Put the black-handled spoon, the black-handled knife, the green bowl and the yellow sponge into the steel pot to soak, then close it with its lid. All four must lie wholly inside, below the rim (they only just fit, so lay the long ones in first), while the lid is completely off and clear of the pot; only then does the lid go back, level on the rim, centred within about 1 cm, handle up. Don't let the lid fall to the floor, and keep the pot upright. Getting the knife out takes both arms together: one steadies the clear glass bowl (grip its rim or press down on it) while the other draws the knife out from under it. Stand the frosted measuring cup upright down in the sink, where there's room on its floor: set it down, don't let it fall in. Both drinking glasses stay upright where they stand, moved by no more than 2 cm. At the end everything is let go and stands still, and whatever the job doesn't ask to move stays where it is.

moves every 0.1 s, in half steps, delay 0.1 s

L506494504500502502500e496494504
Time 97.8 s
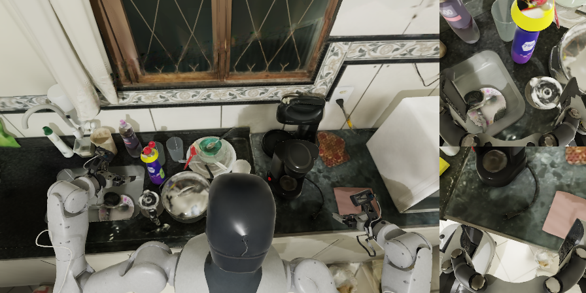C556 R622734338471561574594502535121e619730224 L405730377538560571590496456121e383740273

L521480514502506506500e489480517
L544462527507514512500e482460531
L567446535509520517500e475438546
L587436537508524523500e476418556
L603432538508528527500e481402564
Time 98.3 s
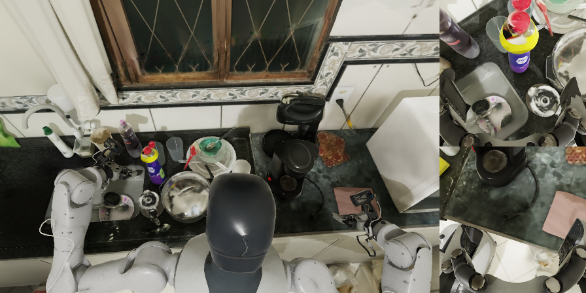C556 R622734338471561574594502535121e619730224 L418720384539561569583509445121e380729281

L613436533510530529500e489390565
L616444527508528531500e501384560
L620456519507526534500e512380557
L615468513506524532500e524384550
L601476506506522530500e533388536
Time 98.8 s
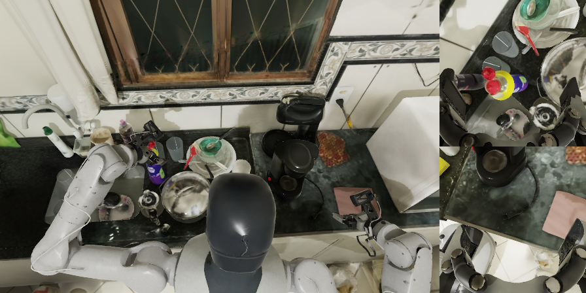C556 R622734338471561574594502535121e619730224 L445708390539566564563531429121e379704294

L586484501506518528500e536400527
L568492501504514526500e538418521
L550498498501508518500e531440516
L528498500501504510500e519466509
L510500501e508486503
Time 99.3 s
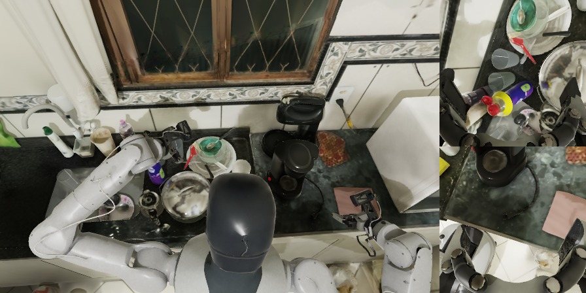C556 R622734338471561574594502535121e619730224 L464705391533572562545546423121e387683300

hold
hold
hold
hold
L510500499500502498500e504494502
L536510497494506496500e515478509
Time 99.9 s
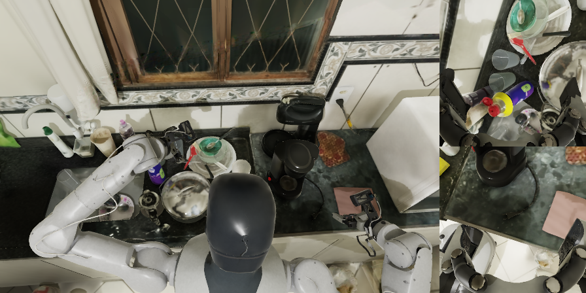C556 R622734338471561574594502535121e619730224 L465705391533571562545545423121e390680302

L570526493485510493500e532458520
L598540490479512492500e550442528
L616552489475510488500e567432535
L626560490473506486500e583428540
L624570492473500486500e598432543
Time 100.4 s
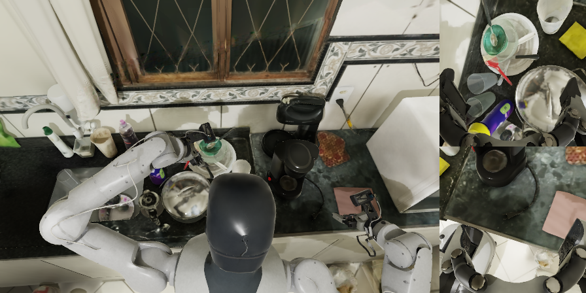C556 R622734338471561574594502535121e619730224 L489712388546576546541528413121e400669307

L618576499475496486500e610438542
L611578508477490488500e619448539
L596578519483486489500e623460537
L582574524489484491500e617474531
L562570527491482493500e606484524
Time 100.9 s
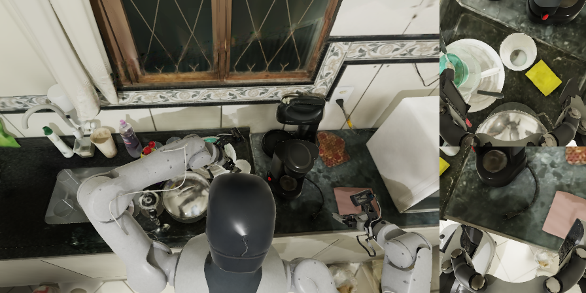C556 R622734338471561574594502535121e619730224 L521731390555575536551503414121e430655317

L548558524496484494500e592494517
L530546522500488498500e569498513
L517528515500494500500e541502507
L505514508e516502505
L500504502
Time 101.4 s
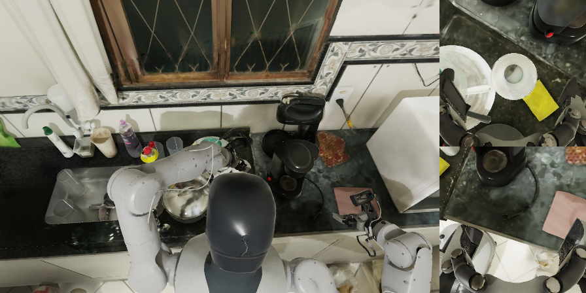C556 R622734338471561574594502535121e619730224 L529740395554574539559500419121e447654320

hold
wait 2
L498532500
L498562498
L494564494
L496562494
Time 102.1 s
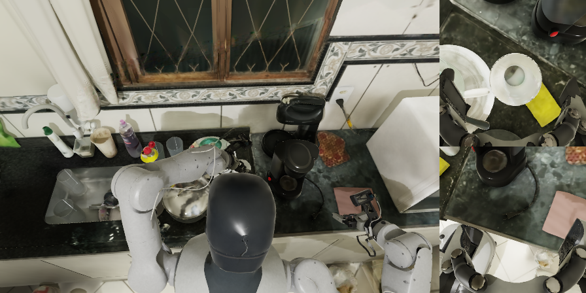C556 R622734338471561574594502535121e619730224 L529749395555574539559500419121e449656323

L498568498500498502500
L495564492
L497548492
L498540498
L498528496
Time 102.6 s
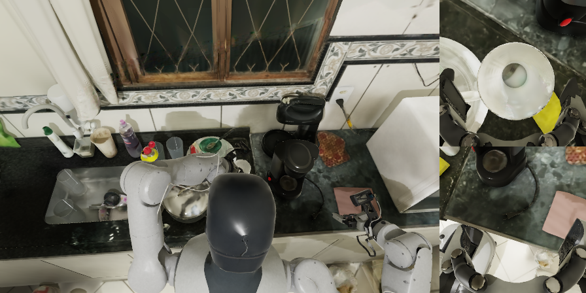C556 R622734338471561574594502535121e619730224 L529761395554574540560500420121e451659328

L496514496
L498502500500500500494
L498504498500500500494
L498502498500500500488
L498504498500500502488
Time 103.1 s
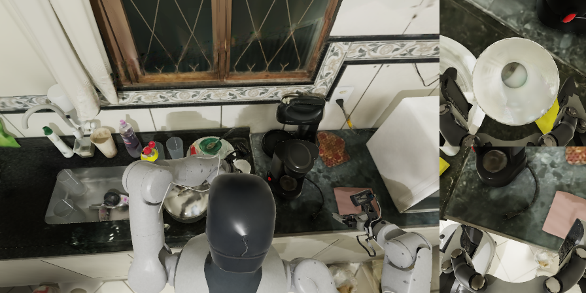C556 R622734338471561574594502535121e619730224 L528762394554574540559500420112e452660330

L498502500500500500488
L500500500500500500488
L500500500500500500488
L502500500500500500488
L502500500500500500488
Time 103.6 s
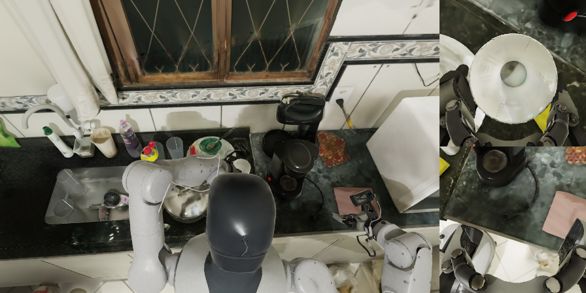C556 R622734338471561574594502535121e619730224 L528762394554574540560500420093e452660330

L500500500500500500488
L500500500500500500488
L500500500500500500494
L500500500500500500494
L500452500500500500494
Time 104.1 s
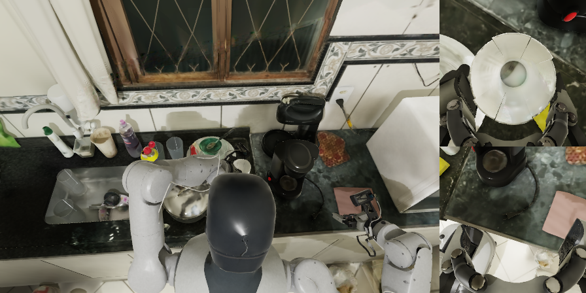C556 R622734338471561574594502535121e619730224 L528762394554574540560500420092e451659328

L500404500500500500504
L506388506
L505402508
L502444504
L504474506
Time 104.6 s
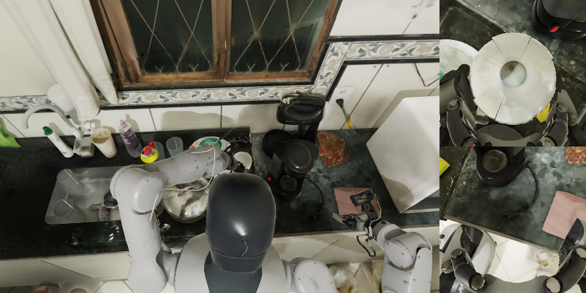C556 R622734338471561574594502535121e619730224 L528743394553575540560500420092e447654320

L502496500
L502496500
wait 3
L469466490500494500500
L438436481500488500500
L424420482502486500500
L422424480502486500500
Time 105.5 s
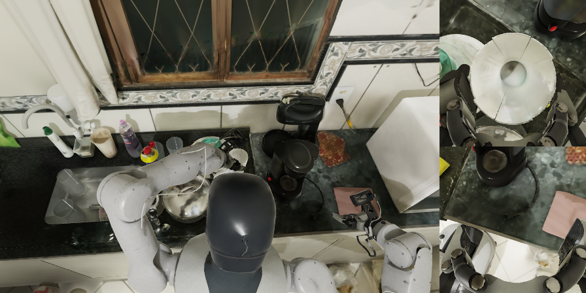C556 R622734338471561574594502535121e619730224 L518733391551575543564500423092e439650311

L422424480502484500500
L422424478502484500500
L430438479502486498500
L436454483502488498500
L443466484500490500500
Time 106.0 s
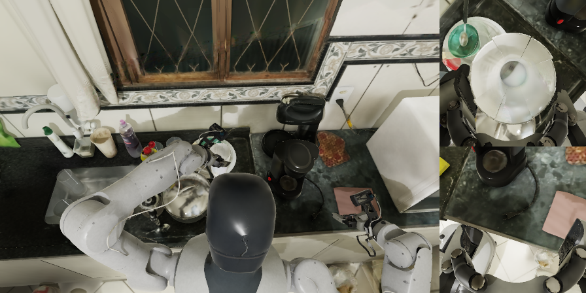C556 R622734338471561574594502535121e619730224 L501718386546574548573500431092e427648294

L441478485500490500500
L432488481500488500500
L432494481500490500500
L434496481502490500500
L430500479500490500500
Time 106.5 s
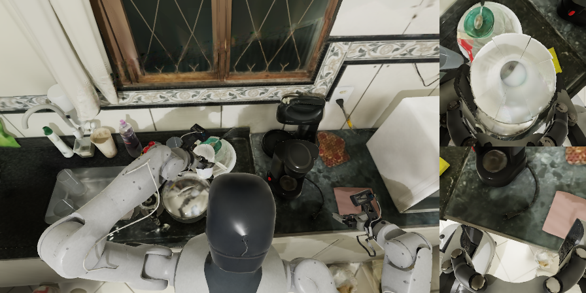C556 R622734338471561574594502535121e619730224 L484713381541574553579500438092e416652281

L428504477500490500500
L430502479500490500500
L430504477500490500500
L430502479502490500500
L430502477500490500500
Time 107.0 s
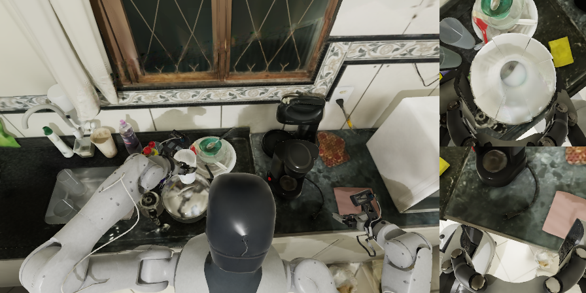C556 R622734338471561574594502535121e619730224 L468714376537574556583500445092e408658270

L430502477500490500500
L430502479500490500500
L430502479500490500500
L430502479502490500500
L430504477500490498500
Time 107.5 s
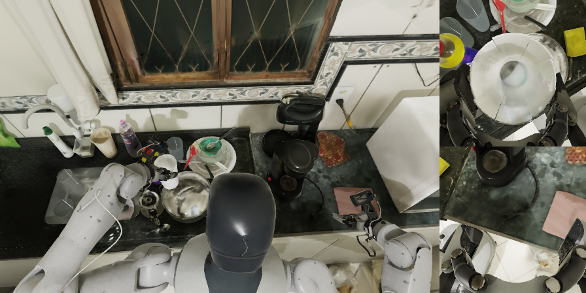C556 R622734338471561574594502535121e619730224 L448715370531574559588501453092e404666257

L430504477500488498500
L426504482500488500500
L430504481500490502500
L427508492500488500500
L426514500502488500500
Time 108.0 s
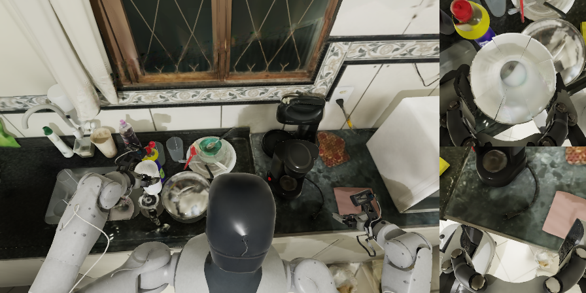C556 R622734338471561574594502535121e619730224 L431716365526575561592500460092e404671248

L432516501500488500500
L436520509500488500500
L435526519500488500500
L437532521500490498500
L437534521498490498500
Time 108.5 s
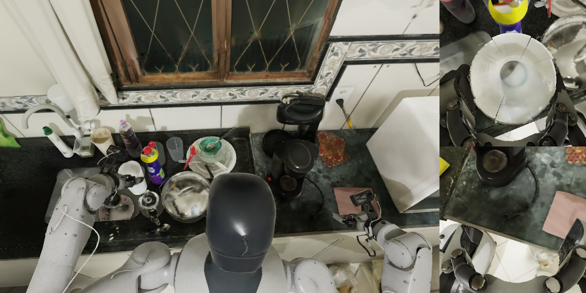C556 R622734338471561574594502535121e619730224 L414722368520574564595501469092e403672249

L438536523498490500500
L438536525500490500500
L444540528498490500500
L448542532498488500500
L452542532498490500500
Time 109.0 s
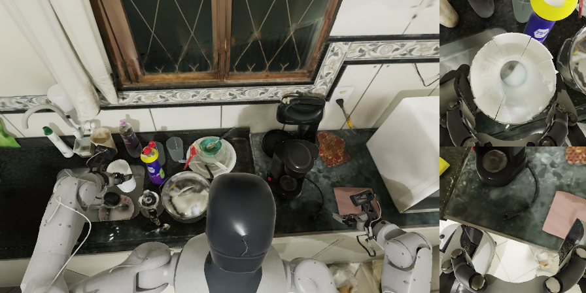C556 R622734338471561574594502535121e619730224 L400730375514574566598501478092e398673256

L461546535498490500500
L465550543500488500500
L471552542498490498500
L473552544498492500500
L474550548500490500500
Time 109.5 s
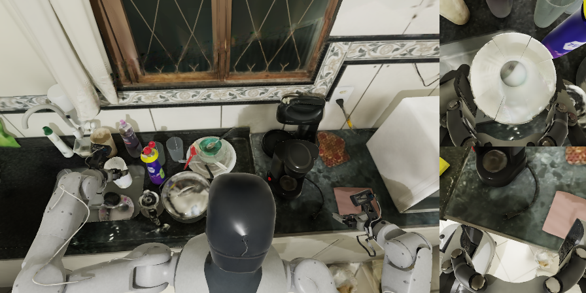C556 R622734338471561574594502535121e619730224 L392741385509574567599500486092e392675266

L477552546498490500500
L477554544498492500500
L477554544500492500500
L477554542500490500500
L483560533498494500500
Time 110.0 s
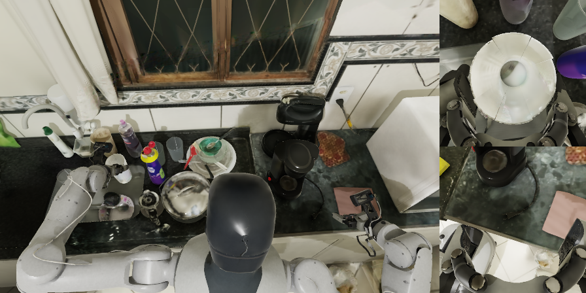C556 R622734338471561574594502535121e619730224 L386755398503574567600500495092e385683279

L486568525498496500500
L487566517
L493568509
L494572502
L496576498498498500500
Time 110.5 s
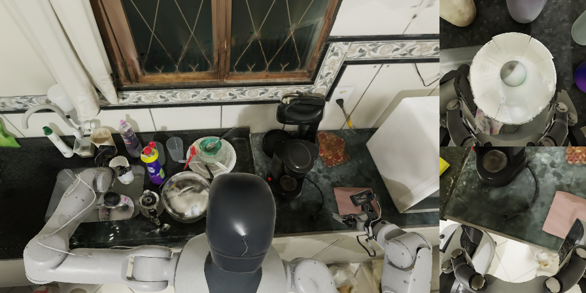C556 R622734338471561574594502535121e619730224 L384771402502574568600500496092e381693287

L496578496
L498576496
L498568496
L496548498
L496538498
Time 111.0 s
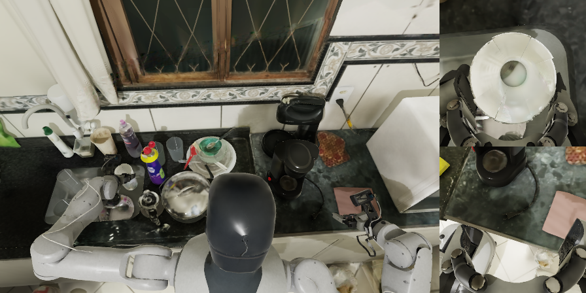C556 R622734338471561574594502535121e619730224 L384788402502575567600500497092e379702290

L496534500
L498534498
L496526498
L496520498
L496518498
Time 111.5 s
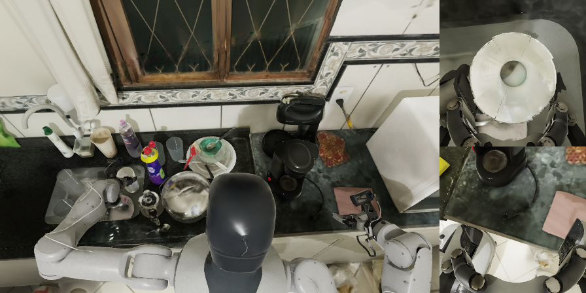C556 R622734338471561574594502535121e619730224 L384794402502574567600500497092e378707291

L496514500
L496512500
L496512500
L496514498
L496512498
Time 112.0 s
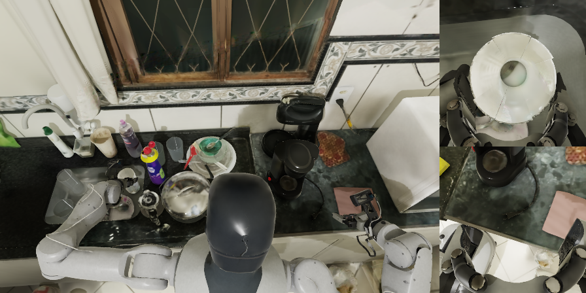C556 R622734338471561574594502535121e619730224 L384797402502574567600500497092e378710291

L496508498
L496504498
L494502498
L494502498
L496502498
L496502498
L496502498
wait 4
L500500500500498500529
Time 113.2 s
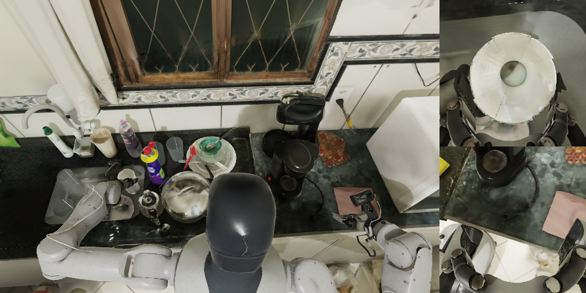C556 R622734338471561574594502535121e619730224 L383798402502574567600500497092e378710291

L500500500500500500529
L504500500500500500519
hold
hold
hold
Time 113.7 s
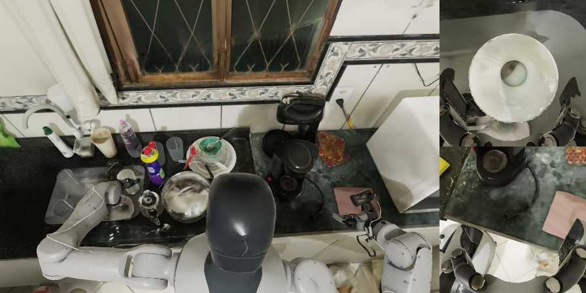C556 R622734338471561574594502535121e619730224 L383798402501574567600501498120e378708291

hold
L502452500
L500404500
L500384500502504502500
L506392494
L510416479498508502500
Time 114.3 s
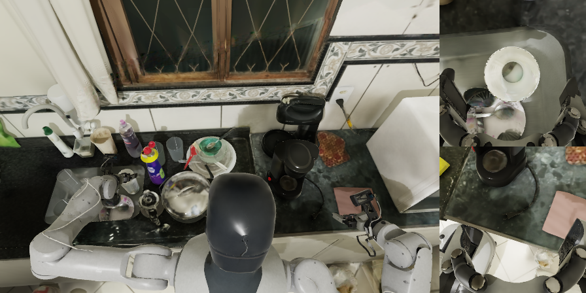C556 R622734338471561574594502535121e619730224 L384779401502575567600500497120e381693288

L516428469496512502500
L520428452494514502500
L526420442492518503500
L527416436492518503500
L525416436494518502500
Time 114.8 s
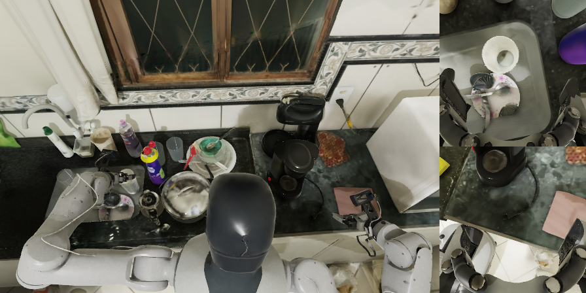C556 R622734338471561574594502535121e619730224 L391759388511579561598500482120e391674279

L531420437494518502500
L533424439494516502500
L542442451494510502488
L547460460494502502488
L548474468496502502492
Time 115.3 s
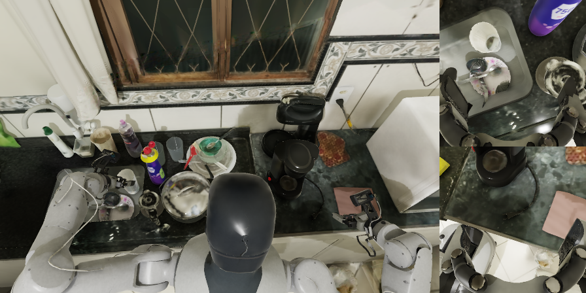C556 R622734338471561574594502535121e619730224 L401744373517583553596499471110e403663267

L552482474496500502482
L560490473494496500483
L566492473494496502489
L568492477496496502480
L571492481496496502482
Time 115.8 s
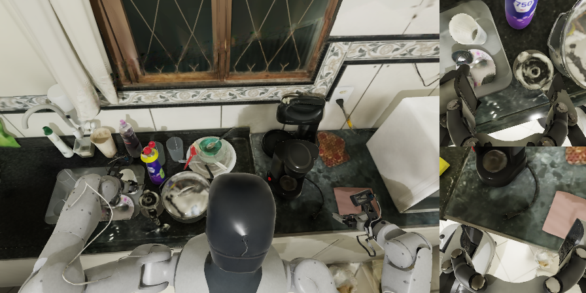C556 R622734338471561574594502535121e619730224 L414741367514585550597499474089e411658262

L567494483494496502489
L568496495494496502481
L569498507494496502482
L565500509494496502489
L564502517494496502481
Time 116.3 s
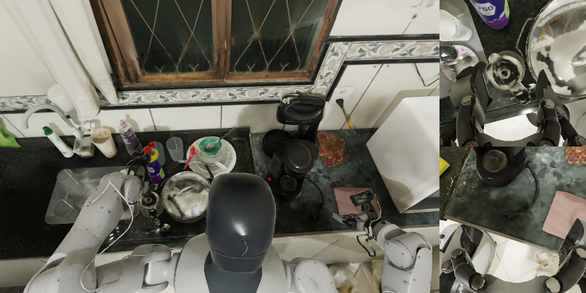C556 R622734338471561574594502535121e619730224 L433740366510588547598499481057e419653265

L566502525494496502483
L567500531494496502490
L565500533490492503488
L565504535488486503489
L565504535486486503493
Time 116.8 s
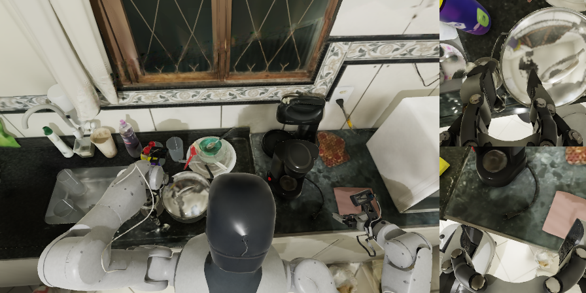C556 R622734338471561574594502535121e619730224 L450741373505591540599499490032e427648280

L563506535482482503500
L561508539482476503500
L561510539480474502500
L561510539476472502500
L562510543476470502500
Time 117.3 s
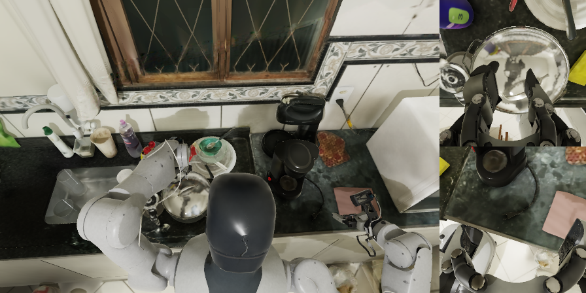C556 R622734338471561574594502535121e619730224 L465743382495598522599502513030e443647301

L564512543478472502500
L561514541478472502500
L559516540480474504500
L553530538484480503500
L551544534488484501500
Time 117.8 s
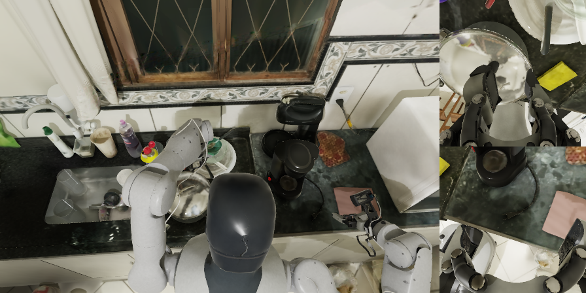C556 R622734338471561574594502535121e619730224 L479747391490600501593509536030e459655320

L540542527490486501500
L530542520494494500500e537536533
L521542516e530526520
L513540511
L511530509
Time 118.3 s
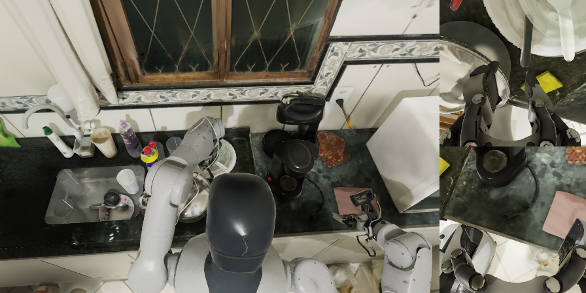C556 R622734338471561574594502535121e619730224 L487757395490599495590511541030e467663330

L511524507
L511518507
L508514505
L506510504
L506508504
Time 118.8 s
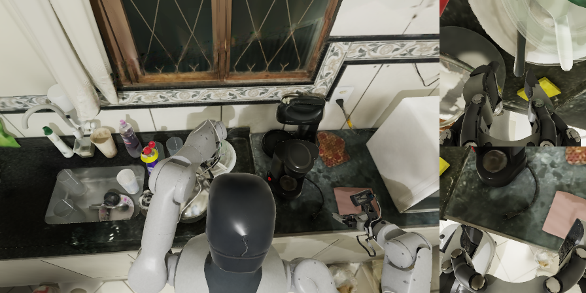C556 R622734338471561574594502535121e619730224 L489762397490599495590511541030e468667333

L506508504
L506508504
L504508504
L504508504
L504504504
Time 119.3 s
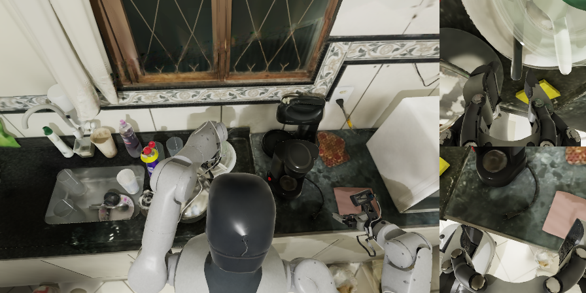C556 R622734338471561574594502535121e619730224 L489765397490599495590511541030e469668334

hold
hold
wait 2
R498498504e504500504
R493492515502496506500e513502513
R486484529505492510500e526506528
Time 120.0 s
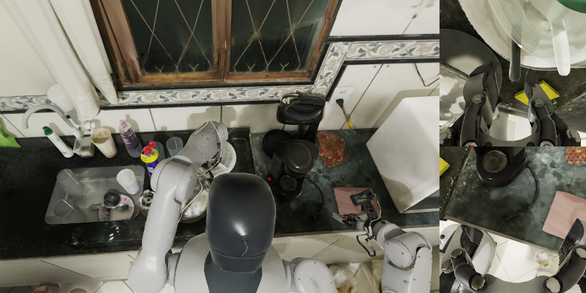C556 R621734339470560574593503536121e621730226 L490765398490599496590511541030e469668334

R479476544505490516500e537508543
R470468556506486520500e549506558
R463462567506484520500e554502572
R452454574504480522500e557498586
R440446581504478524500e556490600
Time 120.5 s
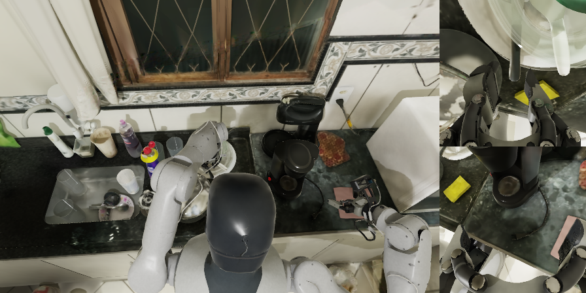C556 R614726351454551572588515545121e630730238 L490765398490599496590511541030e469668334

R432442583500476522500e551482610
R422436584498474520500e545470621
R412434583495474516500e534458626
R404432578493476513500e522446627
R395430572491478509500e510436626
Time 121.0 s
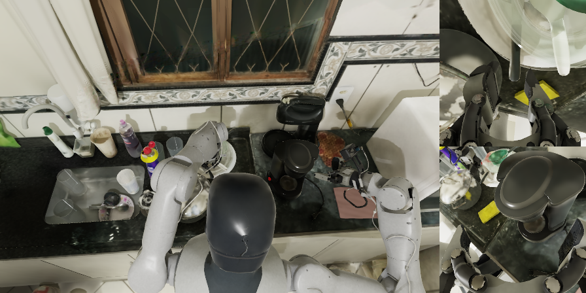C556 R594709374430542558571533562121e640722269 L490765398490599496590511541030e469668334

R389432567488480505500e495426621
R386436559486480501500e483418612
R387440549488484497500e470414601
R391446540489488493500e461416587
R396452534489490491500e454418574
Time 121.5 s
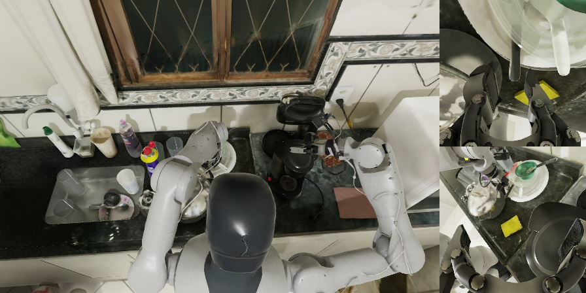C556 R566694388422546542561542567121e636703295 L490765398490599496590511541030e469668334

R404456527491492491500e449422562
R413464521493496488500e450430548
R425472516493498490500e453440538
R439478511495498492500e458450527
R457484509497500492500e467464519
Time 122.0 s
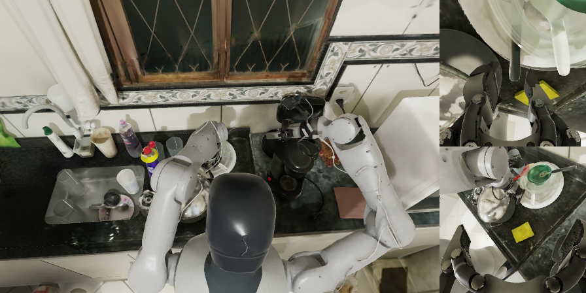C556 R546685393424555536562543566121e626688307 L490765398490599496590511541030e469668334

R474490506e481478510
R490496501e492492503
hold
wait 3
R499506508496502500500e494498506
R490526529488508499500e482494521
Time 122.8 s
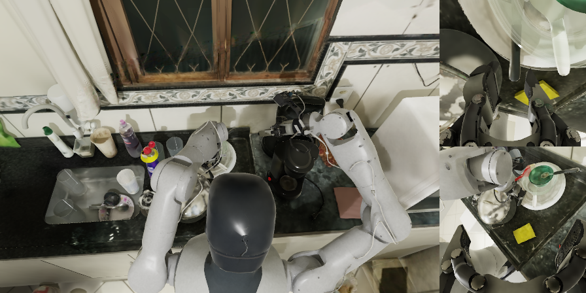C556 R543684394425556536563542566121e622684310 L490765398490599496590511541030e469668334

R480556554476514496500e463490541
R470586575465520493500e442490561
R461612587459528489500e425494574
R453634590457532485500e408502581
R446650584456532481500e394512584
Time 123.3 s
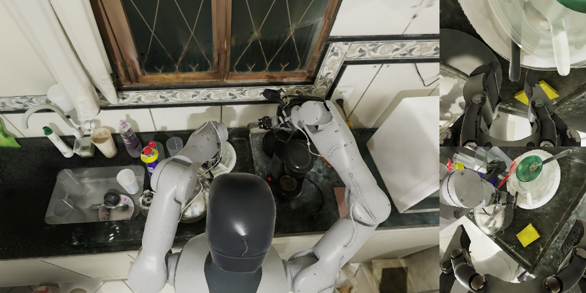C556 R537706413437571532577553534121e607683324 L490765398490599496590511541030e469668334

R441656573460534477500e382524581
R436654557464534475500e377534574
R431644541470530476500e376542562
R432630525476526478500e381548547
R435610513481522481500e394548532
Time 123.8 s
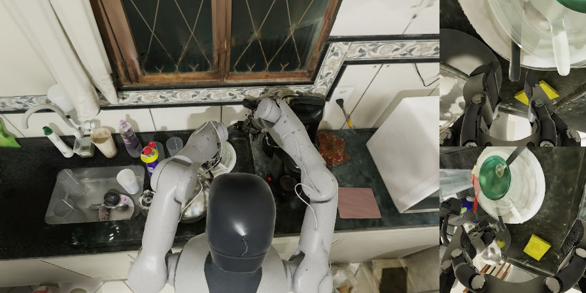C556 R523742427462589523591541493121e580690340 L490765398490599496590511541030e469668334

R440586505487518485500e409544521
R452564498491512487500e431534511
R468538496495506492500e458522505
R486516497e484508501
R498504500
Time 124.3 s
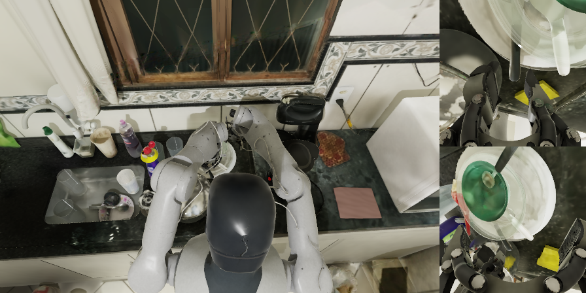C556 R513755427472594520593532481121e564697344 L490765398490599496590511541030e469668334

hold
hold
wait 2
R498508498500500500494
R498514496500500500494
R500516496498500500488
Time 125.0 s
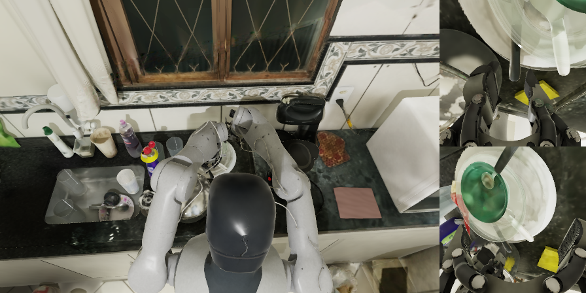C556 R513756427473594521593531481116e564698344 L490765398490599496590511541030e469668334

R502516496498500500488
R500518496500500500488
R500518496500500500488
R500510496498498500488
R500510498498500500488
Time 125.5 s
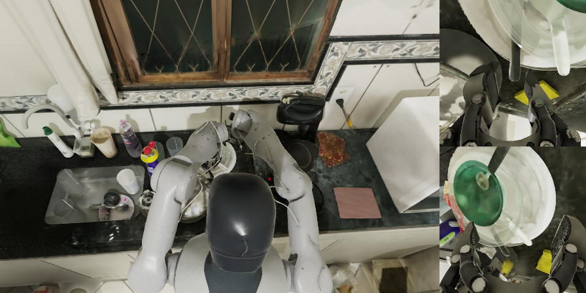C556 R513760426473594519593531481095e566698344 L490765398490599496590511541030e469668334

R500512498500500500488
R500512498500500500488
R498510498500500500488
R498510500500500500488
R496510500500500500488
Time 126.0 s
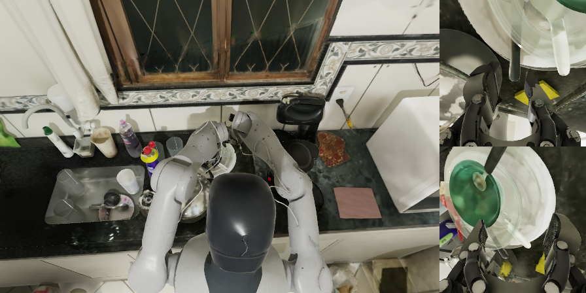C556 R513762426473594520593531481074e566699344 L490765398490599496590511541030e469668334

R496508500500500502488
R496508500500500502488
R498510500498500500488
R498510500500500500488
R498510502500500500488
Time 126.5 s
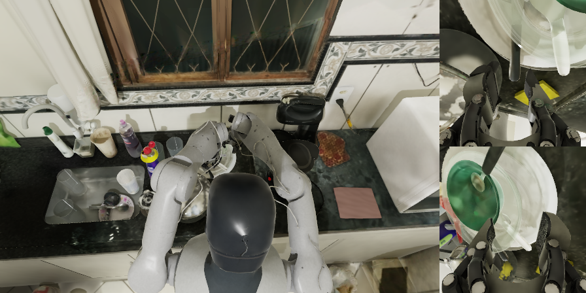C556 R512764427473594520593531481053e565700345 L490765398490599496590511541030e469668334

R498508500498500500488
R496508502500500500488
R496510500500498500488
R498510500500498500488
R500506500500500500490
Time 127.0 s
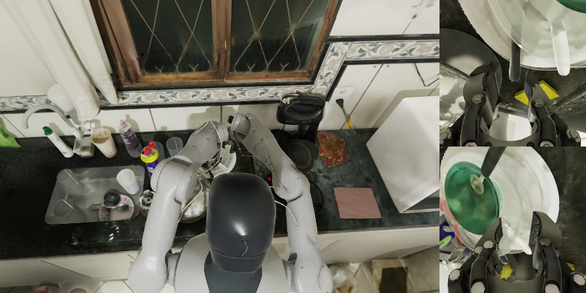C556 R511766427472594519593531481032e565701345 L490765398490599496590511541030e469668334

R500502502500500500494
R500502500500500500488
R500502500500500500488
R500502500500500500488
R502500500500500500490
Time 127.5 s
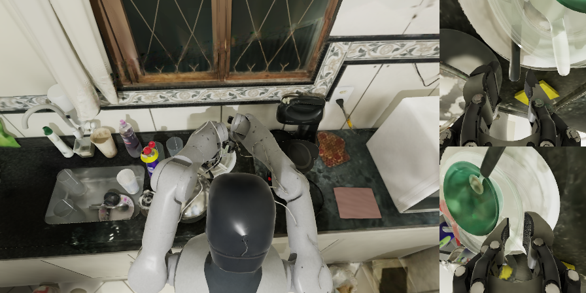C556 R511766427472594519593531481016e565702345 L490765398490599496590511541030e469668334

R500500500500500500492
R500500500500500500494
R498500500500500500495
R498500500500500500495
hold
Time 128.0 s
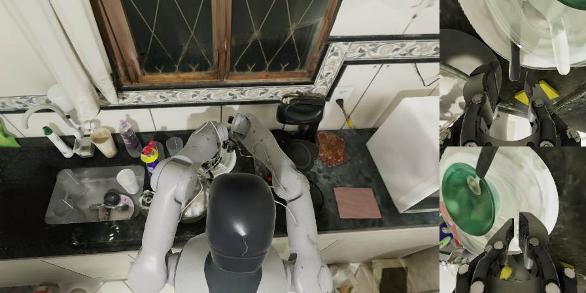C556 R512766427473594519593531481005e565702345 L490765398490599496590511541030e469668334

hold
R500500498500500500504
hold
hold
hold
hold
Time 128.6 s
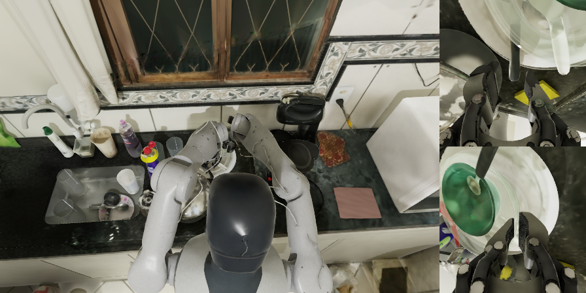C556 R512766427473594520593531481005e565702345 L490765398490599496590511541030e469669334

L500516500
L500530500
L500534496
L500528496
L500522496
L500520496
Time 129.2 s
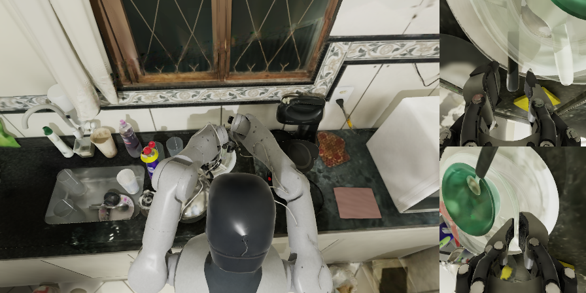C556 R512766427473594519593531481005e565702345 L490771398490599496590511542030e469671336

L502516498
L502514498
L500512498
L500512500
L500512498
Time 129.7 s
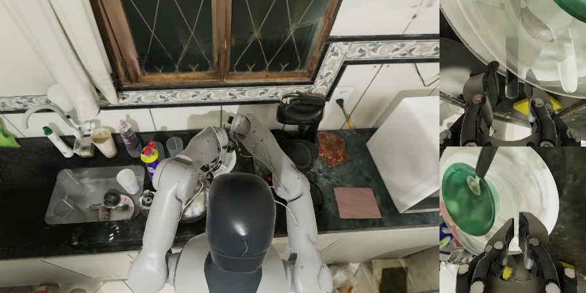C556 R512766427473594519593531481005e565702345 L490774398490599496590511542030e469672337

L500508498
L500506498
L500506498
L500506498500500500470
L500506498500500500470
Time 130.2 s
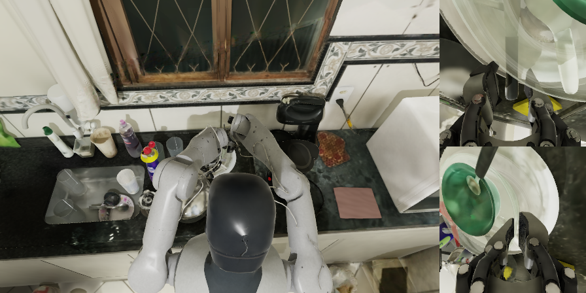C556 R512766427473594519593531481005e565702345 L490774398490599496590511542018e469672337

L500506496498500498483
L500506496498500500484
L500504496498500500484
L500504496500500500484
L500504496
L500504496
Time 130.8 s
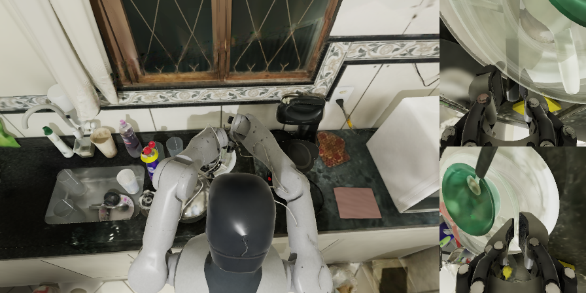C556 R512766427473594519593531481005e565702345 L490774398490599497590510542017e469672337

L500504496
L500504496
L500504496
L500504496
L498504496
L498504496
L500498494
L501492490
L522484472498492500490
L541476457498484498490
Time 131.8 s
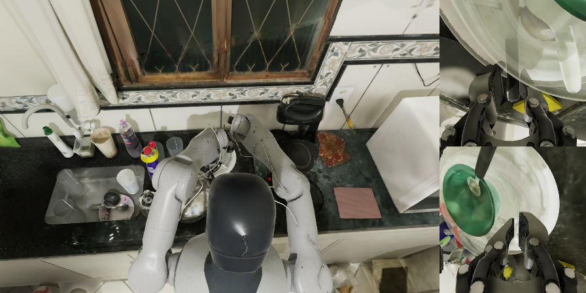C556 R512766426472594519593531481005e565702345 L491773395490599495589511545017e468670336

L534482469500490498490
L520468468495494486490
L517452455488494473490
L511442457487498465490
L503444464487500463490e446466478
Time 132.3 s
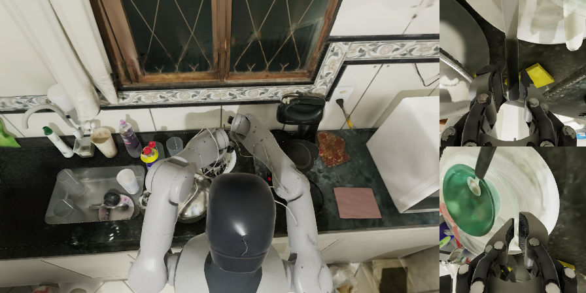C556 R512766426472594519593531481005e565702345 L499765384508599487587499549016e464664331

L497446466485500463490e446474480
L494448468485500465490
L492436477490500471490
L494424480492500479490
L487410487505508492490
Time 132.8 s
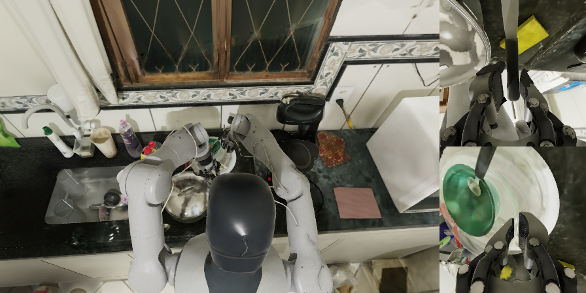C556 R512766426472594519593531481005e565702345 L499749376536590475585481550016e450657325

L475404490516518501490
L467432486522526504490
L463466485527528506490
L462482479525528508490
L462482479525528508490
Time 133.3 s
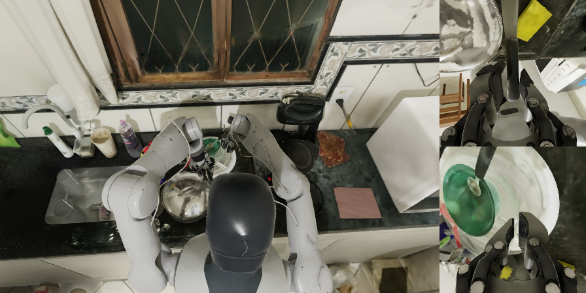C556 R512766426473594519593531481005e565702345 L490736372527595485594478525016e444650312

L462482479525528506490e460484447
L462482479527528506490e456486445
L464482479527530506490
L462482479525530508490
L460482481525528506490
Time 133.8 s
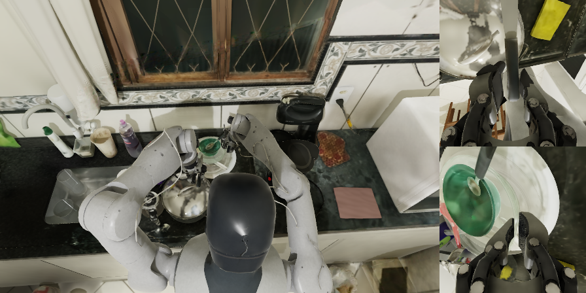C556 R512766427473594519593531481005e565702345 L480732367518598501598482494016e436647298

L460482481525528506490
L456486481523528506490
L453488484520526504490
L441494486514526503490
L433498491510526501490
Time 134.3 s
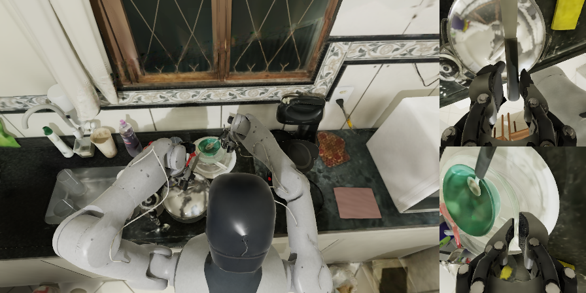C556 R512766427473594519593531481005e565702345 L468729363515598515593491465016e426648285

L439500493508520499490
L439502493506518500490
L431504493504520500490
L429506495502520500490
L430506497504520500490
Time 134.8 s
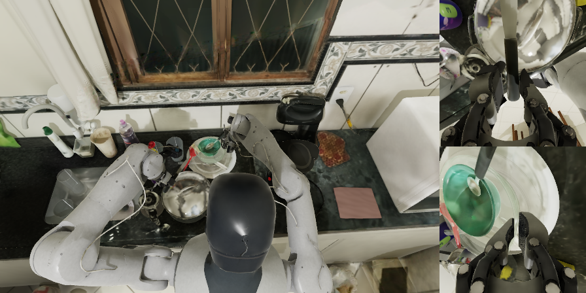C556 R512766427473594519593531481005e565702345 L450731361517597516584494446016e413654279

L430504499504518500490
L430502499504518500490
L430502499504520500490
L430504497504520498490
L430504499504518498490
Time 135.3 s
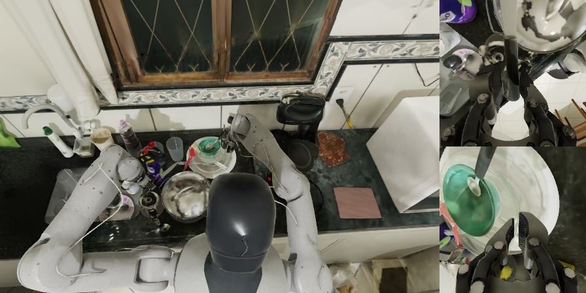C556 R512766427473594519593531481005e565702345 L432732360519597514572496430016e403661275

L428504500504518500490e479524486
L434502499504518500490e481522487
L442502498504514500490
L456502501504510500490
L464502501504508500490
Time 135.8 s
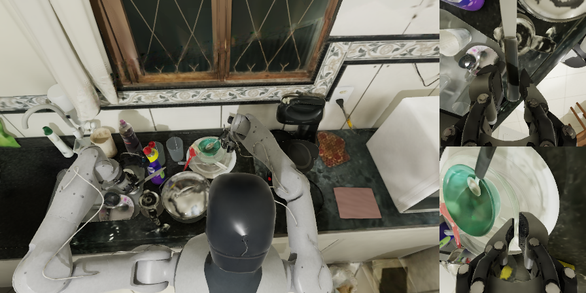C556 R512766427473594519593531481005e565702345 L417734359520597514560499420016e396668273

L470500500502508500490
L474500500502506498490
L480500502502504500490
L482500501502504500490
L486500501
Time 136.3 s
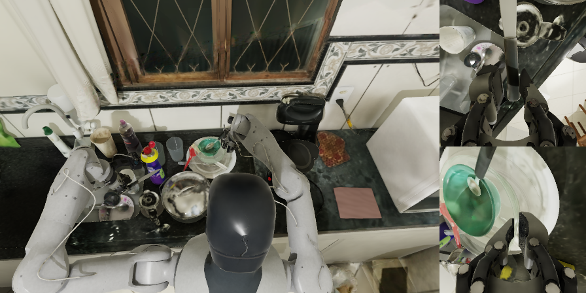C556 R512766427473594519593531481005e565702345 L411734359521597513555499417016e394670272

L488500501502502500490
L490500501
L488498501500504500490
L488500501
L492500503e492512501
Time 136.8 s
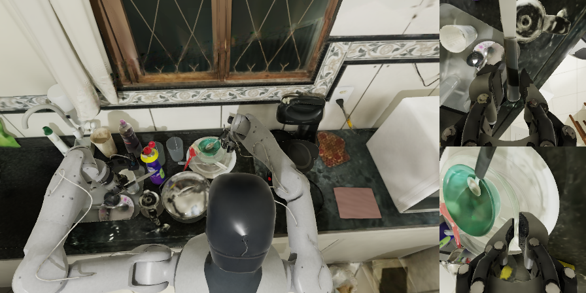C556 R512766427473594519593531481005e565702345 L408734359521597513552500415016e393672272

Le492510499
hold
hold
hold
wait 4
R500500500500500500522
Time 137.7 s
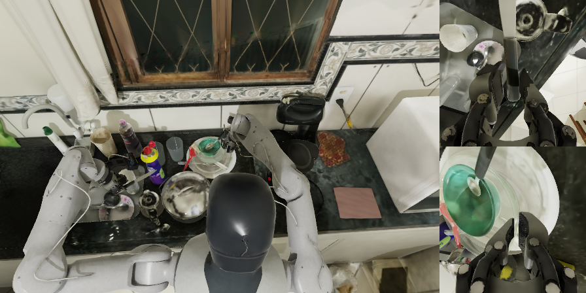C556 R512766427473594519593531481005e565702345 L407734359522597513552500415016e392673272

R500500500500500500522
R500500500500500500514
hold
hold
hold
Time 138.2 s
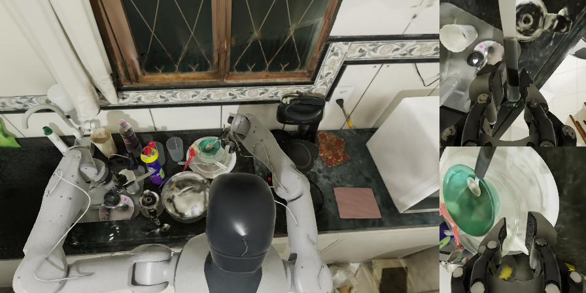C556 R512766427473594519593531481025e565701345 L407734359522597513552500415016e392673272

hold
R507458491500500500506
R515418483500500500506
R511404483502500500515
R503414482502500500512
R496420478500500502519
R498418480500500502513
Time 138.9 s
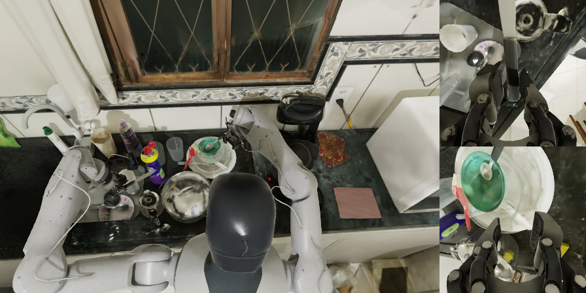C556 R513747422473594519593531481046e568691341 L407734359522597513552500415016e392673272

R499450488500500500508
R500482498
hold
hold
hold
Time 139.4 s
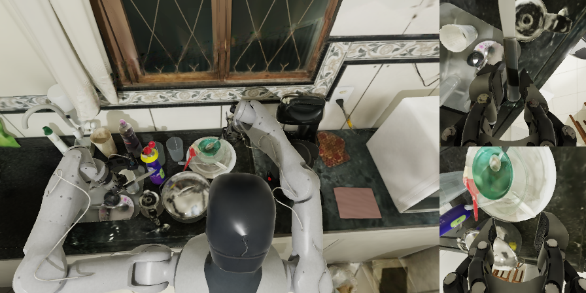C556 R513740420473594519593531481053e568687339 L407734359522597513552500415016e392673272

R498502500502498500500e502500500
R496504502506492498500e502500500
R490504505510484497500e502500500
R483504507516476495500e502500500
R477504508520468494500e502498500
R466504505522460496500e502498500
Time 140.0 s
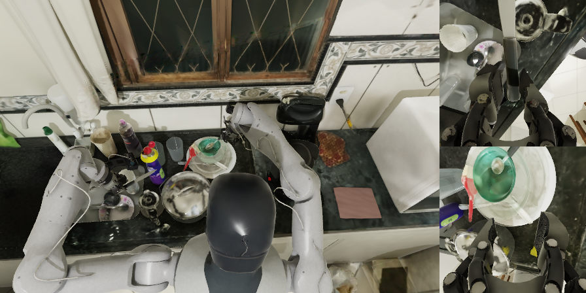C556 R510742422473593525596528501053e568687339 L407734359522597513552500415016e392673272

R460504503524456494500e502498500
R448502498526450496500e502500500
R433500489526444498500e504500500
R426500476526440500500e504498500
R419500464526436502500e506496498
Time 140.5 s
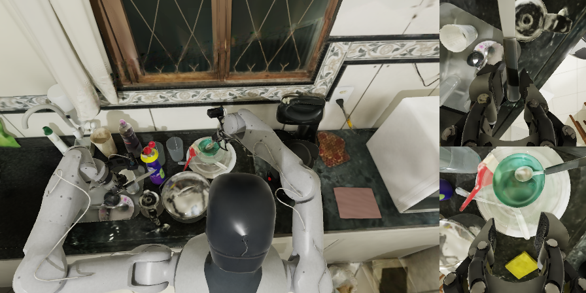C556 R496742421462587532584518551053e569687339 L407734359522597513552500415016e392673272

R416498448524434504500e508496499
R415494434523434506500e508498499
R417494418519432509500e506498500
R423494406515432509500e506498498
R432494397513434507500e504498498
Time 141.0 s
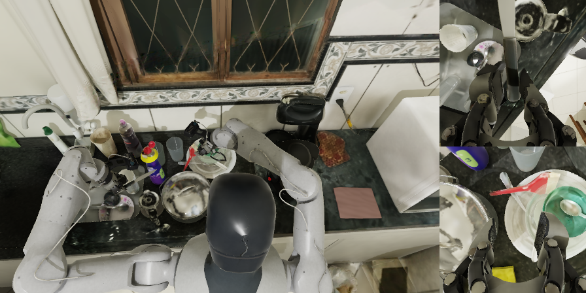C556 R475742403442579517536506593053e570686339 L407734359522597513552500415016e392673272

R444496392511436507500e504498498
R455496389507440510500e506498498
R470496394503446508500e506498500
R480496401502452506500e504498500
R487496413500458504500e504498500
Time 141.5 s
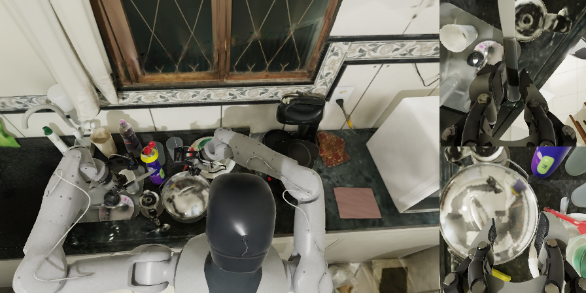C556 R465742376435576489484500599053e571686339 L407734359522597513552500415016e392673272

R494498426500466504500e502498500
R496498448500476504500e504498500
R499496466498486502500e502498500
R499494486e502500500
R498496494
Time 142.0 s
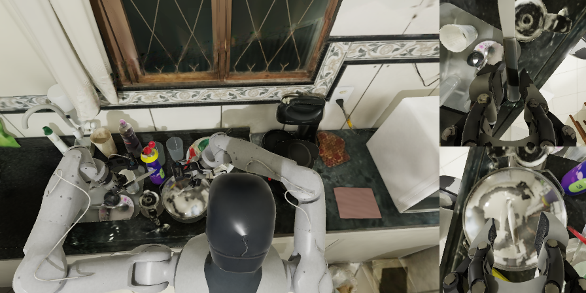C556 R465742365438575477466500594053e571686339 L407734359522597513552500415016e392673272

R498496496
R498496496
R498496496
R498496496
R500498496
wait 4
R500512498
R500524498
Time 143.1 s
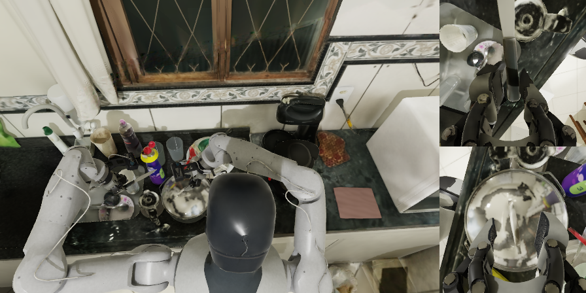C556 R465742364437574477465500594053e572686339 L407734359522597513552500415016e392673272

R502532498
R504532498
R504532498e511528513
R504532498e511530513
R502526496
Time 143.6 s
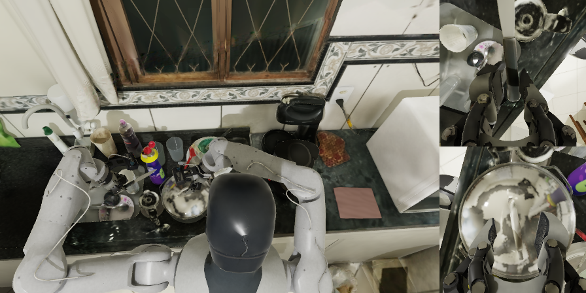C556 R465750364437574477465500594053e573690341 L407734359522597513552500415016e392673272

R500512498
R500504500
R500502502500500500460
R500502502500500500460
R500502502502500500460
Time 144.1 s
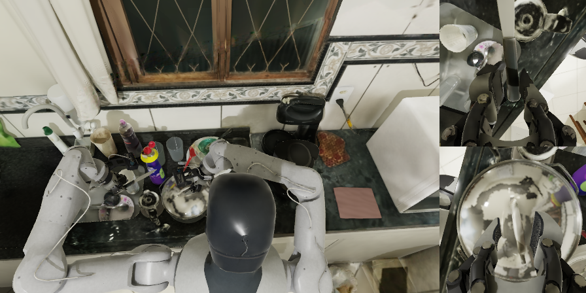C556 R465751363437574476465501594021e574692342 L407734359522597513552500415016e392673272

R500500502502500500479
R502500500500500500488
R502500500500500500488
R500500500500500500488
R500476500
R500450500
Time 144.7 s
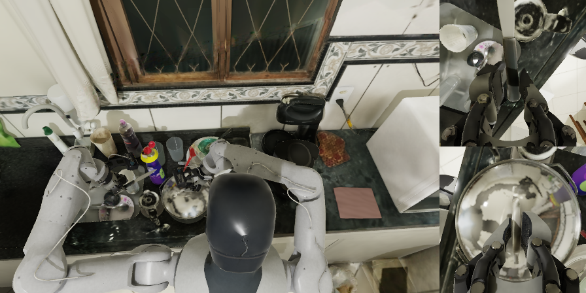C556 R465750363438574476465501594013e574691341 L407734359522597513552500415016e392673272

R496434502
R496434502
R498460502e500496498
R498484502e502506504
hold
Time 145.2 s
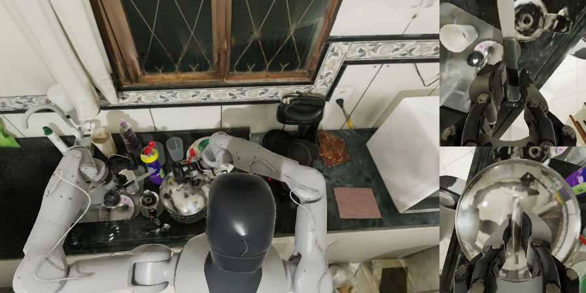C556 R465739363437574476465500594013e573687339 L407734359522597513552500415016e392673272

hold
R498496502
R498496502
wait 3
R517496517502506496490e508490495
R567480561503520490490e529468480
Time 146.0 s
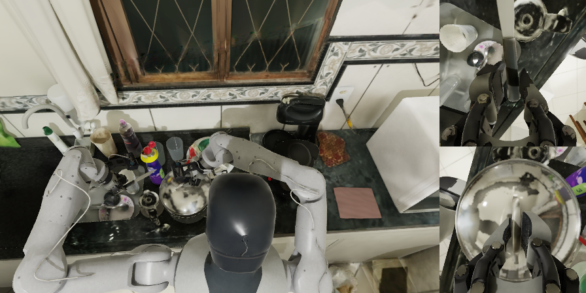C556 R466738364438575477466500594013e576685337 L407734359522597513552500415016e392673272

R633450612507538485490e559442459
R693412642509556483490e583424433
R735374634507564489490e597420410
R755348607508566499490e602428392
R750342565507562508490e599444384
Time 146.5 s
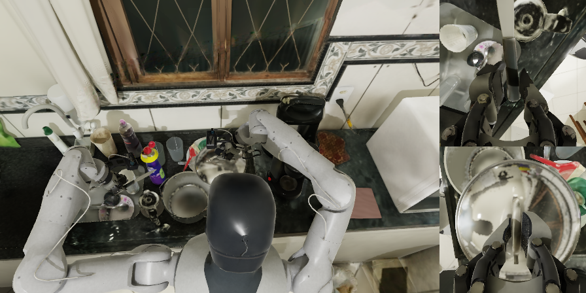C556 R514716392442581507512500599013e592672323 L407734359522597513552500415016e392673272

R721356525505552516490e586464391
R671386501505540518490e567480409
R608430492503524512490e542492441
R544472495502508506490e516498477
R510494499
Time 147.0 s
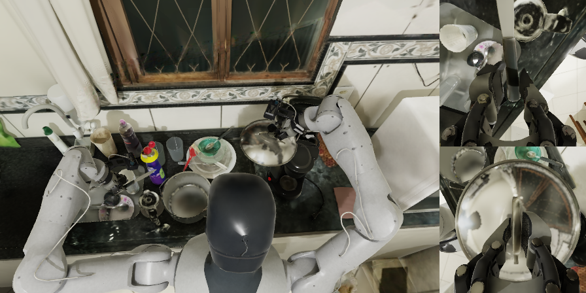C556 R549692394438574527540500592013e607666304 L407734359522597513552500415016e392673273

hold
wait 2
L528510502500510502490
L556520504500520504490
L573528504498526506490
L571528505496524506490
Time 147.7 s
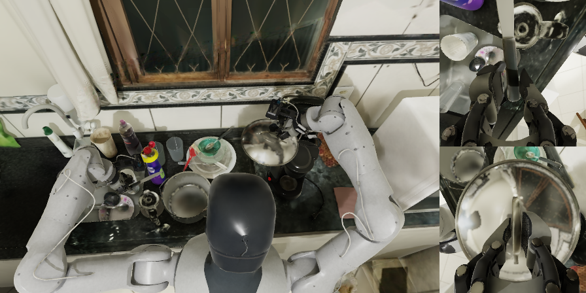C556 R550692394438574527540500592013e608665304 L416737360520597511543502410016e391674276

L570528503496524506490
L568528503496526506490
L568528503496526506490
L569528505496524506490
L568530503496524506490
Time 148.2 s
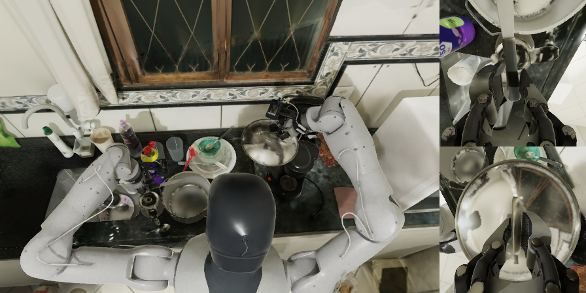C556 R550692394438574527540500592013e608665304 L434743362517598506523502403016e391673287

L566532503497524508490
L566534503497524508490
L562532501496522506490
L550546498496518506490e512504557
L540560499496516506490e506516558
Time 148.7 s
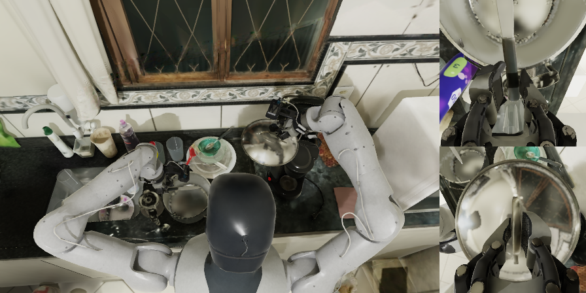C556 R550692394438574527540500592013e608665304 L449751364511599502505502400016e396670300

L532552496496512502490
L516556495498506500490
L506568498
L503574492
L503570492
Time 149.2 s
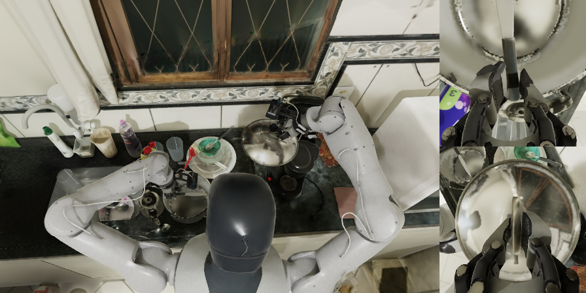C556 R550692394438574527540500592013e608665304 L453767364511599501500501400016e396675310

L502562494
L501552492
L502542494
L502534494
L502520496
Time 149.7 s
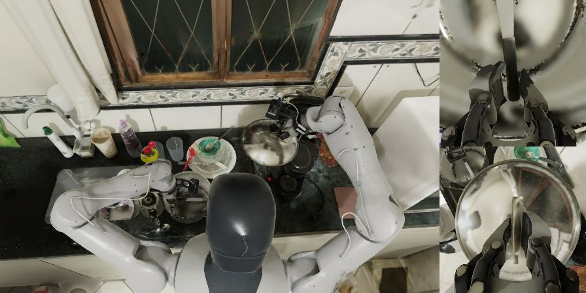C556 R550692394438574527540500592013e608665304 L453779364511599501499501400016e396679315

L502516496
L502518498
L502518496
L502514496
L500512498
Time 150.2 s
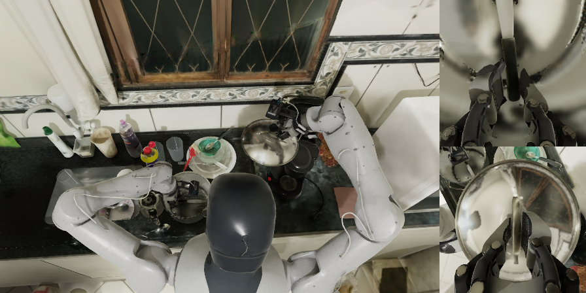C556 R550692394438574527540500592013e608665304 L453783363511599500500500400016e396681317

L500512498
L500512498
L502512498
L502508498
L500504498
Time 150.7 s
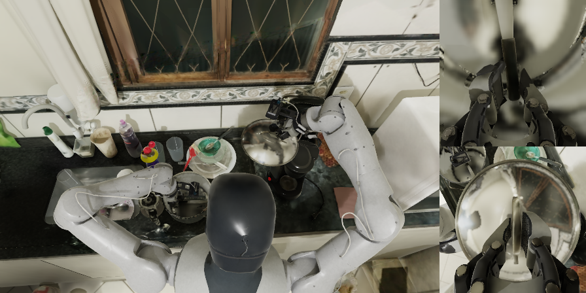C556 R550692394438574527540500592013e608665304 L454785363511599500499500400016e396681318

hold
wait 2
L500502498498502502514
L500502498498502502513
L500502498500500500510
hold
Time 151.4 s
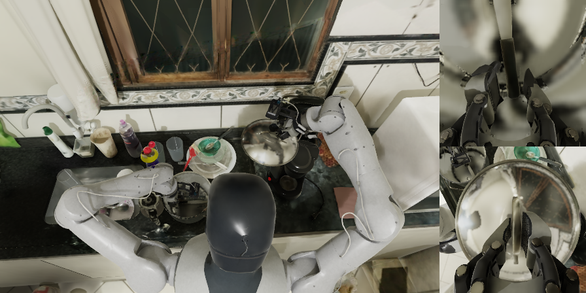C556 R550692394438574527540500592013e608665304 L453785363510599500499500400027e396681318

hold
hold
hold
L500452500
L500404500
L505384510
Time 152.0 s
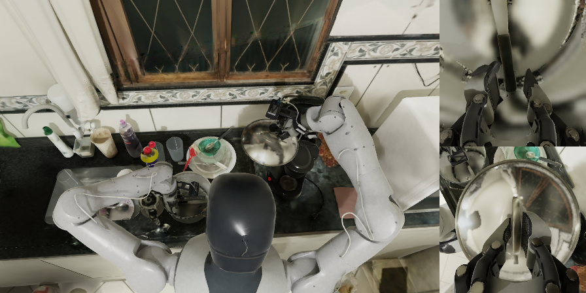C556 R550692394438574527540500592013e608665304 L453776362510599498499498400027e397678316

L505386514
L515398533506496496500
L528408550507492491500
L535446560507488489500
L539476565507488487500
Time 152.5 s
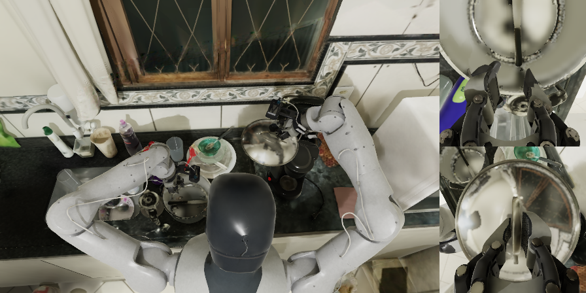C556 R550692394438574527540500592013e608665304 L459753370516599503504502400027e401670311

L537494557503488488500
L539496559503488488500
L541498561503488488500
L541500561505486488500
L541500561505486488500
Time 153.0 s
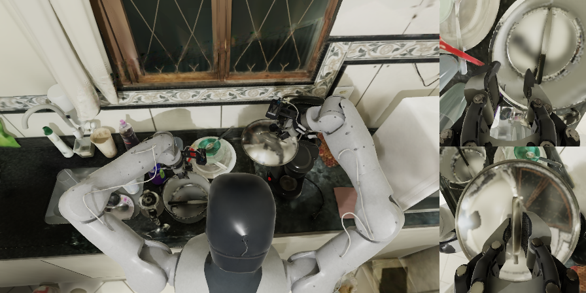C556 R550692394438574527540500592013e608665304 L469752386526596509516505401027e408669319

L541498561503488486500
L541498561503488486500
L541498561505488488505
L541498561505488488505
L541498561503486488500
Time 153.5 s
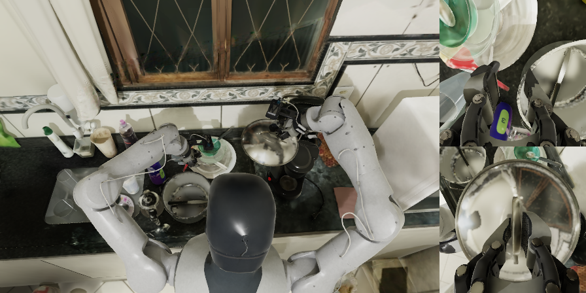C556 R550692394438574527540500592013e608665304 L480751401536592516527506404031e414671328

L541500561503486488500
L541500561505488486500
L541498561505488486500
L541498561503488488500
L543498561503488488500
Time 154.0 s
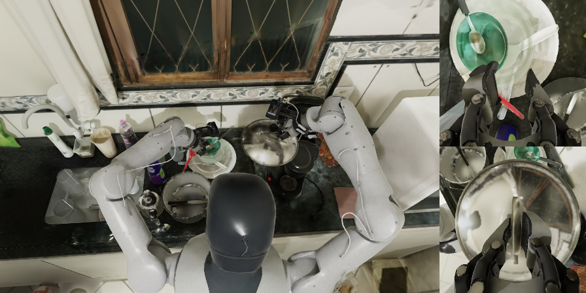C556 R550692394438574527540500592013e608665304 L489751415544587523538506408032e421675336

L541500561505486488500
L539500561505486488500
L541498561503488486500
L541498563503488486500
L541510561505488488500
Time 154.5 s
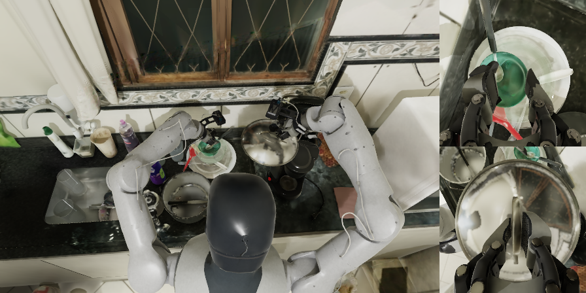C556 R550692394438574527540500592013e608665304 L500750431550581532549504413032e430681343

L538518555505488488500
L531520544503490490500
L521512533501492492500
L516512527501494492500
L514514525502494494500
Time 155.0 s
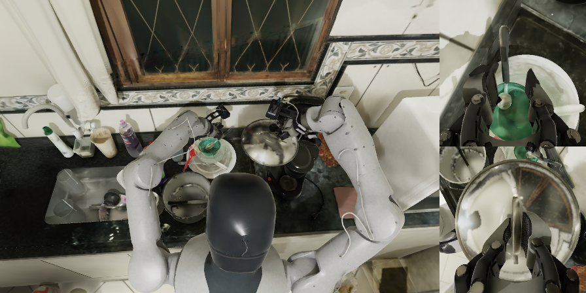C556 R550692394438574527540500592013e608665304 L508753442554575539556502417032e438688349

L512516519502494496500
L511510515502496496500
L507508512
L507506512500496496500
L507504510
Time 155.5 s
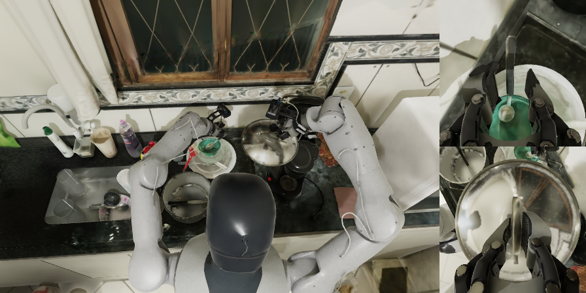C556 R550692394438574527540500592013e608665304 L510757447555572542560501420032e441693351

L505504510
L505504508502498498500
L507506508
L502506504
hold
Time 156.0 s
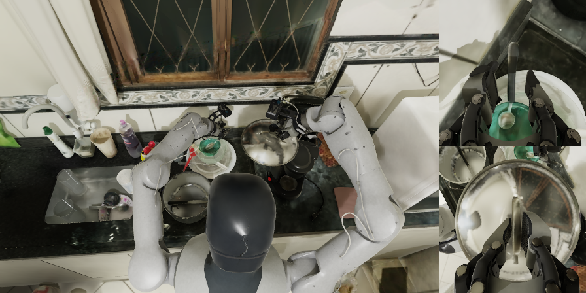C556 R550692394438574527540500592013e608665304 L511758448555571543561501421032e443695352

hold
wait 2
L498530500500504498500
L496560498500508498500
L494564496498508500500
L496538498
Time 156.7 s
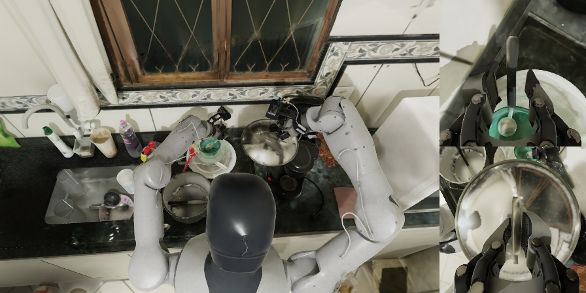C556 R550692394438574527540500592013e608665304 L511766448558571540557500418032e443698353

L498516502
L500506500
hold
L500502498500500502468
L500502498500500502468
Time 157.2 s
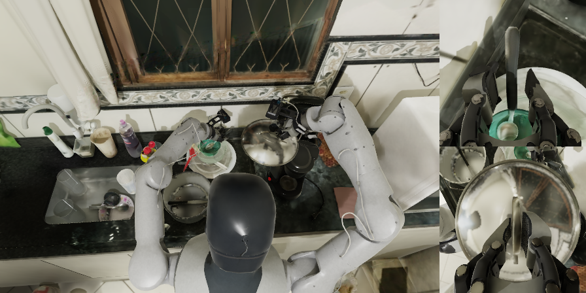C556 R550692394438574527540500592013e608665304 L511768448558571540557500418019e443701353

L502502498500500500481
L500502500500500500487
L500502500500500500487
L500500500500500500487
L498454496
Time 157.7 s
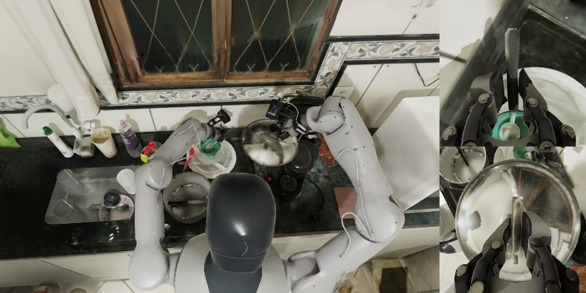C556 R550692394438574527540500592013e608665304 L511768448558571540557500418014e442698353

L493406492
L487386485
L480400471
L486446479
L498476496
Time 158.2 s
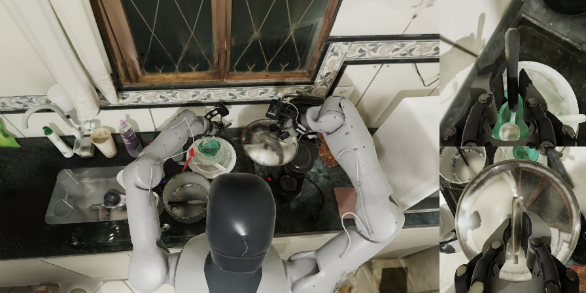C556 R550692394438574527540500592013e608665304 L507748443558571540557500418014e436688349

hold
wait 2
L492498471500504502490
L480498443498510504490
L471496434498512504490
L471496434500510504490
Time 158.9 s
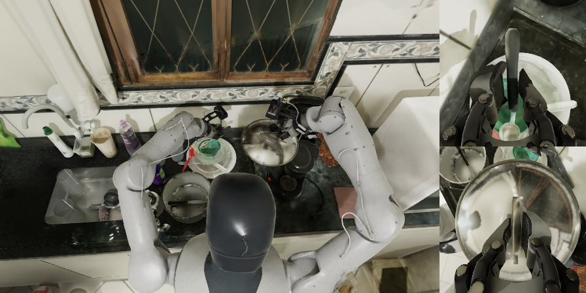C556 R550692394438574527540500592013e608665304 L505749436558573537553501415014e431684345

L475496432498510504490
L475494432498512504490
L473496434498512504490
L473496432498512502490
L475496432500512504490
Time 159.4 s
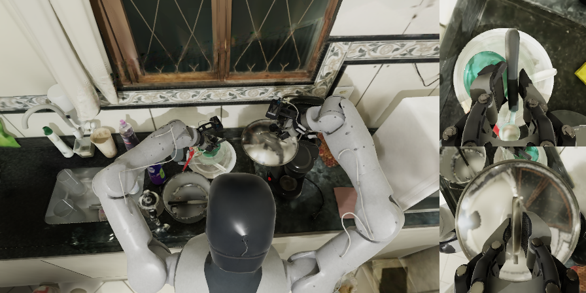C556 R550692394438574527540500592013e608665304 L498749416559576528543501410014e418677336

L475496434500510504490
L475496432498510504490
L473498434498512504490
L475496434498512504490
L473496432498510504490
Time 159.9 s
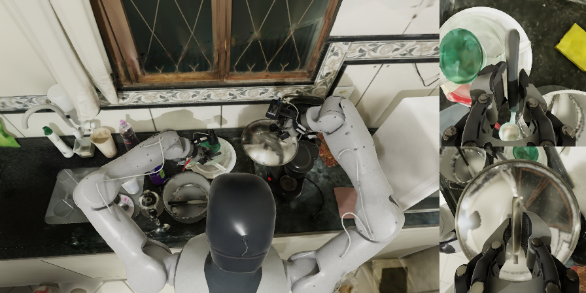C556 R550692394438574527540500592013e608665304 L492749399558579521533501406014e408675326

L475496432500512504490
L475498432500512504490
L475498432498512502490
L475496434498512502490e468500454
L475496434498510504490e470500454
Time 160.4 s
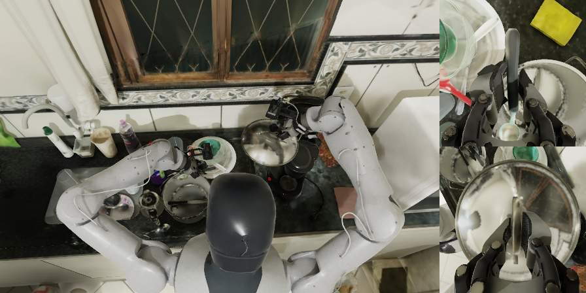C556 R550692394438574527540500592013e608665304 L485749381557581514523501403014e398676315

L475496434500510504490
L475498434500512504490
L475506434498512504490
L477514436498512502490
L484512451500508502490
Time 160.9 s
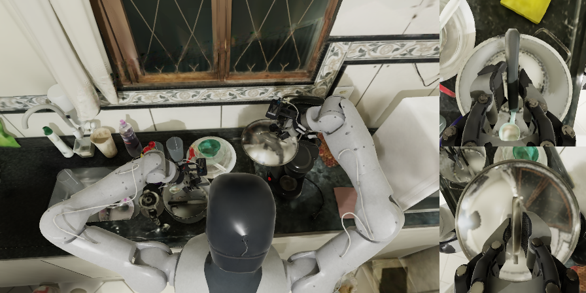C556 R550692394438574527540500592013e608665304 L478750364555584507512500401014e390680306

L490532469500504500490
L492556477500504500490
L494550480
L499552490
L500564500
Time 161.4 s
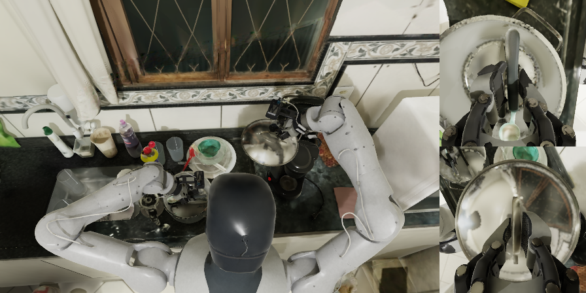C556 R550692394438574527540500592013e608665304 L477760359554584506510501400014e386687303

L500576494
L500570494
L500560494
L500548496
L498538498
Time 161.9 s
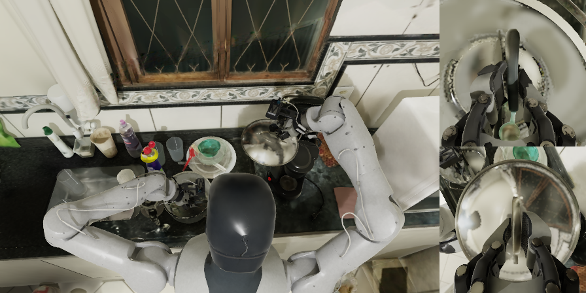C556 R550692394438574527540500592013e608665304 L477777358554584505509500400014e387690309

L498530500
L498524500
L498520502
L498518502
L498514502
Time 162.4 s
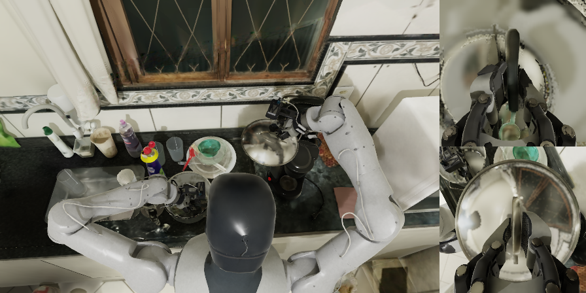C556 R550692394438574527540500592013e608665304 L477783358554584505509500400014e388691312

L498512502
L498512504
L498512504
L496512502
L496508502
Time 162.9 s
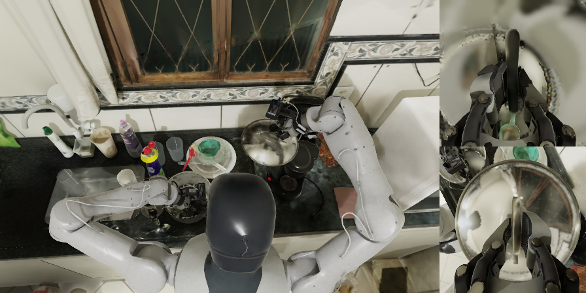C556 R550692394438574527540500592013e608665304 L477785358555584505509500400014e388692313

L496504502
L496502502
L496502502
L496502502
L496502502
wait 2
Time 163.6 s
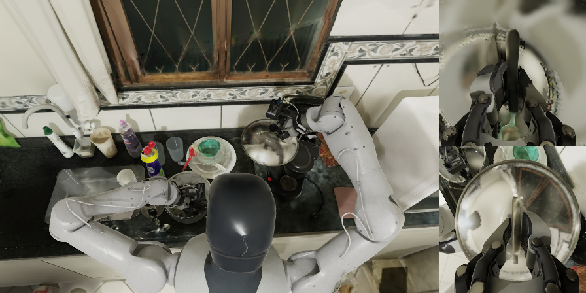C556 R550692394438574527540500592013e608665304 L477785358554584505510500400014e388692313

hold
hold
L500500500500500500519
L500500500500500500519
L502500500500500500515
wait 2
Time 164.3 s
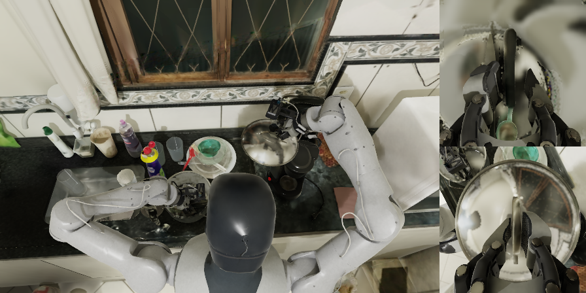C556 R550692394438574527540500592013e608665304 L476786358554584505509500400031e388691312

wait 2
L502452500
L502404500
L508380505
L508382505504500500500
L529394508502488502508
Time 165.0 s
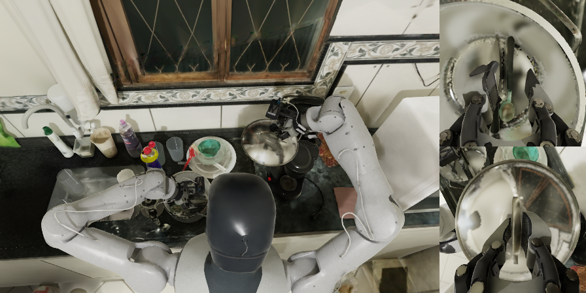C556 R550692394438574527540500592013e608665304 L477766358554584504511498401031e388686307

L549404510502478502508
L561444507500474506512
L565478507498470506509
L568498501496470506513
L570502501496470506510
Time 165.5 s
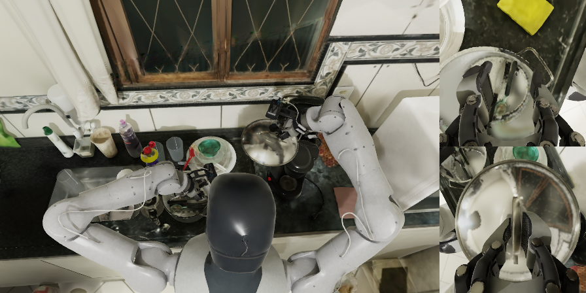C556 R550692394438574527540500592013e608665304 L491753362548586518540498408049e400671309

L572504500496470506514
L573502504496468506510
L573502506496468506514
L575502506496468506509
L567512505496468504513
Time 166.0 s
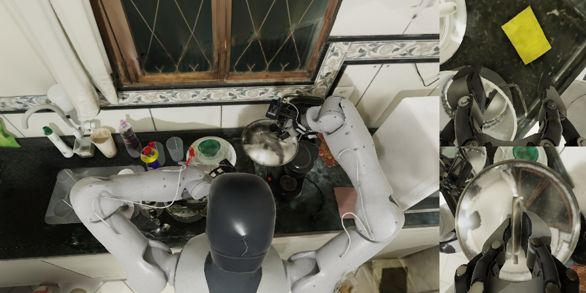C556 R550692394438574527540500592013e608665304 L509753364534589529568498427070e421661319

L560518503496468504509
L546534500494468504514e585496532
L540544501496468504510e581506534
L522550500496472506514
L516546497496480504509
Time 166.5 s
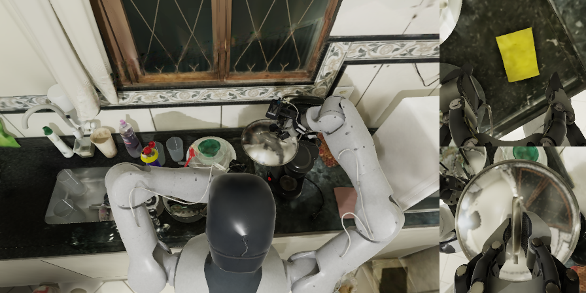C556 R550692394438574527540500592013e608665304 L519762366521592535587499451091e441659327

L510536499498484502505
L510528497498486500500e540500501
L508516497498492500500e535488487
L502512502500494502506
L502510504500492500506
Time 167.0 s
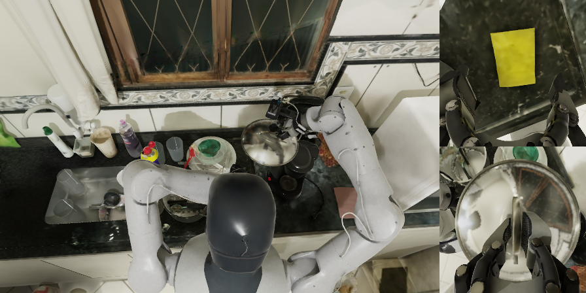C556 R550692394438574527540500592013e608665304 L521769365515592535592499461097e450661330

L502514500500494502500
L504512500500496502500e529492488
L504510500500496500500e531488484
L500506506502494500500
L502508504500494500500
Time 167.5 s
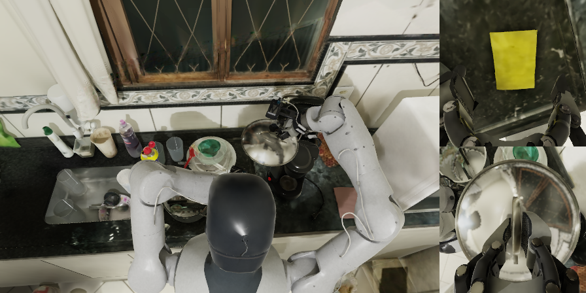C556 R550692394438574527540500592013e608665304 L521772366513593536594500466100e455660329

L504508502
L502504500e515494491
Le513492489
hold
hold
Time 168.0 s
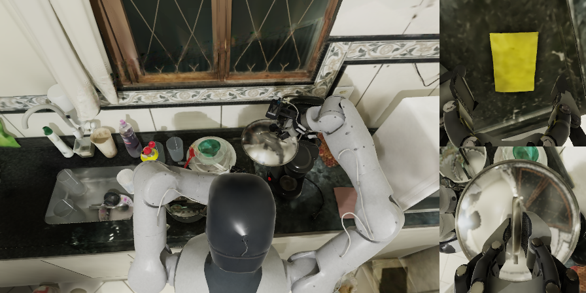C556 R550692394438574527540500592013e608665304 L521773366512593536595500467100e457660329

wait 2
L502530498
L502560496
L497560492
L499560492
L502568496
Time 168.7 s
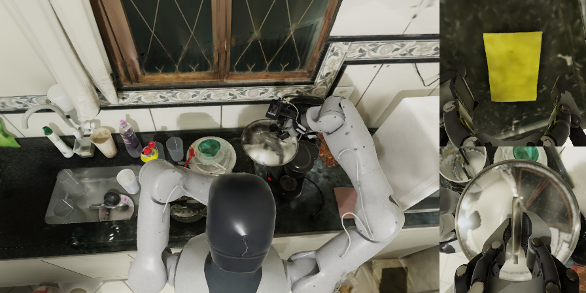C556 R550692394438574527540500592013e608665304 L522783366513592536595500467100e461665333

L500556494
L498526496
L502506500
L500500502500500500465
L500500502500500500465
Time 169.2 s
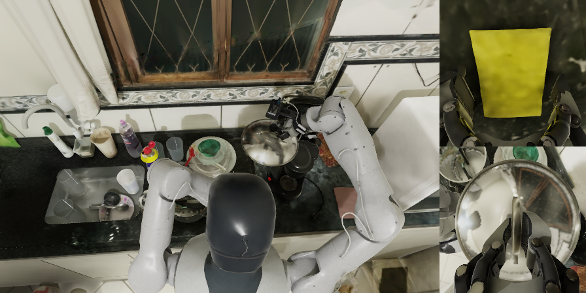C556 R550692394438574527540500592013e608665304 L522790365512593535595500467089e465669336

L500500502500500500477
L500500502500500500492
L500500502500500500492
L500500500500500500492
L500452500
L500404500
L506378506
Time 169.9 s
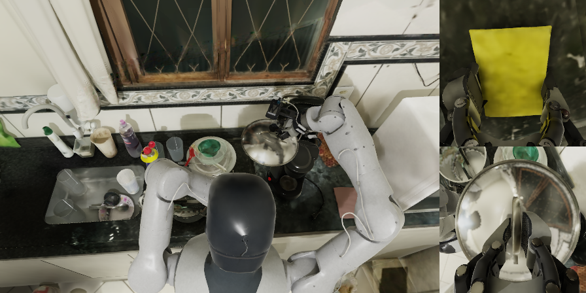C556 R550692394438574527540500592013e608665304 L521782365511593534595500468075e462665332

L504378502
L504394502e475446432
L504408504e485456435
L500448506
L502480506
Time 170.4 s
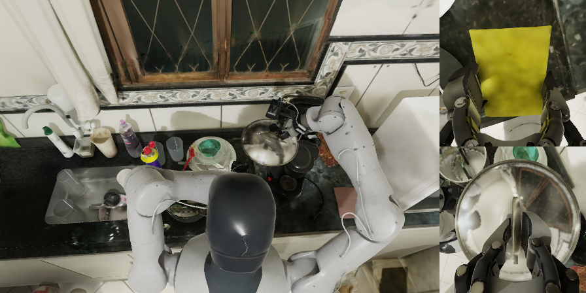C556 R550692394438574527540500592013e608665304 L522758365512593535595500467075e454653319

hold
hold
L476494496500516500490
L449488492498532498490
L431488491496536498490
L431488491496536496490
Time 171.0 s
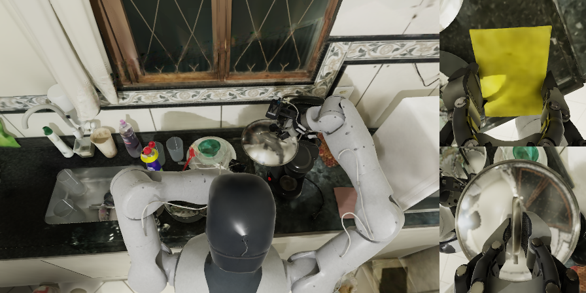C556 R550692394438574527540500592013e608665304 L515757364520593531586499449075e444652316

L433492491496536496490
L433494493496536498490
L433498493496536498490
L433498495496536496490
L433500495494534496490
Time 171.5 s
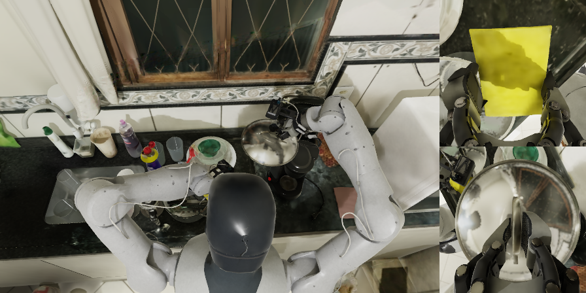C556 R550692394438574527540500592013e608665304 L498755362531593518562494421075e423655312

L434500497496534496490
L434500497496536496490
L436498499496536496490
L436498501496534496490
L436498501496534496490
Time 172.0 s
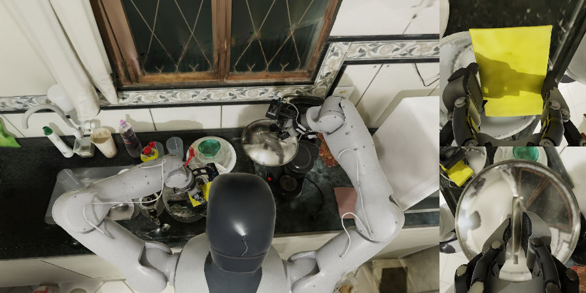C556 R550692394438574527540500592013e608665304 L481755360537593501530489405075e408663309

L442506500498532496490
L450512498498528496490
L459536493496522498490
L465556495498518498490
L481542491496512498490
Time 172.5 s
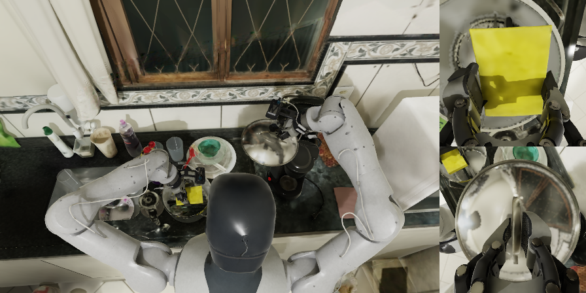C556 R550692394438574527540500592013e608665304 L468762359537592490504488401075e399672310

L495546492
L500556494e483536519
L501560486e483536519
L503544488
L503536492
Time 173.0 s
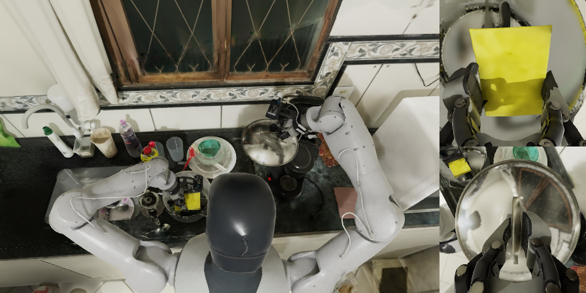C556 R550692394438574527540500592013e608665304 L467774358537592488503486401075e395679314

L504530494
L503526492
L504520494
L504518496
L502514496
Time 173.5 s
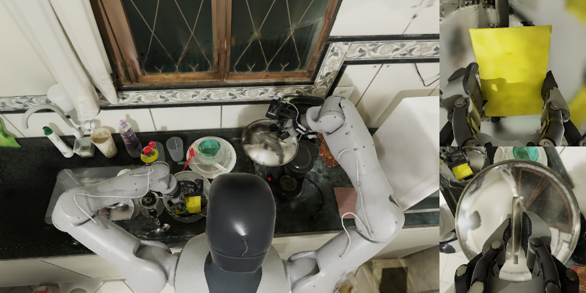C556 R550692394438574527540500592013e608665304 L467780357537592488503486401075e395682317

L502512496
L502510496
L504510496
L504510498
L502508498
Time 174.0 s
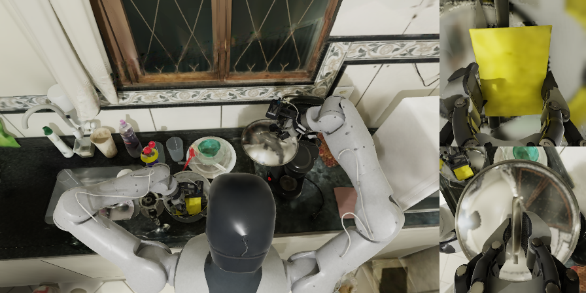C556 R550692394438574527540500592013e608665304 L467783357537592488503486401075e395683318

L502504498
hold
hold
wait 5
L502502498500500498514
L502502498500500498512
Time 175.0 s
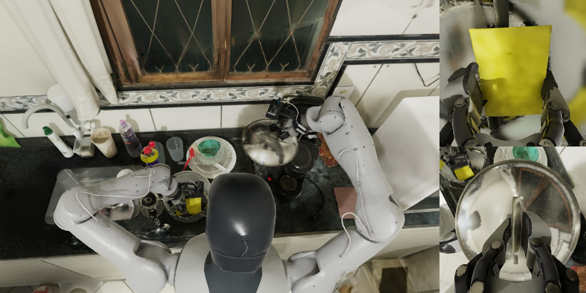C556 R550692394438574527540500592013e608665304 L468783357538592488503486401078e395683318

L500502496500500500508
hold
hold
hold
L500450502
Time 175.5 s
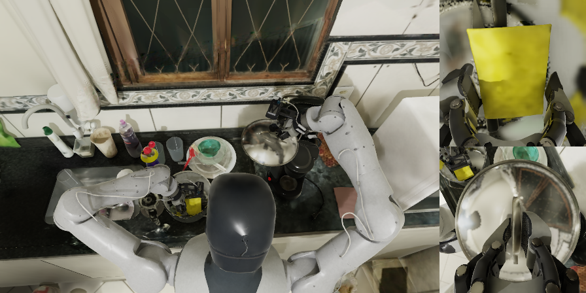C556 R550692394438574527540500592013e608665304 L468784356538592488503486401085e395682316

L500402500
L505386510
L505392512
L513406537508494501494
L521420559510490503494
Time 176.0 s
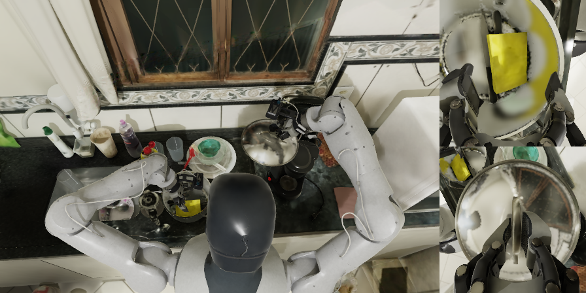C556 R550692394438574527540500592013e608665304 L469759358538592489504486401084e398674311

L525454566510488505486
L529484570512488505489
L531498564510488503494e531494540
L529500564508488503489e531498540
L531500566508488503490
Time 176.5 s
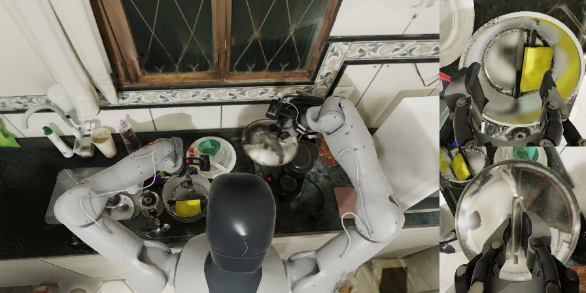C556 R550692394438574527540500592013e608665304 L476753375535594502516496401067e407667316

L533500566508488503494
L533500566508490503489
L531502566508488503489
L531502566510488501493
L531500566510488501489
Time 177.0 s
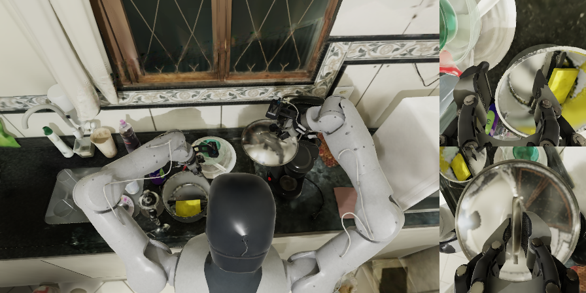C556 R550692394438574527540500592013e608665304 L484753392531594514527505404051e419666325

L531500566508488503490
L533500566508488503494
L531506564508488503489
L526510556508490503490
L523510544506492502494
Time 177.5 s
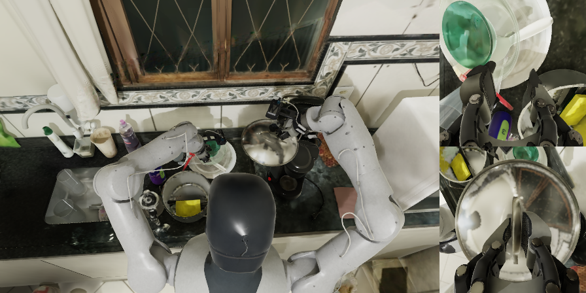C556 R550692394438574527540500592013e608665304 L490754409526593525537514408033e429667333

L521506537504494502500
L514504527504496502500
L512506521504496500494
L510508519502496500494
L509506515
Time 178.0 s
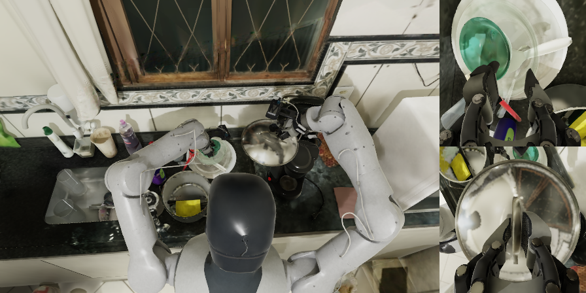C556 R550692394438574527540500592013e608665304 L493755415524593529541517410029e435669337

L509504513502498500500
L507504512
L505504510502498500500
L505504510
L507504510502498502500
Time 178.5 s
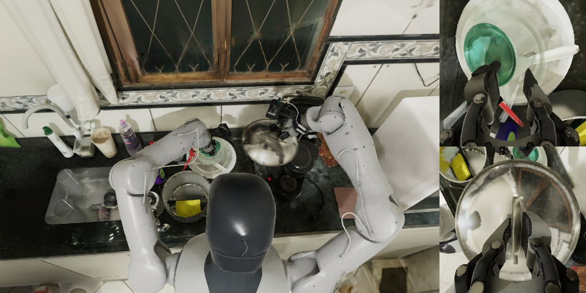C556 R550692394438574527540500592013e608665304 L495756418523592530542519411027e437671338

L505502510
L504502504
hold
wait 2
L504530498498500498500
L504560498
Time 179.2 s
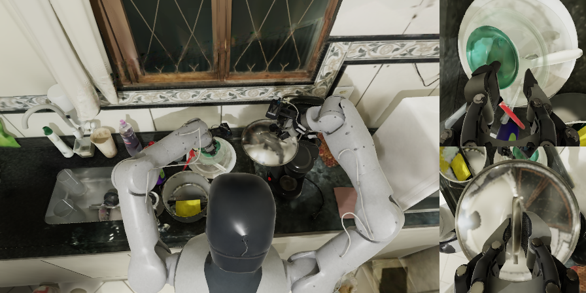C556 R550692394438574527540500592013e608665304 L496758420523592532543519412027e438672340

L500560494496500500500
L502540496
L506526506
L502514506
L500506502
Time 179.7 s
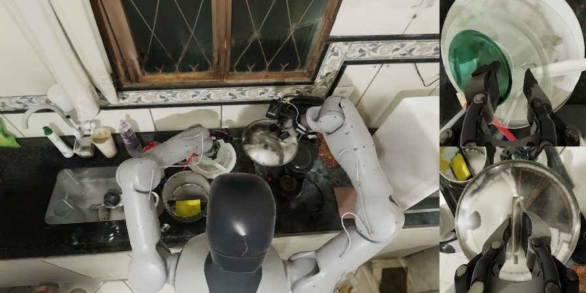C556 R550692394438574527540500592013e608665304 L497768420523593530543518411027e440676342

L498500502500500500473
L498500502500500500473
L498502500500500500486
L500502498500500500491
L500502498500500500491
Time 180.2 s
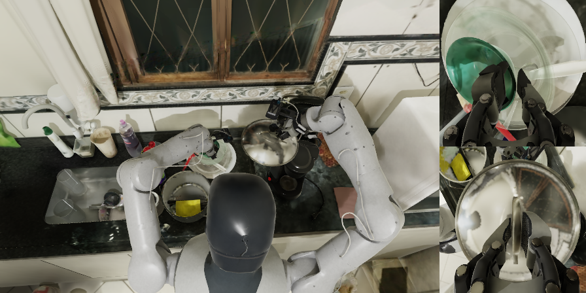C556 R550692394438574527540500592013e608665304 L497768420523592530543518412010e440675342

L500502498498500500491
L495456492
L493408487
L495394492
L495412490506500498493
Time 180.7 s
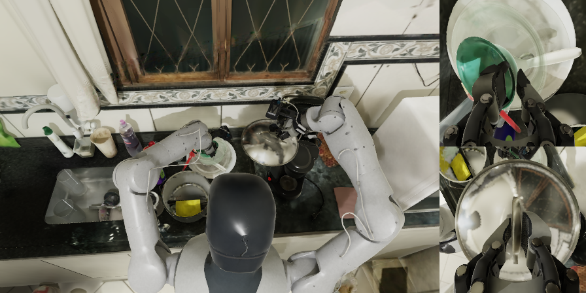C556 R550692394438574527540500592013e608665304 L495755418523593529543517411008e438671339

L489428487502500498493
L491426485502500498493
L496452494
L502480500
L502496500
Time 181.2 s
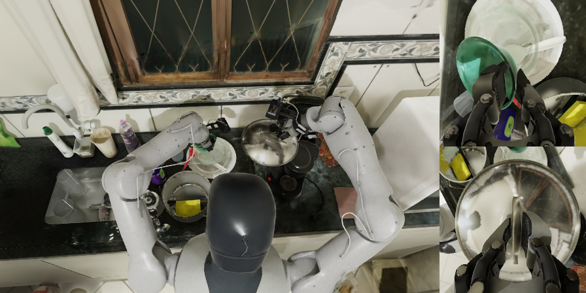C556 R550692394438574527540500592013e608665304 L493744415523593530543518412008e434666333

L502494502
L502494502
L502496502
L502496502
L502496502
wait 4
L486494473502508502493
L474488448506518502493
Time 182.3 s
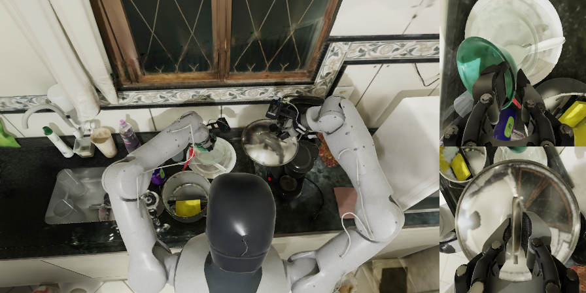C556 R550692394438574527540500592013e608665304 L492743413524592530541518411008e431665331

L465486436508520501493
L465492434508520501493
L467498432506520500493
L467502434506520500493
L467506434508520501493
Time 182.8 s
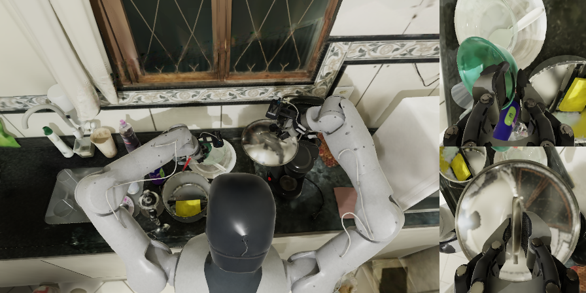C556 R550692394438574527540500592013e608665304 L484741397529590532524525406008e417662319

L467508432508520501493
L469510432506520500493
L469508434506520500493
L469508434506520502493
L471508434508518499493
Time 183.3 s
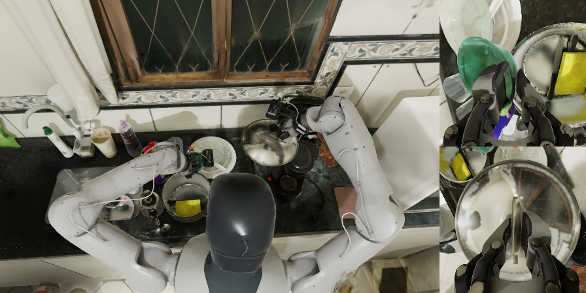C556 R550692394438574527540500592013e608665304 L476743381534589532506532405008e401668306

L471516436508518499493
L471524436506520500493e440560448
L478522448504516500493
L485538463504510500493
L488558473504508500493
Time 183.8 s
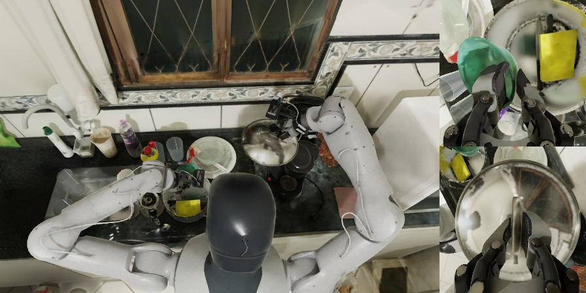C556 R550692394438574527540500592013e608665304 L469748368537587532493537407008e388679296

L494552476
L501554486
L502562496
L501566492
L501548492
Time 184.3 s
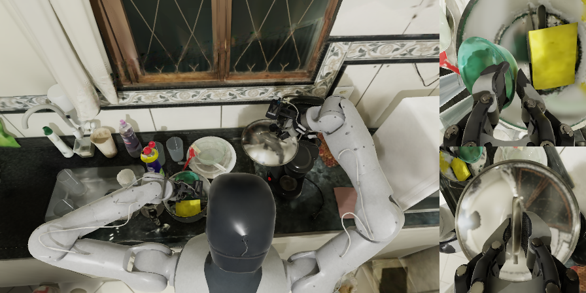C556 R550692394438574527540500592013e608665304 L468763366539586533491539408008e383689297

L499542492
L502538494
L502534494
L502528494
L502522494
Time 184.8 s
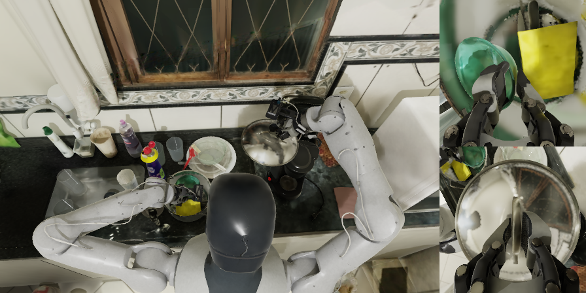C556 R550692394438574527540500592013e608665304 L468771365539587532491538408008e383691300

L502518494
L502514496
L502514496
L502512498
L502512498
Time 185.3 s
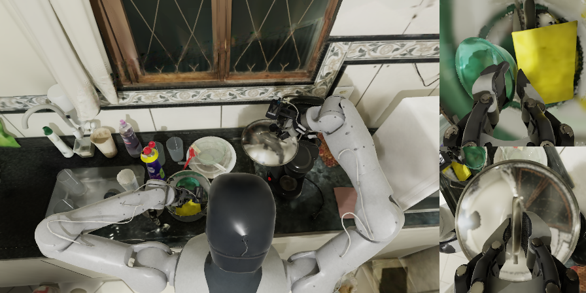C556 R550692394438574527540500592013e608665304 L468774365538587532491538408008e384691301

L500510498
L500506498
hold
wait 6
L500502498500502500519
L500502498500502500519
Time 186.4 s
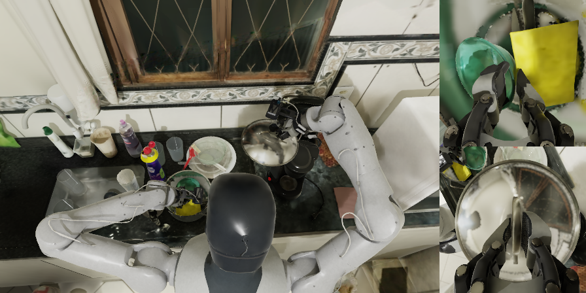C556 R550692394438574527540500592013e608665304 L468776365539587532490538408011e384691301

L500500498500500500514
hold
hold
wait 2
L500452502
L500404502
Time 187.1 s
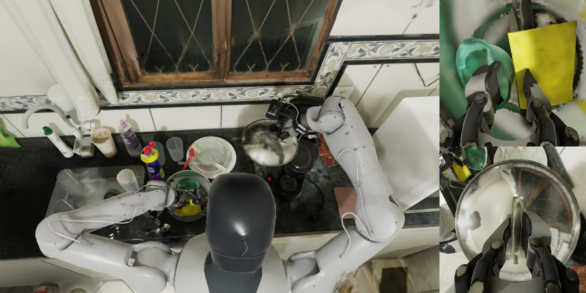C556 R550692394438574527540500592013e608665304 L468774364538587531490537408025e384691300

L495388508502498500500
L485398511502494500500
L463426511498486498500
L442450506492480497500
L442462504490478495500
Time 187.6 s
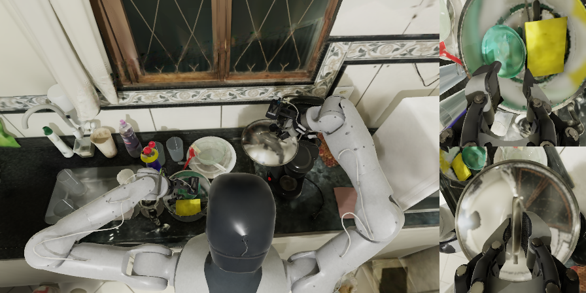C556 R550692394438574527540500592013e608665304 L462753364537588529496533406025e382690291

L440468507490476497500e499494460
L432472505488476497500e509472455
L424476506488474499500
L426476506488472499500
L426476504486474497500
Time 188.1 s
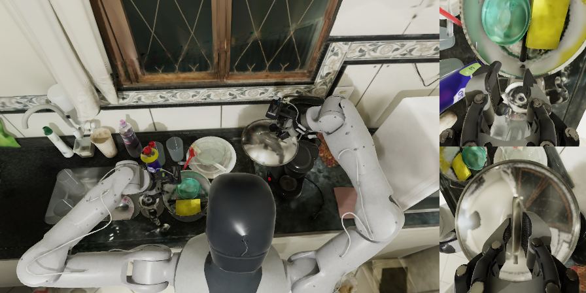C556 R550692394438574527540500592013e608665304 L444746364533591525520520404025e383687281

L426478504486474497500
L424478504488472499500
L432480501488476499500
L454486502492484501500
L462490501494488500500
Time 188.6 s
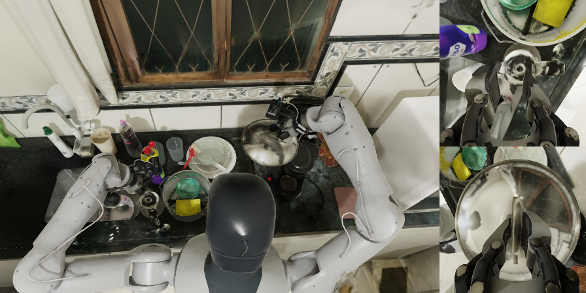C556 R550692394438574527540500592013e608665304 L428741364530593522539509409025e387680275

L464492499492488499500e496506500
L464490503492486499500e494510502
L476490504496490498500
L478492504498492500500
L480496502496494500500
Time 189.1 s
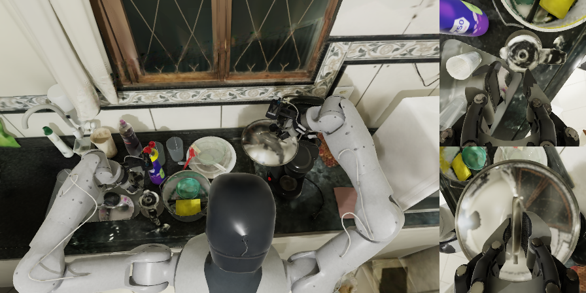C556 R550692394438574527540500592013e608665304 L421739364529594520548504412025e387680275

L484496499496496498500e494510502
L486496499498496500500e492512501
L490496503500496498500
L490496503498496498500
L488496501498496500500
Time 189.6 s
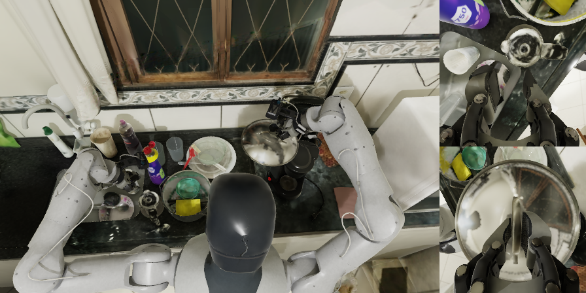C556 R550692394438574527540500592013e608665304 L418738364530594518551501414025e387680275

L490496501
L494498500
hold
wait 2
R484508501498500498490e494498504
R444528502494500498490e483498517
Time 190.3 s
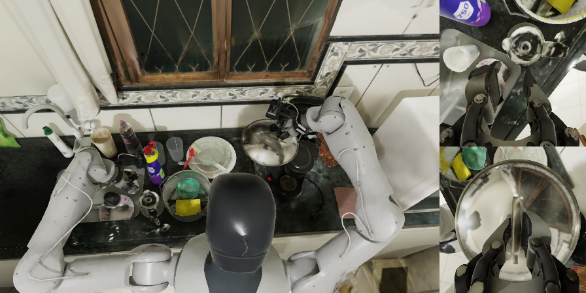C556 R549693395439574527540500591013e606665306 L417738364529594518551501414025e387680275

R388558499490498497490e467498535
R339590490490494495490e452500550
R307614475490490495490e440506561
R292632452492488495490e431512565
R292638430498486494490e427520566
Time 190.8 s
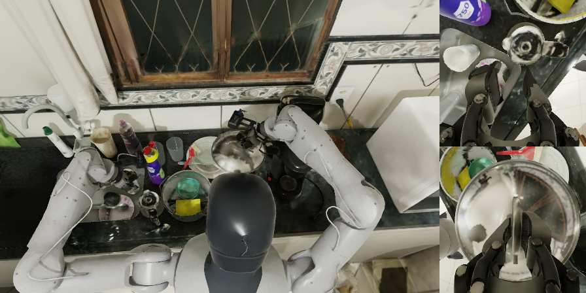C556 R515711393440577521540505592013e597666315 L417738364529594518551501414025e387680275

R300632409502482498490e427526564
R321612393504478502490e430530556
R353590393506480504490e439530545
R388562406506484506490e452526534
R433534435502488506490e471516520
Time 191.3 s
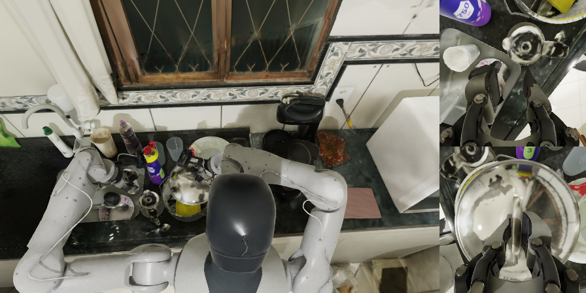C556 R469740370436575517526500596013e581672328 L417738364529594518551501414025e387680275

R474512472500494502490e488506507
R496502496
hold
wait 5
R498508500
R498516500
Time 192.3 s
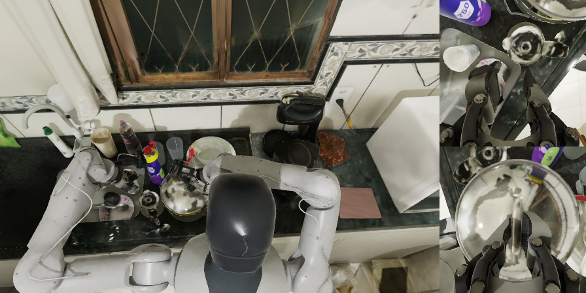C556 R465741367435574516524500597013e578674330 L417738364529594518551501414025e387680275

R500520498
R502520498
R502518500
R502516500
R502514500
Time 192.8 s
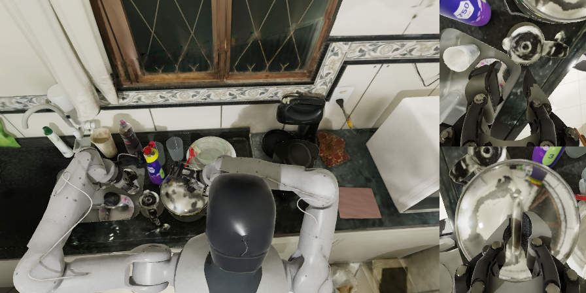C556 R465745367435574516524500597013e577675331 L417738364529594518551501414025e387680275

R500514498
R500512500
R502512500
R502512500
R502512498
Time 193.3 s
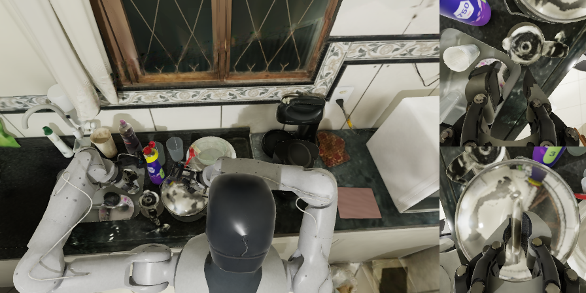C556 R465747367435574516524500597013e577676332 L417738364529594518551501414025e387680275

R502512498
R500512500
R500510500
R502508500
R502510500
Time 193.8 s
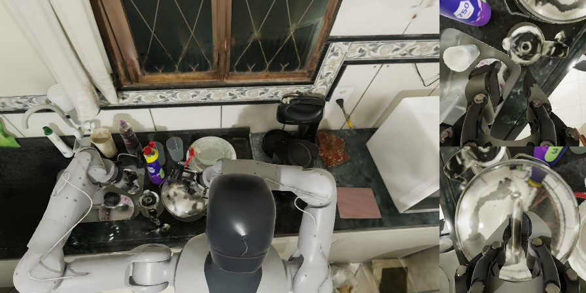C556 R465749366435574516524500597013e576676332 L417738364529594518551501414025e387680275

R502512500
R502512500
R502508500
R502504500
hold
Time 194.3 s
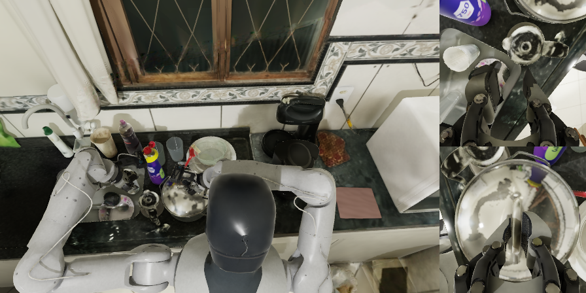C556 R465751367435574516524500597013e576677333 L417738364529594518551501414025e387680275

hold
R500502500500500500533
R500502498500498500533
R500502498500498500526
R500502500500500500507
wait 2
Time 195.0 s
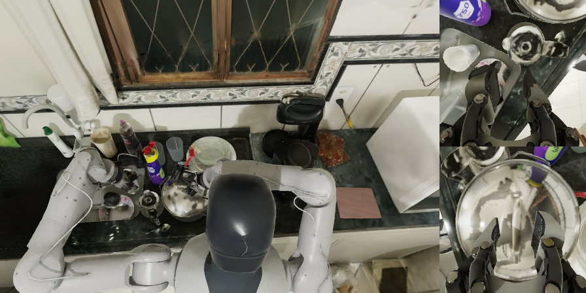C556 R465751367435574516523500597044e577676332 L417738364529594518551501414025e387680275

hold
R514454497
R526408494
R522396498
R518416501
R510454499
R502478502
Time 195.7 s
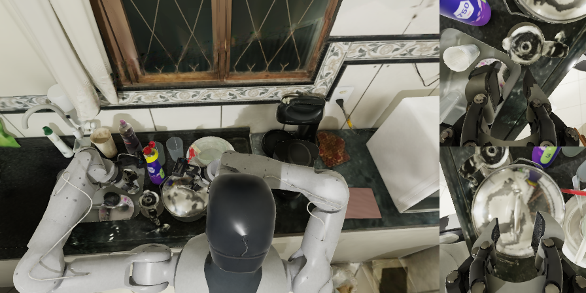C556 R470735365435575515523500597044e582671327 L417738364529594518551501414025e387680275

R500494500
R500496500
R500496500
R500496500
R500496500
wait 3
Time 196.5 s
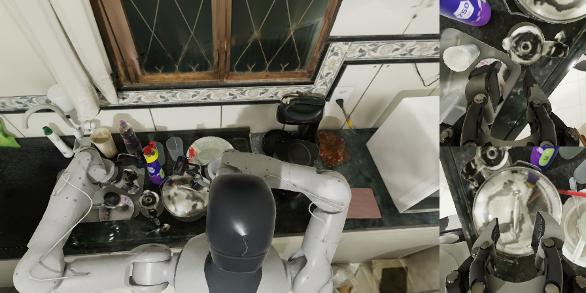C556 R470733365435574516523500597044e583671326 L417738364529594518551501414025e387680275

hold
hold
hold
hold
hold
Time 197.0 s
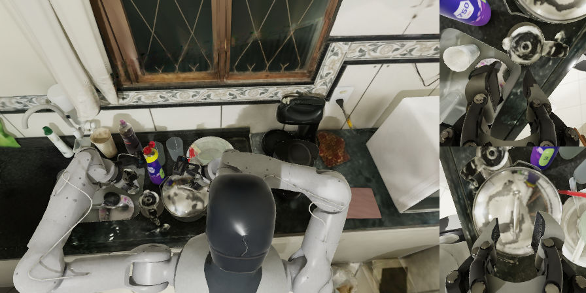C556 R470733365435574516523500597044e583671326 L417738364529594518551501414025e387680275

hold
hold
hold
hold
hold
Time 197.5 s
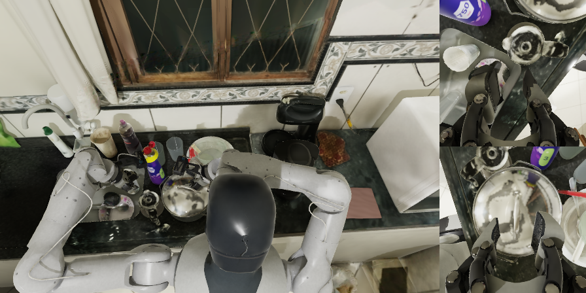C556 R470733365435574516523500597044e583671326 L417738364529594518551501414025e387680275

done
